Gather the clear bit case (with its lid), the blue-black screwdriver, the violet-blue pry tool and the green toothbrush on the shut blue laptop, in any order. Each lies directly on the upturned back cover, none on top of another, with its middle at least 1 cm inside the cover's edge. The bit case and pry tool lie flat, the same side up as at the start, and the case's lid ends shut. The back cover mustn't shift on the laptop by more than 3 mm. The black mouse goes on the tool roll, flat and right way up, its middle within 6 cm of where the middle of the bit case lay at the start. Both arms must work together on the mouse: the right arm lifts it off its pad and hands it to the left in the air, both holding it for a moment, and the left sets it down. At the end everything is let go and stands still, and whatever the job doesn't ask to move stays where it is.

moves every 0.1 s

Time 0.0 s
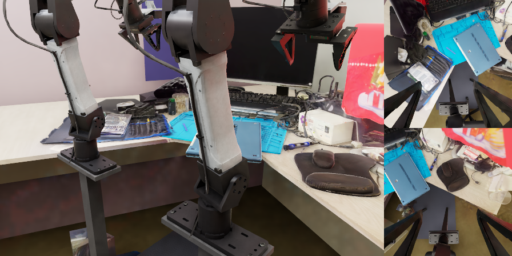C520 R564524413529589534575501434098 L465525506531589533574499432098

R503509510500502500500 L492507506499497500500
R507518520500504500500 L485515511499494501500
R513532537501508500490 L472528521497488501488
R521539548502512499490 L466534528498486501488
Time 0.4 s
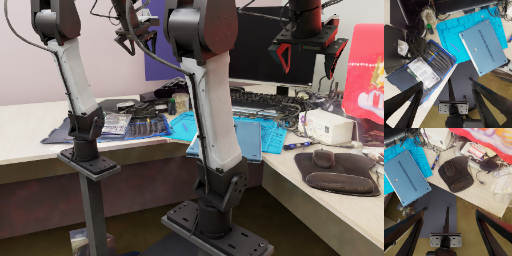C520 R563532420526591533575502434092 L458532510525592531580498441090

R528544557503516498487 L460536534499484501485
R533544561505519496492 L460536537500485500491
R534543562506520495489 L460538539501484500487
R534543562507520494492 L460542541500484501492
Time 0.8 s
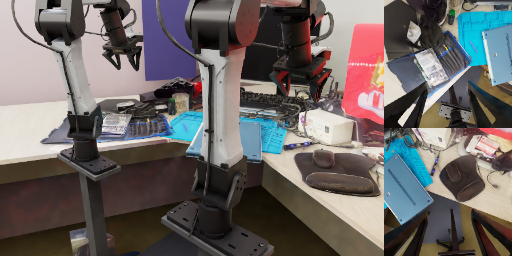C520 R569550438528592528568502426076 L443546519516593532591498460073

R534542563507520494489 L460544542499484501488
R533543563506520495492 L458544543499484502491
R532543563506520495489 L456544544499483503487
R533538565507519495492 L455545542499482503491
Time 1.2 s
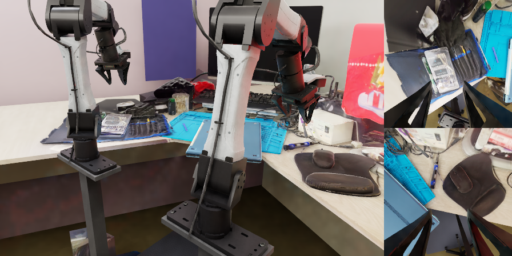C520 R575570456531592522556501417062 L429561531510595529597497477057

R534530565509519493490 L456543540499482503488
R533527564509518493493 L456541537499481503492
R527520551508516494493 L465532530500484503493
R522515539506513495500 L472523524501487503500
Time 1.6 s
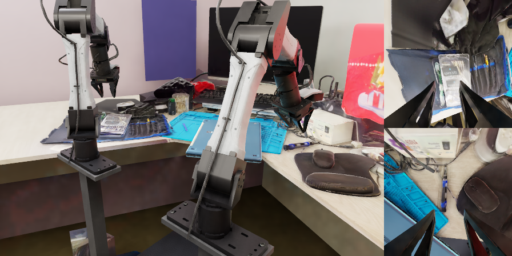C520 R582583474536591522545503411051 L417574541503597526600499493045

R515503522504510495500 L482509517502491502500
R512495513504507495500 L489502512503494501500
R508493507503505496500 L492498509502496501500
R507493506502504496500 L494497507502497501500
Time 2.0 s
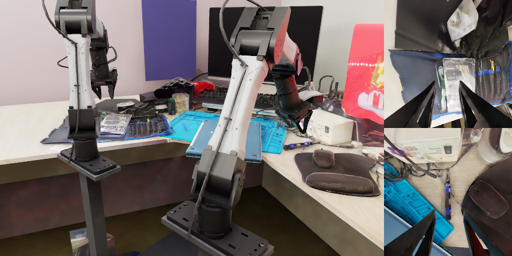C520 R584584477538590522541505409051 L415576543501596527600500497044

R507494505502503497500 L494498506501497501500
R506494505502503497500 L494498506501497501500
R505495505501502497500 L495498505
R503498503 L497499503
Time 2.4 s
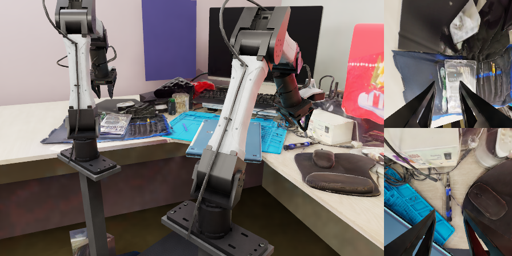C520 R585582478541588522539505408051 L414576544500596528600501499044

R502500502
R500502500
hold
hold
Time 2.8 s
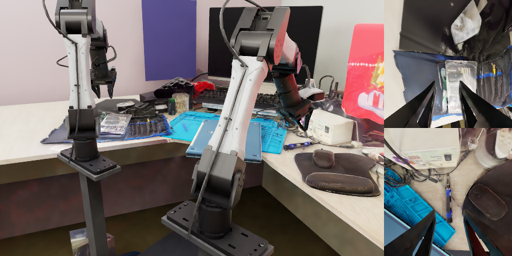C520 R586583478542588522539504408051 L414576544499596528600501500044

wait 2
R499512500498499501500 L498512498497501500500
R497525501497498502500 L496525496494501499500
R497536501495497503500 L495536494491501499500
R496543500493496504500 L495542493490501499500
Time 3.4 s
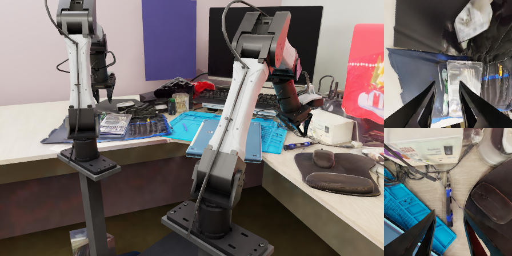C520 R586589479541589520539503408051 L412582545499597522600500501044

R495541498493497504500 L499540492490502498500
R495535499494497504500 L500537491490502498500
R496520500496497503500 L502526491492503499500
R497508501498497502500 L502515491495503499500
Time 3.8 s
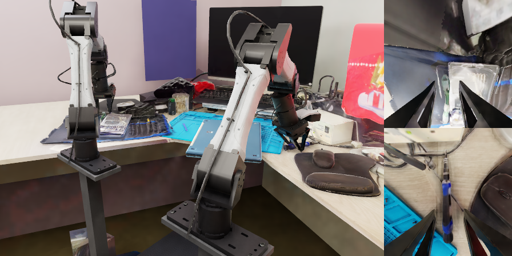C520 R585600478537592514539498408051 L411592544500599515600499502044

R498500502 L503506493497503499500
R498498501 L502504493498503499500
R497500500 L502504493498503499500
R497501500 L503504493498503499500
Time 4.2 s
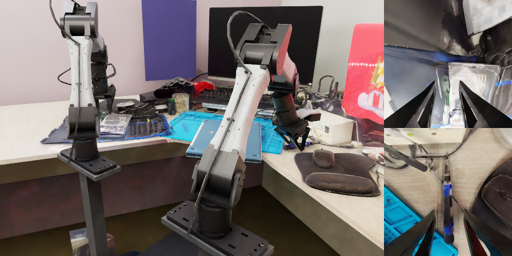C520 R585600478538592514539498408051 L411592544500599514600499502044

R497500500 L503504493498503500500
R497500500 L502504493498502500500
R497501500 L502503495
R497501499 L502500498
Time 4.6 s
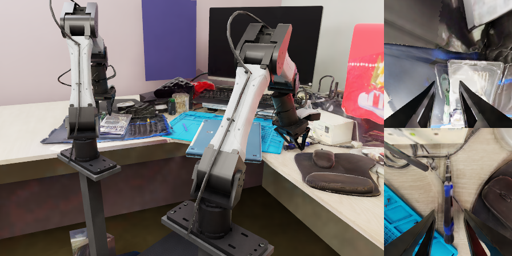C520 R585600478537592515541498409051 L411593543501599512600499500044

R497501499
R498501499
R498501498
R499500498
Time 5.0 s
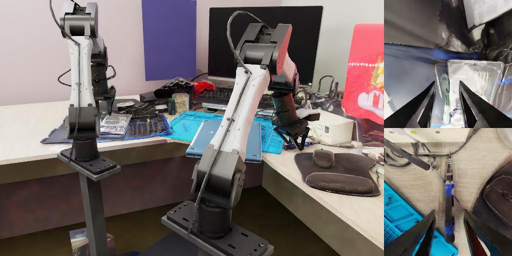C520 R585600479536592515542499409051 L411593543501599512600499500044

R499501498
hold
hold
hold
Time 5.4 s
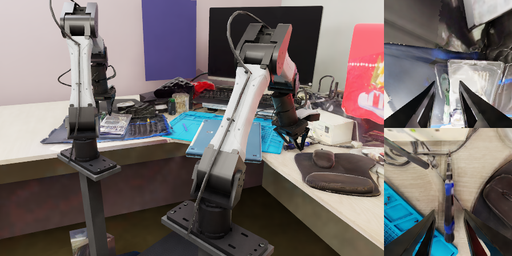C520 R584600478536592515542498409051 L411593543501599512600499500044

R500500499500500500460 L500499500500500500460
R500500499500500500460 L500499500500500500460
R500500499500500500470 L500499500500500500478
R500500499500500499481
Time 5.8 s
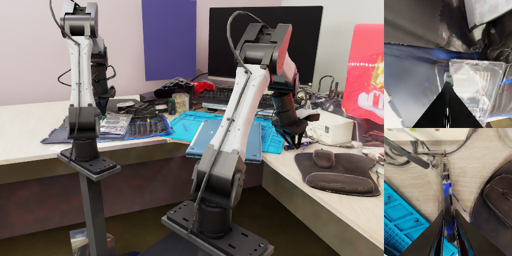C520 R584600478536592515542498409020 L411593542500599512600500500000

R500500499500500499481
R500500499500500499481
R497491498 L498485501
R494481496 L495472501
R485466495 L500450501
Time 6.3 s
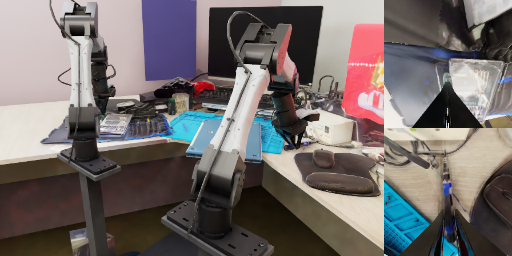C520 R584600478536592515542498409020 L411593542500599511600500500000

R477451495501499499490 L505431500
R465450500502485499490 L532443494501502499500
R457457505503472499490 L557465486499503499500
R450473509502461499490 L578490479495504499500
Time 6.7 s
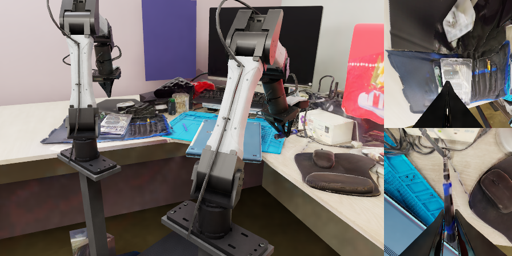C520 R572589478532593519556497417020 L422575544501598518600500494000

R448484515502455500490 L581501480494502499500
R446486523504452499490 L575504481495498500500
R446483527506451499490 L570502484497496501500
R450479530508450499490 L570503485498496502500
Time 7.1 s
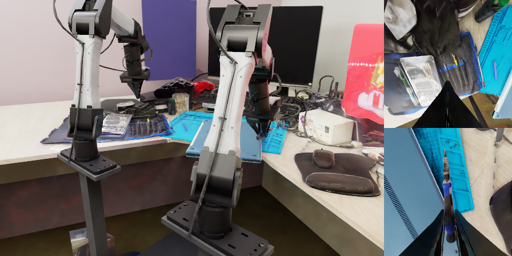C520 R555590480518595526587497451020 L450575539505599515599497485000

R454477532509450500490 L570503488498495502500
R463478540509457500490 L571504492498495502500
R469478550509464500490 L570505495498495502500
R483480563508476500490 L570507494498496503500
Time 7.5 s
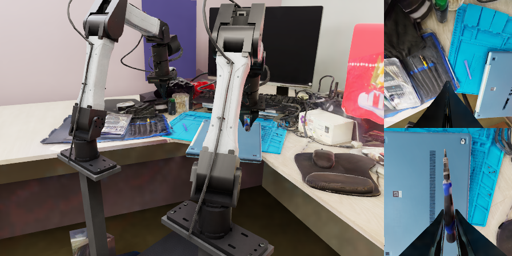C520 R545584493506593537599498489020 L477575536507599515598496482000

R493493564504485501490 L570507492498496504500
R501507551499493502490 L570507492498496504500
R504514539497496502490 L569507491497497504500
R501520522497498503490 L561511491497497505500
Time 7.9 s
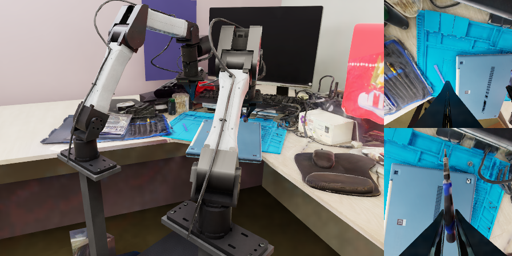C520 R546585510503591541600497497020 L501575535508598515598495478000

R498524512497498503490 L552515490497497506500
R496526503498498503490 L530526490496496507500
R496524505 L514534492497495507500
R497515506 L499538495497495507500
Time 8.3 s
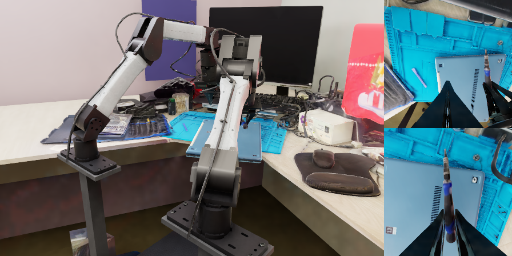C520 R546592511502593537600499498020 L517580531508599513597495477000

R497510507503499502490 L496540499498495506500
R497507508503499501490 L496534502499496505500
R498507508503499501490 L499525504500497503500
R498506507503499502490 L500517505501497502500
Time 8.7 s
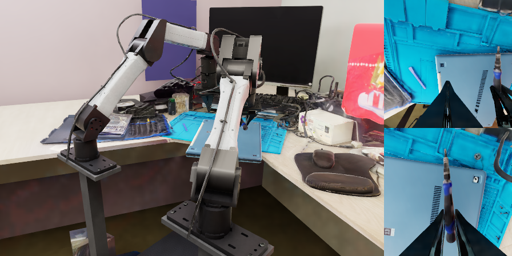C520 R546593512502593537600499498020 L516585530505599511598498478000

R497507507503499502490 L499515505501497502500
R497507506 L498514504501497503500
R498506504 L498513504501497503500
R499504502 L498513503500498503500
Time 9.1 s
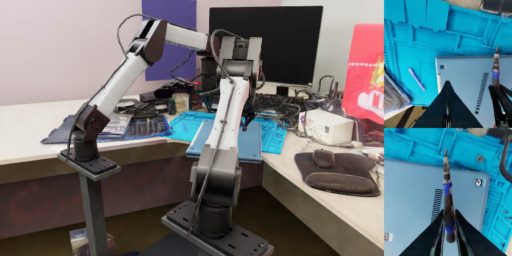C520 R546595513501592539600500499020 L516587531504599512598498480000

L498510502
L499505501
hold
L501497501
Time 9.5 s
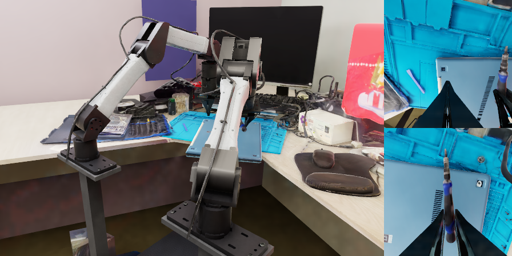C520 R545595514500592539600500499020 L516590531502599512598500481000

L501497501
L501497500
L501497500
L501498501
L501497501
L502497501
L502498500
L502498501
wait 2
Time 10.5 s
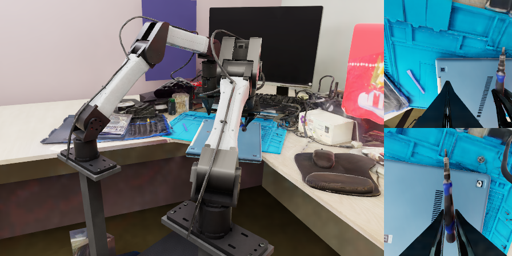C520 R545595514500592540600500499020 L516589532503599512598500481000

hold
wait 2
R500500499499500500537 L500500500500500500540
R500499499499500500537 L500501499500500500540
R500499499499500500528 L500501499500500500531
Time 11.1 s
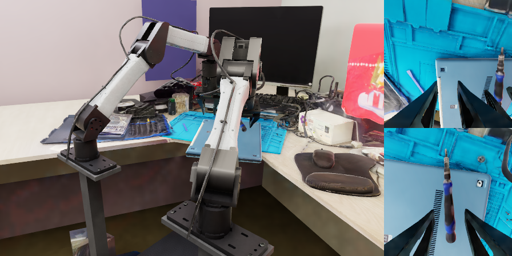C520 R545595513500592539600500499055 L516589532503599512598500481040

L499501500500500500507
hold
L499501499
R500498501 L499501498
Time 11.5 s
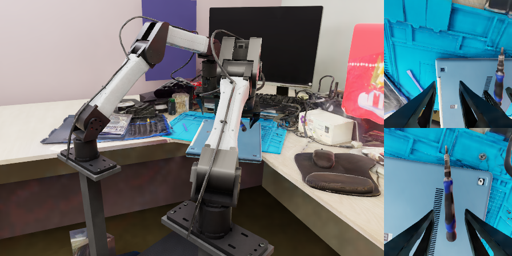C520 R545595513500592538600501499055 L516589532503599512598500481045

R501498502 L499501499
R501485503503500499500 L499488499502500498500
R501473504506500498500 L499475499504500496500
R501456504509500497500 L497451500508500491500
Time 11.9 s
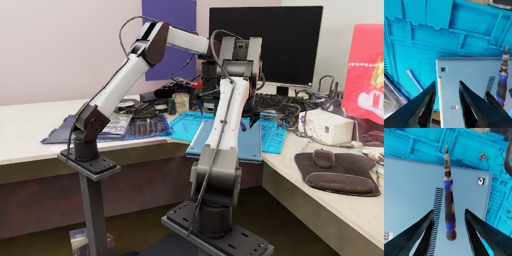C520 R545595513500593538600501499055 L516590531502599512598500481045

R501437504512500496500 L496425502512500486500
R501431504513500496500 L474428507512498487500
R501433503513500496500 L452446510510497491500
R500454501509500497500 L430476512506496497500
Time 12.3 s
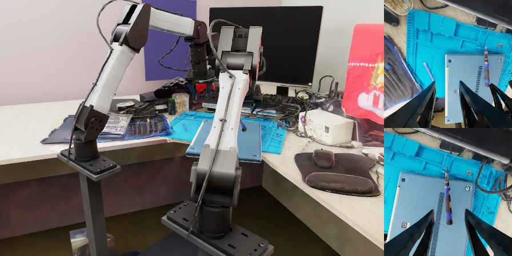C520 R546580514502588547600498499055 L506573531510597520598493484045

R500473499505500498500 L424494515504497500500
R500484499 L427498515505499499500
R500486498 L432494514506501498500
R500486499 L433490515508501497500
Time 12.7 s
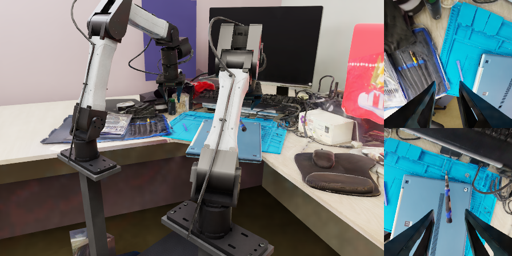C520 R546578514503588548600498499055 L481577533504598519600498491045

R500486499 L434489515508502497500
R500486499 L433491513507502498500
R500487499 L433493513506503499500
R500490500 L433495512506503499500
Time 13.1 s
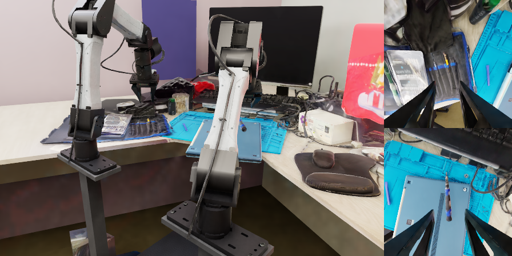C520 R545576514503587549600498499055 L456578537501598522600500497045

R500495501 L433496511506503499500
L433496510506504499500
R501503502 L433495511506504500500
R501503501 L437495512507504500500
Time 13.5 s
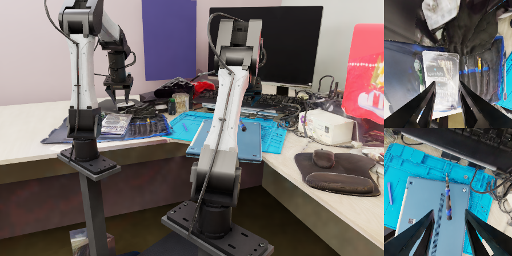C520 R545574513503587550600497499055 L430580539498598522600502503045

R501503501 L440495511507505500500
R501502502 L454496509506506500500
R502500503 L467497508505506499500
R502499503 L486497508504507499500
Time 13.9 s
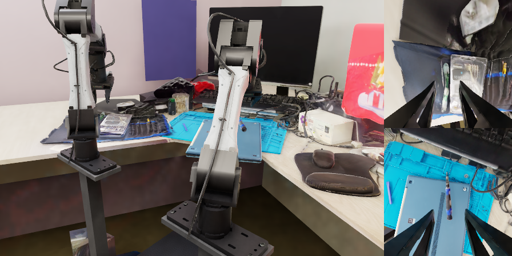C520 R545575513503587549600497499055 L410580540495597525600504504045

R502499503 L497498507503506498500
R501499502 L503498507503505498500
R501500502 L503497507503504497500
L503497507503504497500
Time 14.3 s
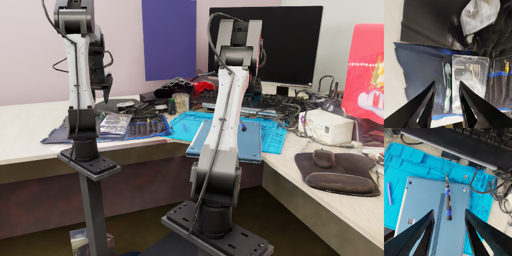C520 R545575514503587550600497499055 L410580541496597525600504502045

L503497507503503497500
L502497506503502498500
L500497505
L500497504
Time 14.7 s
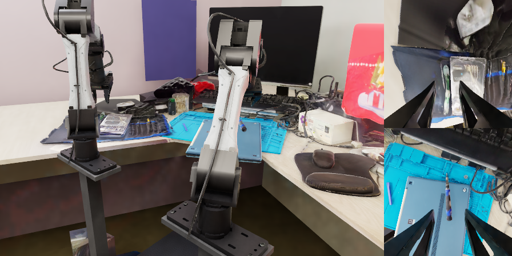C520 R545575514503587550600497499055 L410580542498596527600502499045

L499497502
L499497502
L500498502
L499498501
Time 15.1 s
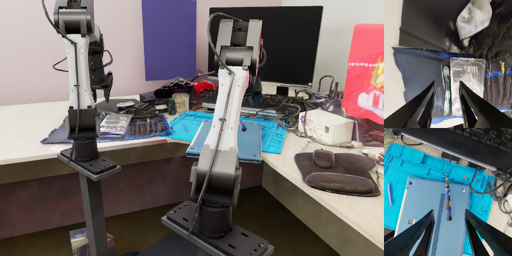C520 R545574514503587550600497499055 L410579542499596528600502499045

hold
hold
R500502500
R500502500
R500502500 L499510499496500500500
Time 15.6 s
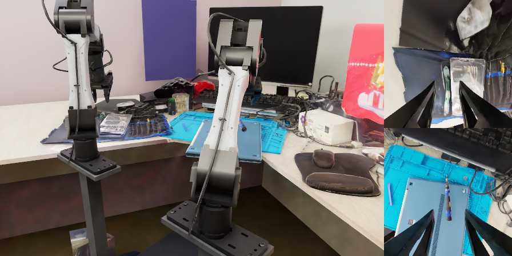C520 R545574514503586550600497499055 L410579542499596528600502499045

R500503499 L499521499493501499500
R500504499 L499532498490501499500
R500504499 L499538496488501499500
R500504499 L500533496490501499500
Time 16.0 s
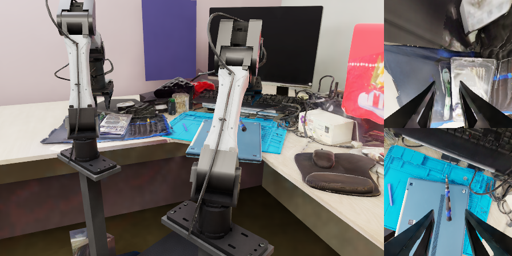C520 R545573514503586551600497499055 L410588542500598520600500499045

R500504499 L499527498491501499500
R500504499 L499516499495501499500
R500504499 L499508499
R500503499 L500503497
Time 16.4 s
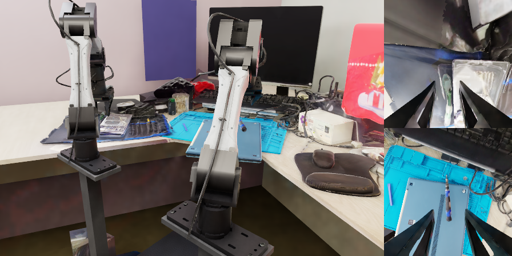C520 R545574514503586551600497499055 L409594543501599514600499498045

R500503499 L501502497
R500503499 L501502497
L501502497
L501502497
L501502497
L501502497
L501502497
L501502497
L501502497
L501502498
L501502498
L501502498
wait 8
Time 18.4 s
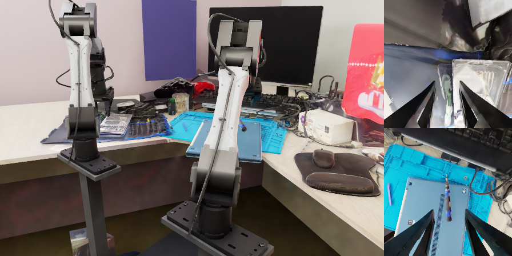C520 R545574514503586550600497499055 L410594542501599513600499498045

hold
hold
hold
hold
L500500500500500500460
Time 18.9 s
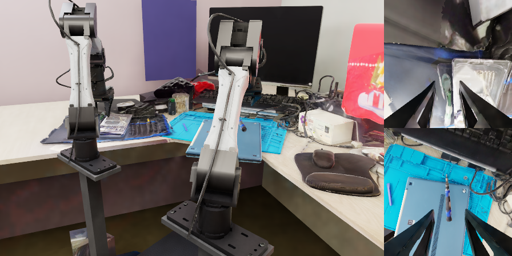C520 R545574514503586550600497499055 L410595542501599513600499498035

L500500500500500500460
L500500500500500500476
L500499500500500500490
L500500500500500500491
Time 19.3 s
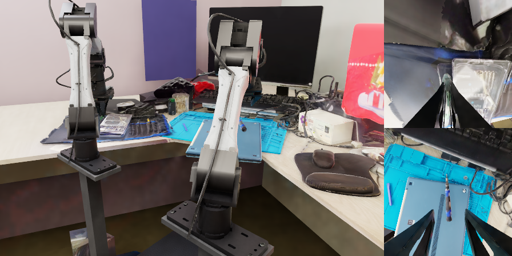C520 R545574514503586550600497499055 L410595542501599513600499498010

L500499500500500500491
L500499501
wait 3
L498485501
L495472501
L500449500
L505430500
L533441494501502501491
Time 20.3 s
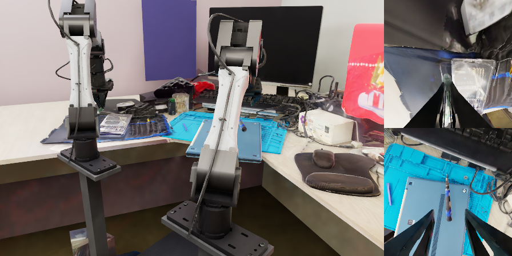C520 R545574514503587550600497499055 L410584544501599513600499498010

L559458486501503501491
L580478480499503500491
L581490479498501501491
L574494481498498501491
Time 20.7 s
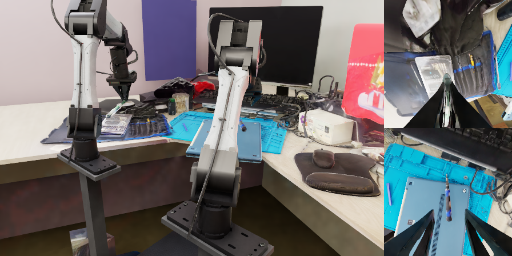C520 R545574514503587550600497499055 L437579541505599513599497487010

L570493484500496502491
L569493486501495503491
L570493489501495503491
L571494494501495503491
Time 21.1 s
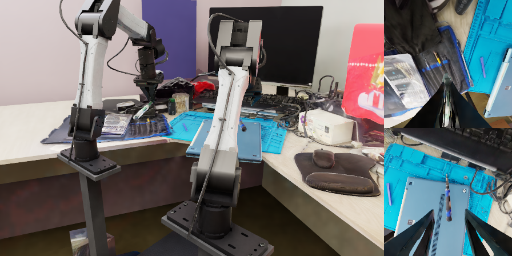C520 R545574514503587550600497499055 L464578536506599512598496483010

L571496496501495503491
L570498494501496504491
L569497493501496504491
L570497492501496504491
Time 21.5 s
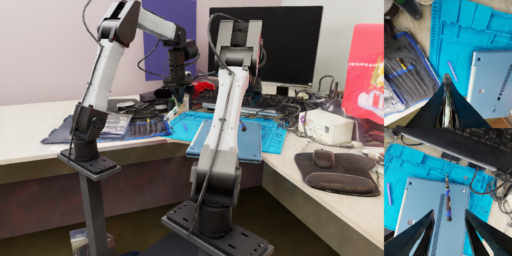C520 R545574514503587550600497499055 L488579534507599512598496480010

L569497492501496504491
L562500492501497505491
L554503492500497505491
L532513493500496506491
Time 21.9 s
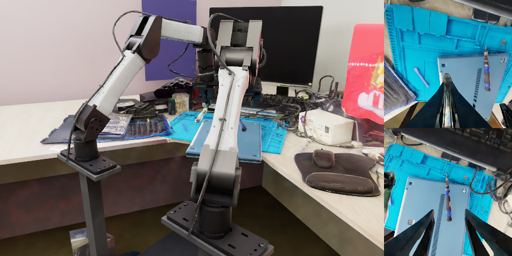C520 R545574514503587550600497499055 L515579532509599513597494477010

L514522495500495506491
L497527496500495507491
L494528501501496505491
L494522504502497504491
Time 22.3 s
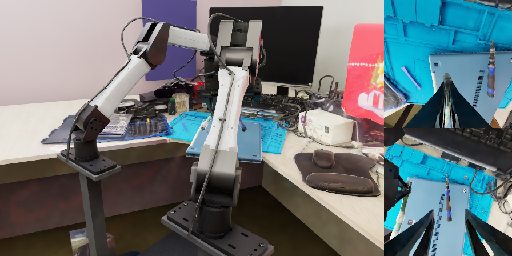C520 R545574514503587550600497499055 L519587528505600509598497478010

L498512507504497502491
L501503509505497501491
L499502509505497501491
L498502508504498502491
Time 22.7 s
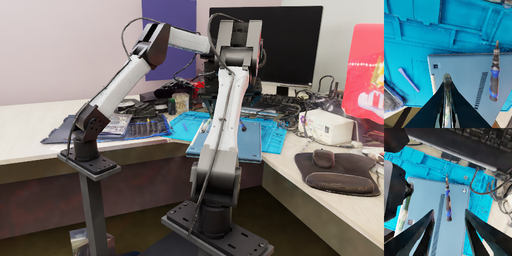C520 R545574514503587550600497499055 L519589529505600509598497479010

L497502507504498502491
L497502505503498502491
L498502504
L499501502
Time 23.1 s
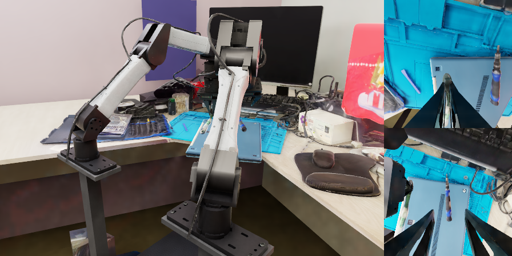C520 R545574514503587550600497499055 L519589530503599512598499480010

hold
hold
hold
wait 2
L501499500500500499537
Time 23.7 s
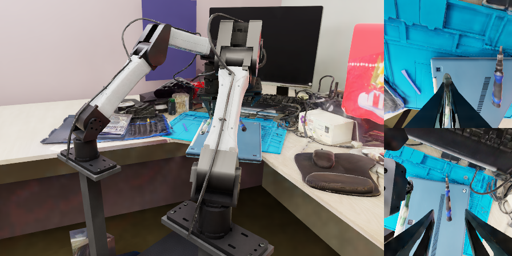C520 R545574514503587550600497499055 L518590530502599512598500481010

L501499501500500499537
L501499500500500499526
hold
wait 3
R489499495500501505500 L501485500502501497500
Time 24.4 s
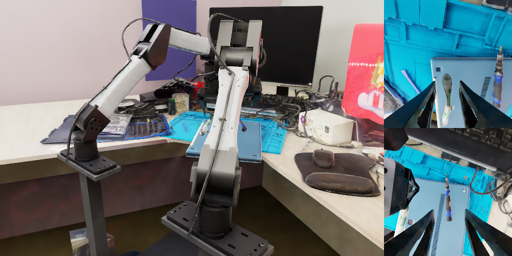C520 R545575514503587550600497499055 L518590531502599512598500481045

R478499491501502510500 L501471500504500495500
R459494484503505518500 L496448501507500491500
R442476485508507525500 L492424502511499486500
R431457489514509530500 L468430508510491486507
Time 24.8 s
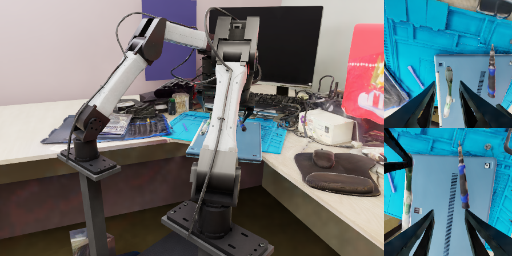C520 R534585503491591540599512493055 L516581529507598516598496481047

R427450494518511533500 L447449514507484489507
R426455493517512536505 L427478520502477493509
R425461492515512537505 L422497522500475495506
R425463492514512538500 L425501519500476495508
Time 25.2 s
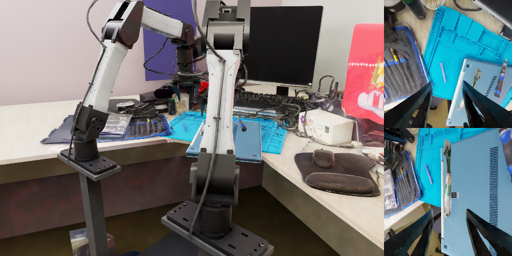C520 R512582494471583547590541483060 L491577534505598518600494504058

R424462492515512539500 L429496517501477493506
R425458493515512539500 L431490519503477492509
R426456494516512540500 L430490519503477492506
R427453495516512540500 L429492518503478493509
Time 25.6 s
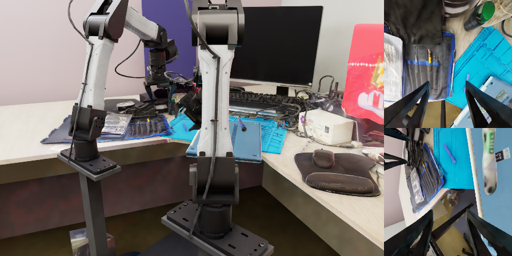C520 R490583484453569554569567474060 L465579540502598517595493531069

R427452494516512540500 L429495516502478494506
R428454496516513542505 L429496515502478495509
R428456498517513543505 L429496515502479495506
R437464504518512538500 L429496514501479496509
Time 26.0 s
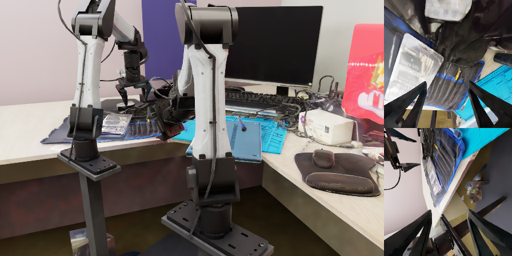C520 R469583476440552560544585470064 L442582544500599516585492553079

R446472511518511532500 L428497514501479496506
R457487517517510524500 L435502513500481496508
R463495517517508519500 L443507514500483496505
R467499518518507516500 L464517511496490497500
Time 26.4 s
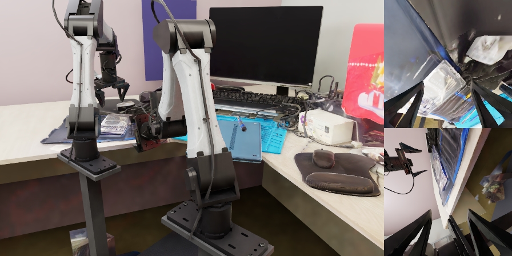C520 R451591475434535567523594474064 L416584548497599514567492574089

R468502519519506515500 L480523508494495497500
R467499523520505515500 L494528506492499497500
R466495525521505515500 L499530503492500497500
R471488523520504514500 L502528503493501497500
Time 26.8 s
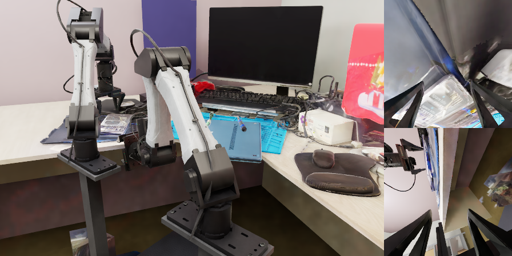C520 R441604477434526570518597481064 L412595549498600504564498576089

R477485519517504513500 L502525502493501497500
R487477515514504511500 L501513504497501497500
R493473513512504510500 L501505505
R496472511510503508500 L501498505
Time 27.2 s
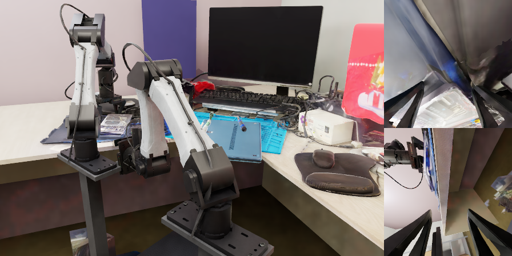C520 R437606479434519573513598487064 L412601548499600499565502576089

R496475510509502507500 L501496505
R496478509508502506500 L501496505
R496479508508502506500 L501496505
R496482506507501506500 L500497505
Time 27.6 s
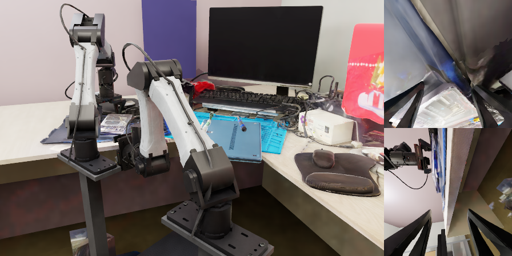C520 R437602481434513574510599491064 L412600549500600500564500576089

R497488503504501504500 L500498503
R499494501
R500497501
hold
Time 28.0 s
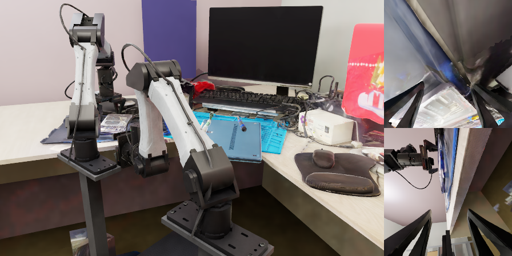C520 R436600482435509575507600494064 L413600550501600501565499576089

hold
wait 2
L506500494
L512500488
L515500478
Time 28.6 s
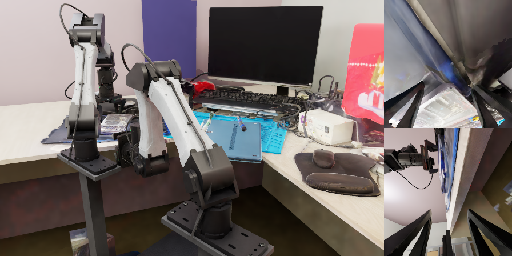C520 R436600482435509575507600494064 L413601549501600500565499576089

L515498470
L515494464500498500500
L514495460499497500500
L513494459499497500500
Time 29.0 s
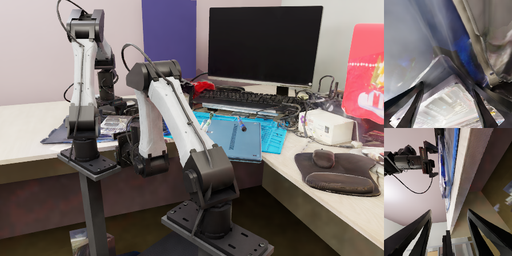C520 R436600482435509575507600494064 L415601539501600500565499576089

L512494459500497500500
L512494459500497500500
L512495459500497501500
L511495463500497501500
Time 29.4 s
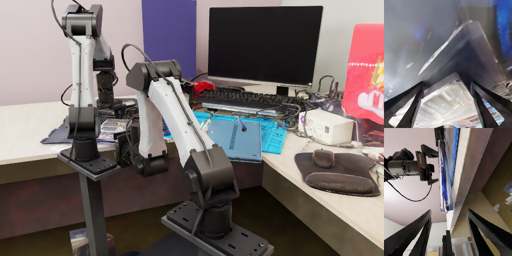C520 R436600482435509575507600494064 L418601528502600500564499577089

L510495467500497501500
L507495477
L506495485
L505496490
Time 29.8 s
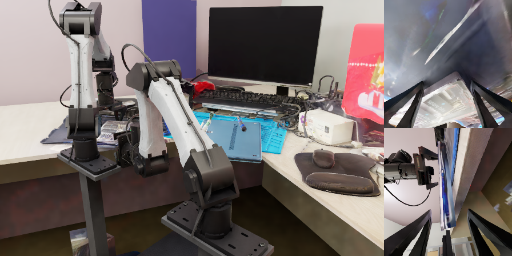C520 R436600482435509575507600494064 L419601523502600500563499578089

L505496490
L505496490
L505496490
L504497492
L501498495
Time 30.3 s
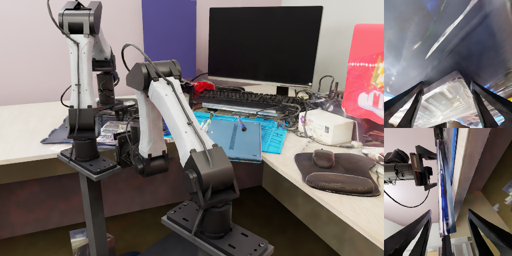C520 R436600482435509575507600493064 L420600522501600501562499578089

L499498496
L499499497
L499499497
L499500498
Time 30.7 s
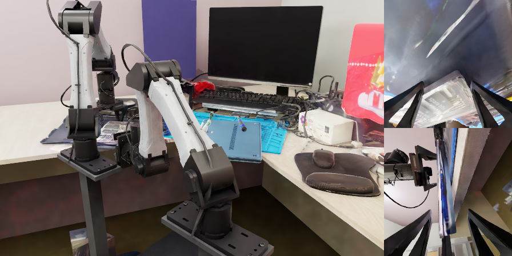C520 R436600482435509575507600493064 L420600522501600501561499579089

L499500498
L499500498
L499500498
L499500498
L499500498
L499500498
L499500498
L499500498
R500499500500499500460 L499500498
R500499500500499500460
R499499499500499500460
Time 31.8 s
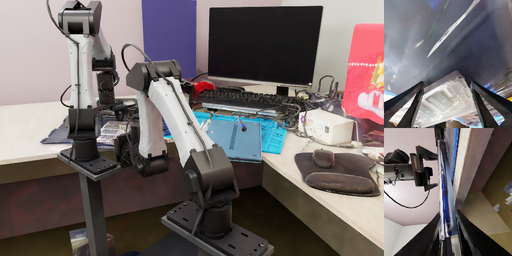C520 R436599482435508575506600495024 L420600521501600500561499579089

R499501499500500500475
R499504499498500499479
R500504499498500499480
R501504499499500499480
R505492496500500498490 L498490503504500500500
R509480493501500497490 L496480507507500500500
R516459486503499494490 L493462514514500501500
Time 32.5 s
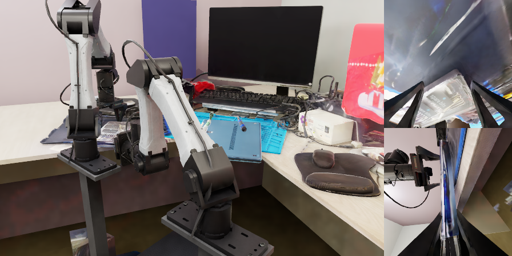C520 R437597480435511575508599493022 L420596521501600502562498579089

R521441482506499493490 L491449522521501501500
R531428481511499492490 L510453525521506501492
R537417483517498493490 L529460526519511501492
R549422482519500496490 L551477523513516501487
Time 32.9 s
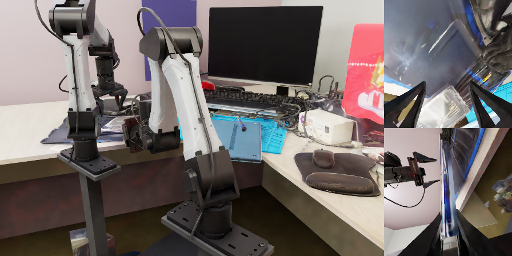C520 R448583473437520575517598489021 L424584523500598517568488573080

R558433480518501499490 L565488520510518501491
R565453477515502500490 L567492519509517500486
R567466476513502501490 L567493520509514500491
R566468476514502501490 L568495522508513499487
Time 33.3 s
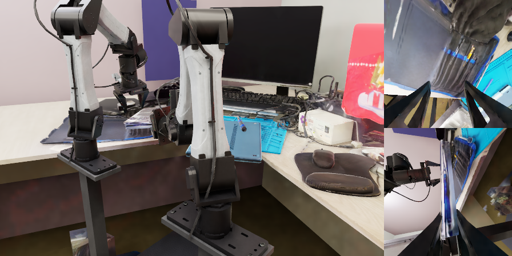C520 R472577467444521580516598486021 L447582523502598520584487553063

R564464475516500501490 L570498522507513499491
R562458475519499501490 L571500521507513499486
R560456475520498499490 L572500520507513498490
R558458474520497498490 L573500519507513498486
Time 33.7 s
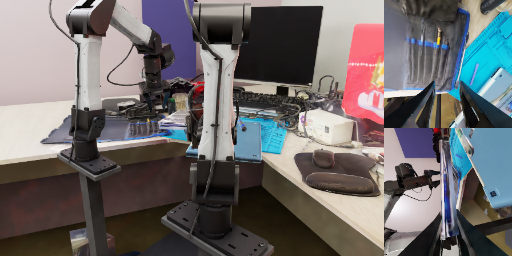C520 R499575460453518586509598484021 L469582525504598521593489535045

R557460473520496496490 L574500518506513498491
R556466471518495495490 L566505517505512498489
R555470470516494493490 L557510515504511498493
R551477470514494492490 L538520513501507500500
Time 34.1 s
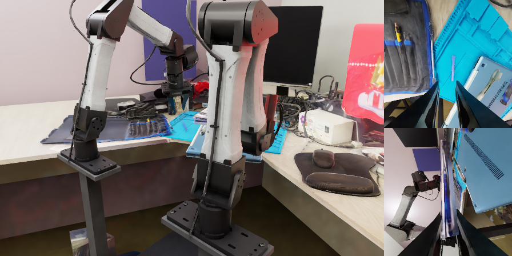C520 R524571452461511591502599488021 L487584526506597522597489520032

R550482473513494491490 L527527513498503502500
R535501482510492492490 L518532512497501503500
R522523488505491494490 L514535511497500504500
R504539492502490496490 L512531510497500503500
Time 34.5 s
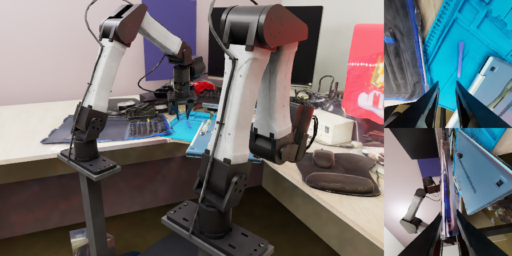C520 R538576447463510592497599488021 L490593526500599515598497519032

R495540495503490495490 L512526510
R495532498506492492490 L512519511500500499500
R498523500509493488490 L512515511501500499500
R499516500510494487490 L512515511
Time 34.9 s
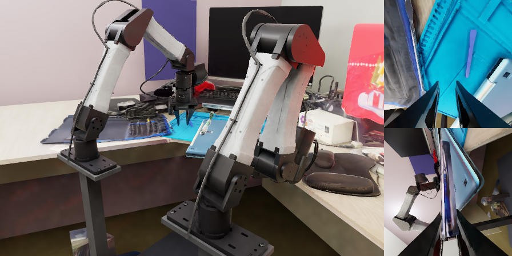C520 R537589447458512590497599485021 L490598526497599512598501519032

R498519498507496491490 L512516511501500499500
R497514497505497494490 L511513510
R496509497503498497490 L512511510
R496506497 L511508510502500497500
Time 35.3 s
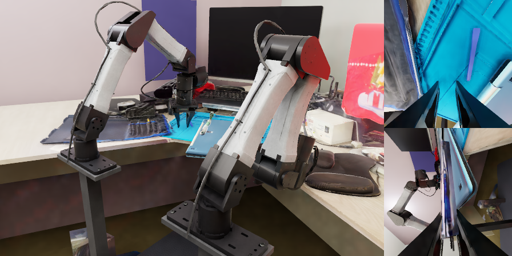C520 R538592447457511590504599490021 L490600526496599511598502519032

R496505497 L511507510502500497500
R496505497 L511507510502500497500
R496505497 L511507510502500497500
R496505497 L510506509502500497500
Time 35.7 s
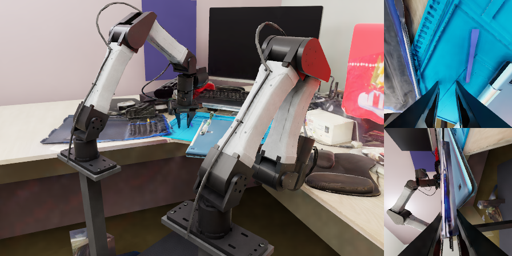C520 R538593447457510590505599491021 L491601527496599511598502519032

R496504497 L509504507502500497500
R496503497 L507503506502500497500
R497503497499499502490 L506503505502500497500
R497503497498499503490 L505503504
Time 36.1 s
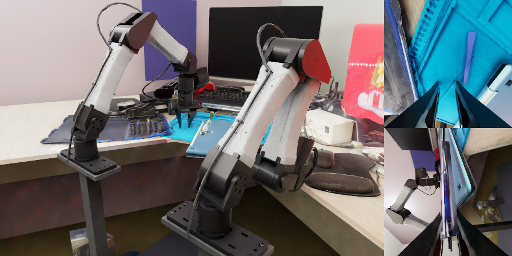C520 R538593447457510590506599492021 L492601528496599512598501519032

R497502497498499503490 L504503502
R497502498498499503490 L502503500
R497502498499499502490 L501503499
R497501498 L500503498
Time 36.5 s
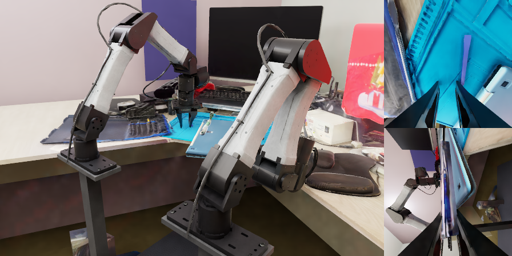C520 R538593447457510590507599492021 L493601529498599513598500519032

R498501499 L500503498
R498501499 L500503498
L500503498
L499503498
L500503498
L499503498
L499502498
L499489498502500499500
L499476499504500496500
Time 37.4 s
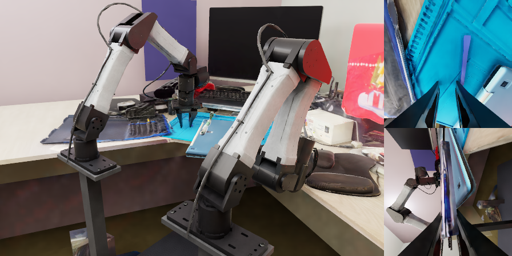C520 R537593446457510590506599492021 L493601529498599513598499519032

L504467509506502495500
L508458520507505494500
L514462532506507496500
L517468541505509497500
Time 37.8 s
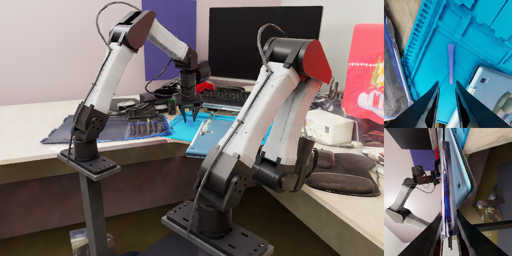C520 R537593446457510590506599492021 L499595535505598519599492513032

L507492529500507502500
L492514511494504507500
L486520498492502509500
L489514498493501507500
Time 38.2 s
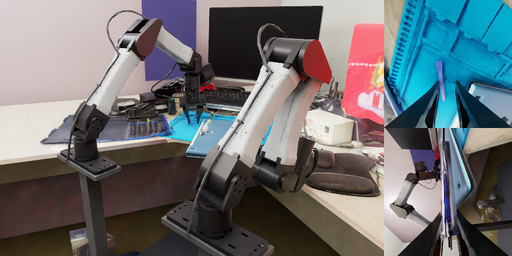C520 R537593446457510590506600492021 L500601540503599516599495509032

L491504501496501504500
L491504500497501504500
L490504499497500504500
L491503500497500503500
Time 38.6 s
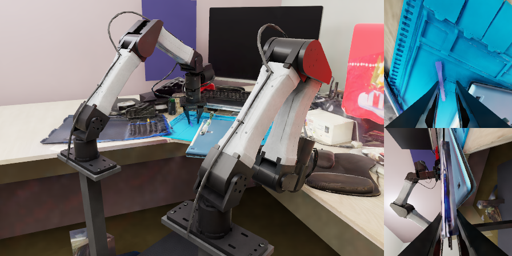C520 R537593446457510590506600492021 L501601540502599515600496508032

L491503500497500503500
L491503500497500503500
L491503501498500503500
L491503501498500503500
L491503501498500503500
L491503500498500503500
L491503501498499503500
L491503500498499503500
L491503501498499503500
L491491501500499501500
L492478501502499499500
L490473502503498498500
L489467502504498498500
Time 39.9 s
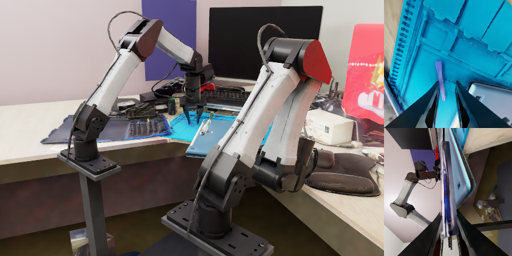C520 R537593446456510590506600492021 L500601539502599516600496508032

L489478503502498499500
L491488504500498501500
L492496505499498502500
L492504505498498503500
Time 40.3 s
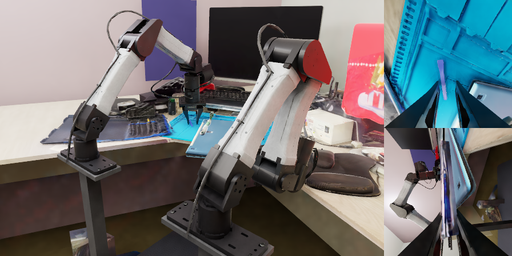C520 R537593446456510590506600492021 L500601539502599515600497508032

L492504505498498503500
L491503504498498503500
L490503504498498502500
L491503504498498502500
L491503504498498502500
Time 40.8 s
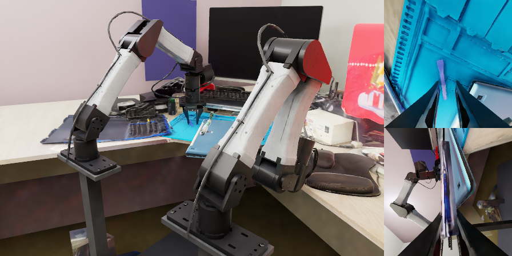C520 R537593446456510590506600492021 L500601539501599514600498508032

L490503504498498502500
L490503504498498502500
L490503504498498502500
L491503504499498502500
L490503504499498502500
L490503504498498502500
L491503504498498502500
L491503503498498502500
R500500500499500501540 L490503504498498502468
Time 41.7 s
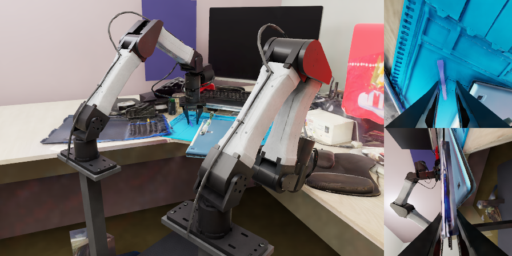C520 R537593446456510589506600492021 L500601539501599514600498508032

R500500500499500501540 L490503504499498502468
R501499501500500500540 L492503503499498502488
R503493502504500495517 L494503502499499502493
R503493503504500495510 L494503502499498502494
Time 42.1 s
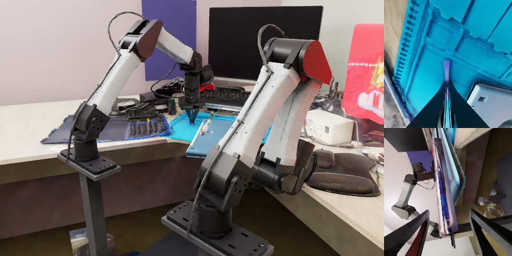C520 R536595445456511589500599487072 L499601539501599514600498509007

R503493503504500495500 L494503502499499502494
R503493503504500495500 L494503501
R504493502504500495500 L495503500
R503494502503500495500 L495503501
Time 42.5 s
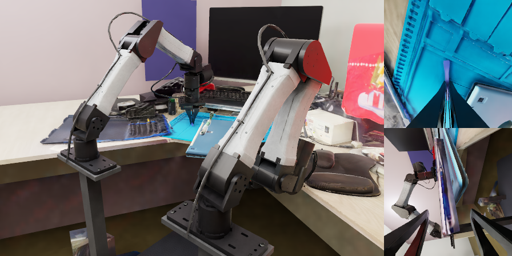C520 R536595445456511589501599488075 L499601540501599513600498509007

R505493489503500496500 L495493501501499500494
R507491476502500497500 L495483501503499498494
R508480463 L496466501506499496494
R503473456 L495449501509499494494
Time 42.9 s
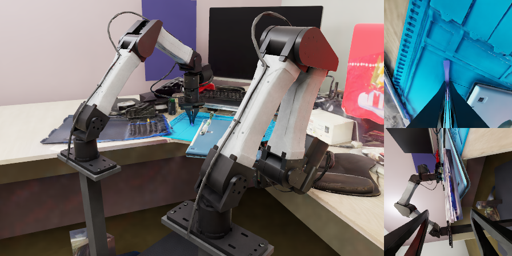C520 R541590440460511591508599491075 L498601539501599514600498510007

R498458465499496502500 L499429501513499491494
R499441471497496505500 L507410502517499487494
R517440481493498488505 L526413492516505488494
R532439490489499471505 L540429479511510491494
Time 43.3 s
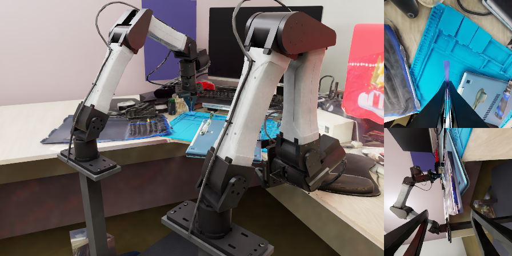C520 R545587438459514590512599490078 L500586540509597522599489508007

R548448499484499455508 L551452467506513496494
R559466506478501444505 L556464459503515498494
R562490508474502441507 L554473458502514500494
R556520507471504448505 L548482459500512502494
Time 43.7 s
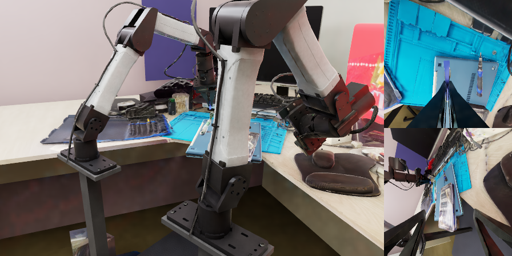C520 R564571443476538590559579483086 L517580530515596523599486493007

R555535508470505451507 L540486463499511502494
R563531512472504448505 L534487467500510502494
R571524514476504445507 L521493476499506503494
R574517515479504443505 L514500482498503504494
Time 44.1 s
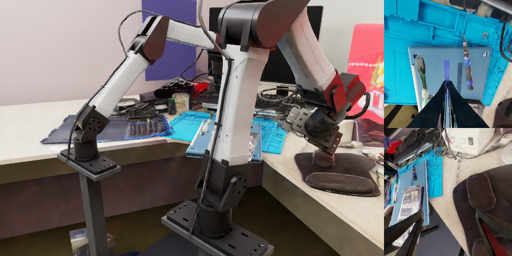C520 R579582447505566575588532465096 L531584520514597518598490481007

R563518511483503455500 L505506488498501505494
R552520508485502468500 L501508490498500505494
R538523504488502482500 L500507491498500505494
R526527503490501491500 L503506493499500504494
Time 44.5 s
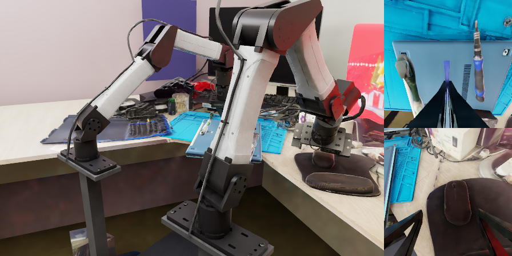C520 R591591449523572565592504462097 L530594519506599513598496481007

R516527502492500496500 L504503494500500503494
R512527502493500499500 L503501493500500503494
R510516503495500497500 L503496493
R510505504497500496500 L502496492
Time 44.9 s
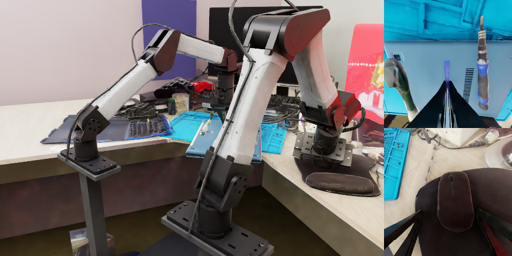C520 R592599449522576561592504461097 L531597520504599512598498481007

R508503502497500496500 L502496492
R508502502497500497500 L501496492
R508502502498500497500 L501496492
R507502502498500497500 L501496492
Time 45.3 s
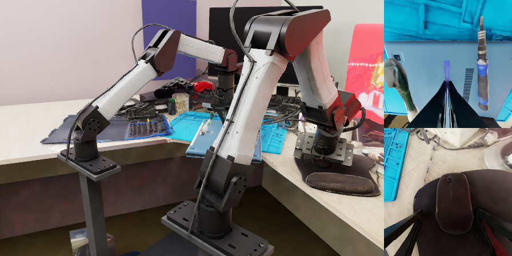C520 R593599450523576561592503461097 L531597520504599513598499481007

R505502501498500497500 L501496492
R503502500 L501496493
R502501500 L500496494
R502500499 L499496497
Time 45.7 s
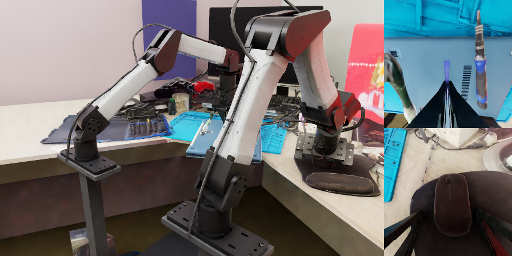C520 R594599450524576560592501462097 L532597518503599514598500480007

L498496499
L498496500
L499496500
L500496500
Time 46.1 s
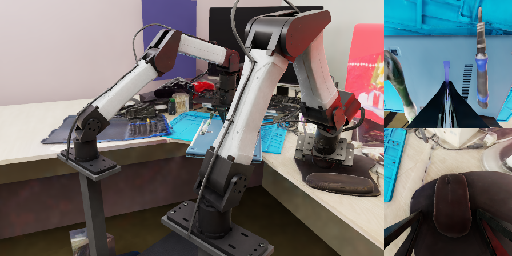C520 R594599450524576560592500462097 L531597518502599513598500480007

L500497500
L500497501
L501497502
L501497502
L501497502
L501497502
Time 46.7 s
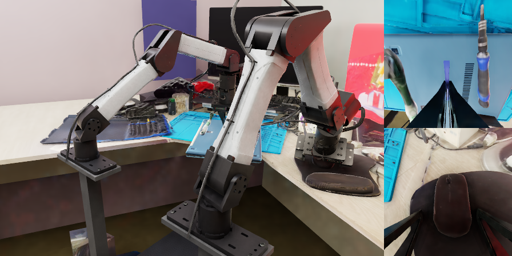C520 R594599450524576560592500462097 L531597517502599513598501480007

R500500500500500500460 L501497502500500499524
R500500500500500500460 L502497502500500499523
R499500500500500501460 L502497501501500499517
R498500501500499501460 L502497501
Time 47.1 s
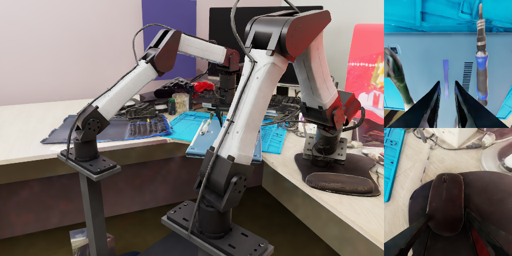C520 R594599450525576559592499461057 L531596517502599512598500480029

R498500501500499501460 L501499502
R498500501500499501460 L501498503
R499500500500499501460 L501499502
R499487500 L501490502502500497500
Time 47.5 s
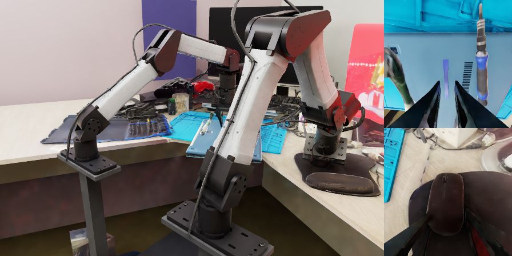C520 R594599450525576559592500461057 L531596517502599512598500480029

R498474501 L501481502503500496500
R492453503 L501465502505500493500
R487432506 L504447503507500489500
R467431517503491498490 L503432504509500486500
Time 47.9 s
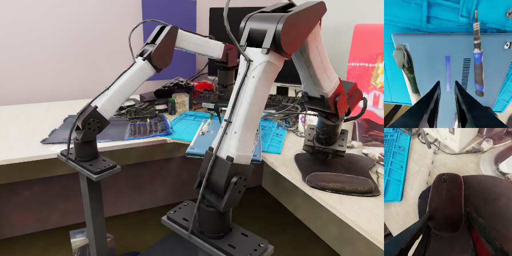C520 R593590451523578558593501463057 L530590516505599514598497480029

R448443528503484497490 L503425505510500484500
R430470532501479500490 L483446508502492488514
R422487531499477502490 L466469512493484493514
R422491529500477502490 L450493517485477497520
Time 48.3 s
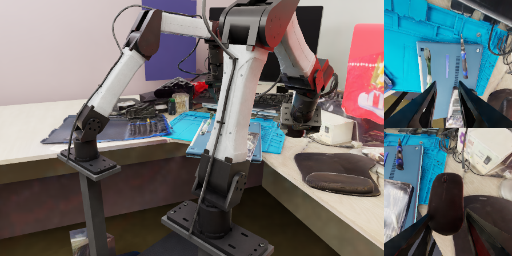C520 R574581463511578562598499483057 L526573519515597517598486488045

R422490528501477501490 L441506518481474499513
R422488528502477501490 L438509511479474500519
R422488528503477501490 L441504506479475499513
R423487528503478501490 L445499504479475497519
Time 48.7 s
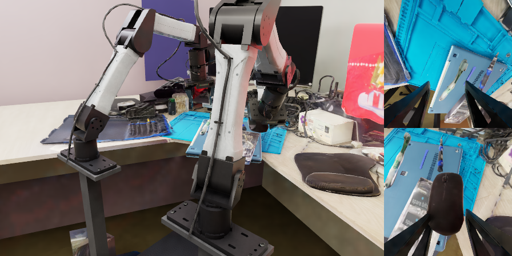C520 R550581474495578562600500507057 L506580527510599501598489518070

R425486529503478501490 L444499504479475497513
R427485532503478501490 L444500502479476498518
R429486535503478501490 L446501501479477499512
R429492535502478502490 L458503494481480499513
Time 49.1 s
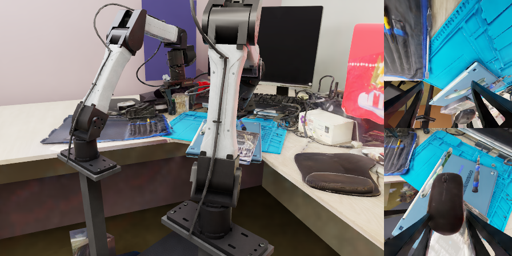C520 R526578486481577561595499531057 L487581533514598488589493545092

R427496531500477502490 L469506487482484499507
R431498531500478502490 L487510478486490500500
R436497533500478502490 L499510473489494500500
R447499533500485502490 L503506478492497499500
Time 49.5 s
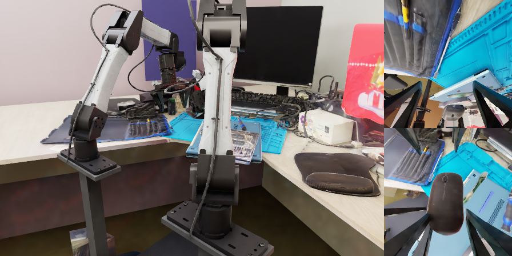C520 R505579499468577556586498551057 L481585529514596477584500555097

R455501532500492502490 L504500486496498498500
R462504532499496502490 L505495492
R466505535 L504495494
R475504533498502502490 L504494494
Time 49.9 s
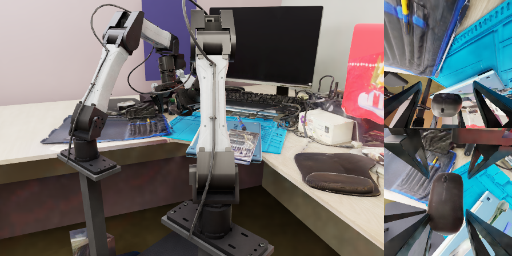C520 R492580511463576554581498558057 L481586528515596475583502556097

R481505526498503502490 L504494495
R491503513497504501490 L504494496
R497501505498504501490 L503495498
R500499499498504501490 L502497499
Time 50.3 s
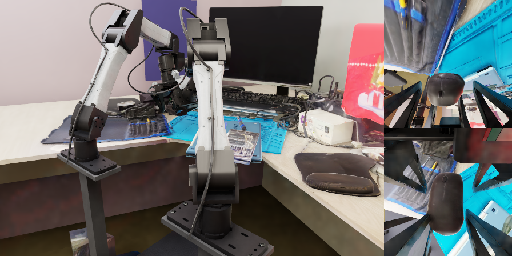C520 R488582516463576553581499558057 L482585527516596475583500556097

R500498500499503501490
R500498500499503500490
R500498500499503500490
R500497500
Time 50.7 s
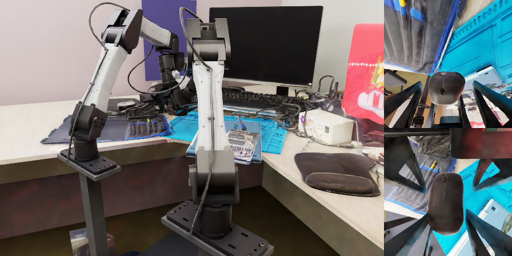C520 R489582516464577553583500556057 L482584527517595476583500556097

R499497500
R499496500
R499496501
R499496501
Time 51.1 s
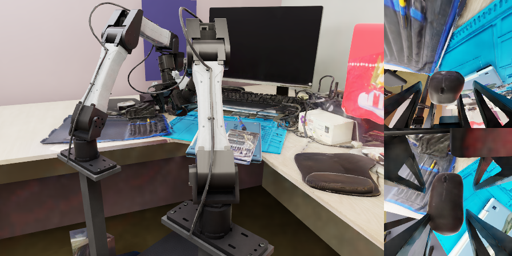C520 R488583516464577553583500555057 L482584527517595476583500556097

R500496501
R500496501
R500496501 L500500500500500501460
R500496500 L500501500500500501460
R500497500 L499501500500500501460
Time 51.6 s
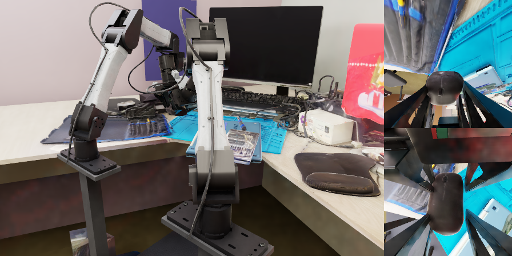C520 R488582516464577553583500556057 L482585527517596476583499556058

R501498500 L498500500500500501460
R501498500 L498500500499500501460
R502498500 L498500499499500501460
R501498500 L498500500500500501460
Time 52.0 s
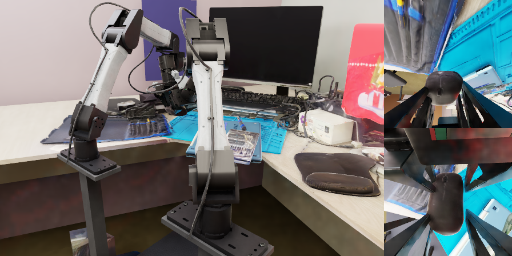C520 R488582516464577553583500556057 L483585527517596476583499556055

R501498500 L498500499
R501498500 L498500500
R501498500 L498500499
R500498500
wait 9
R500499500500500500532
R500499500500500500532
R500498500500500500527
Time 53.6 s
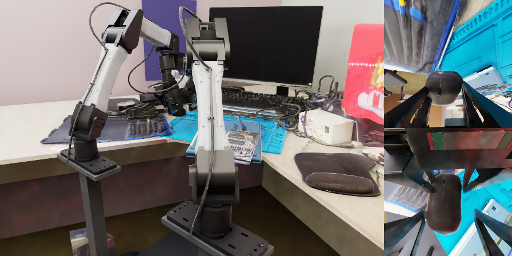C520 R488582516464577553583500556087 L482585526516596476583500556055

hold
R500502500 L501498501
R500503500 L501499501
R500503500 L501499501
R506500491 L493499510
R512497482 L485499519
R519492466 L465500521500503499490
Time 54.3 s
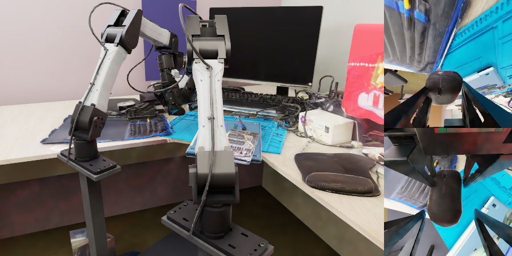C520 R488581514464577553583501556088 L481584527516596475583501556055

R527486457 L447504522500505499490
R529479450500508500500 L431511512499508500490
R525474447499515500500 L425512503499511500490
R518472444498521500500 L425508498500514500490
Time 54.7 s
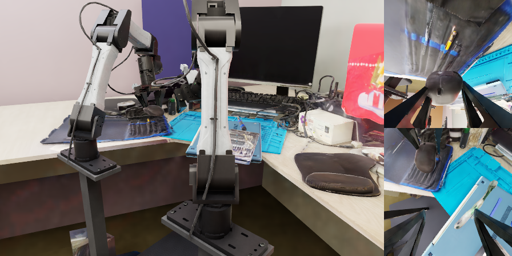C520 R498572495470578555588500548088 L458587531516595473583502556055

R519473445496526500500 L427502502503515498490
R520477444494529500500 L427502503504515498490
R519483440491530500500 L427504501503515499490
R518491439488529500500 L438512500502515499490
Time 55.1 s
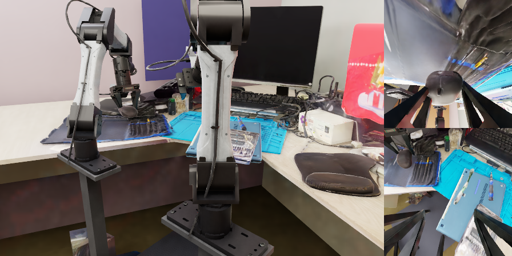C520 R503557479485577563597499525088 L435588532515595473586501551055

R519496439487528500500 L450517500502515499490
R517503449487524500500 L468525500502513499490
R515510457487520500500 L479532503502510500490
R510517470488514500500 L488536506503508500490
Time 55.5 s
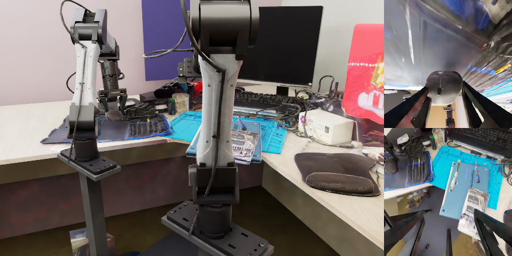C520 R507550467497578562600500505088 L425592530513595472590500544055

R507521479489509499500 L492539508503506500490
R504521486490506499500 L494533508502504500490
R502519489492504499500 L494527508501503500490
R502518491493503500500 L494520507
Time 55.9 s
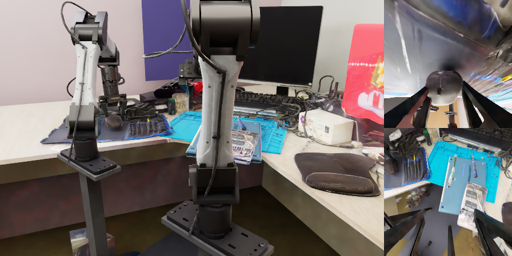C520 R508552465500580559600500500088 L424597531513596473591500542055

R501517491493502500500 L495517506
R501515492494502500500 L495516504499502499531
R501510495495501500500 L495516503499502499531
R500507498497501500500 L496514503499502500526
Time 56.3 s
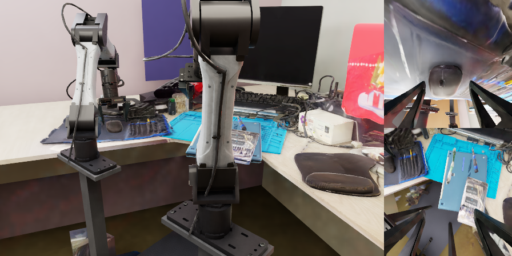C520 R508554463501583556600500499088 L423599531513595472591500541084

R500505500 L498508504
R500504501 L499503504
R500504501 L500501503
R500503501 L500488502505500500500
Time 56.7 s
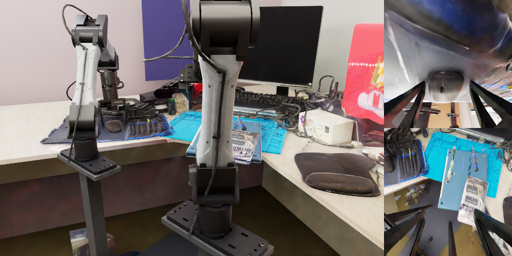C520 R508555463501584555600500498088 L423601531513595473592499540084

R500502501 L500476502508500500500
L500458502514500501500
L500440502519500501500
L500439503519499501500
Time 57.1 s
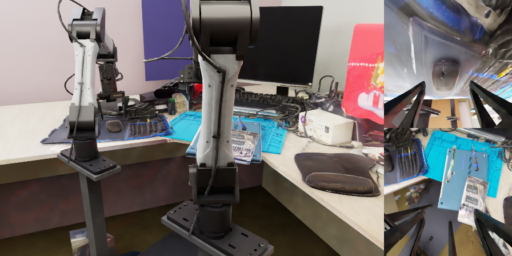C520 R508555463501584555600500498088 L423591532512598484592495539084

L500448502516499501500
L501471498508499500500
L501486495503499500500
L501492494
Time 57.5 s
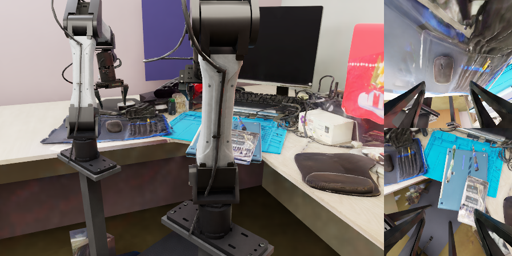C520 R508556463501584555600500498088 L423583534511599494592492539084

L501492494
L501492494
L501492494
L501491495
L501492497
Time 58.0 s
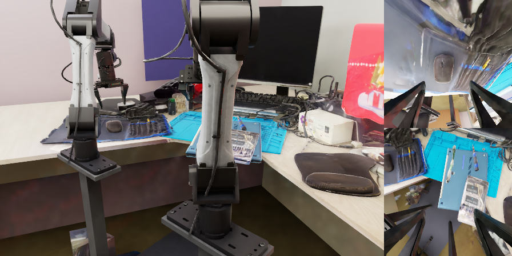C520 R508556463501584555600500498088 L423581533511599495592492539084

L501495498
L501499497
L501501497
L501501498
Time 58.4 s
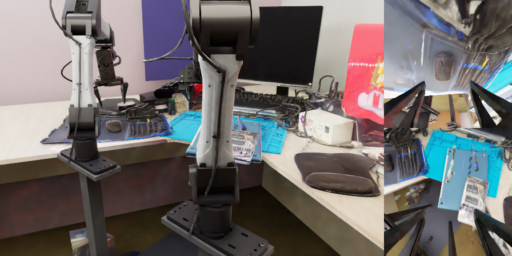C520 R508556463501584555600500498088 L423580533511599495592492539084

L500501498
hold
hold
hold
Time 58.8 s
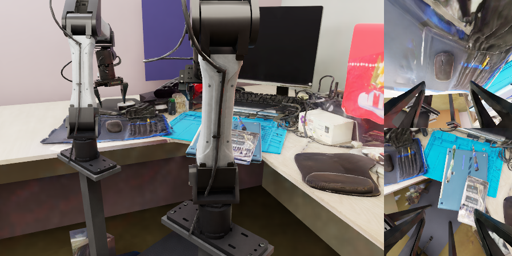C520 R508556463501584555600500498088 L423581532511599495592492539084

hold
hold
hold
hold
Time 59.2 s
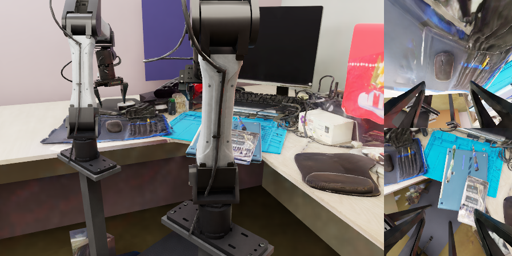C520 R508556463501584555600500498088 L423581532511599495592492539084

hold
hold
hold
hold
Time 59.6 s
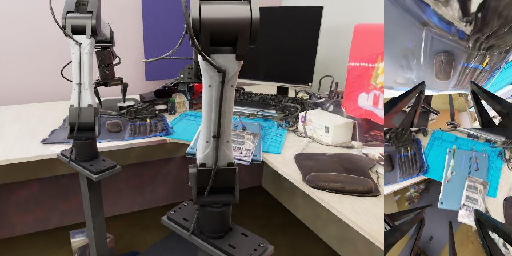C520 R508556463501584555600500498088 L423581532511599495592492539084

done
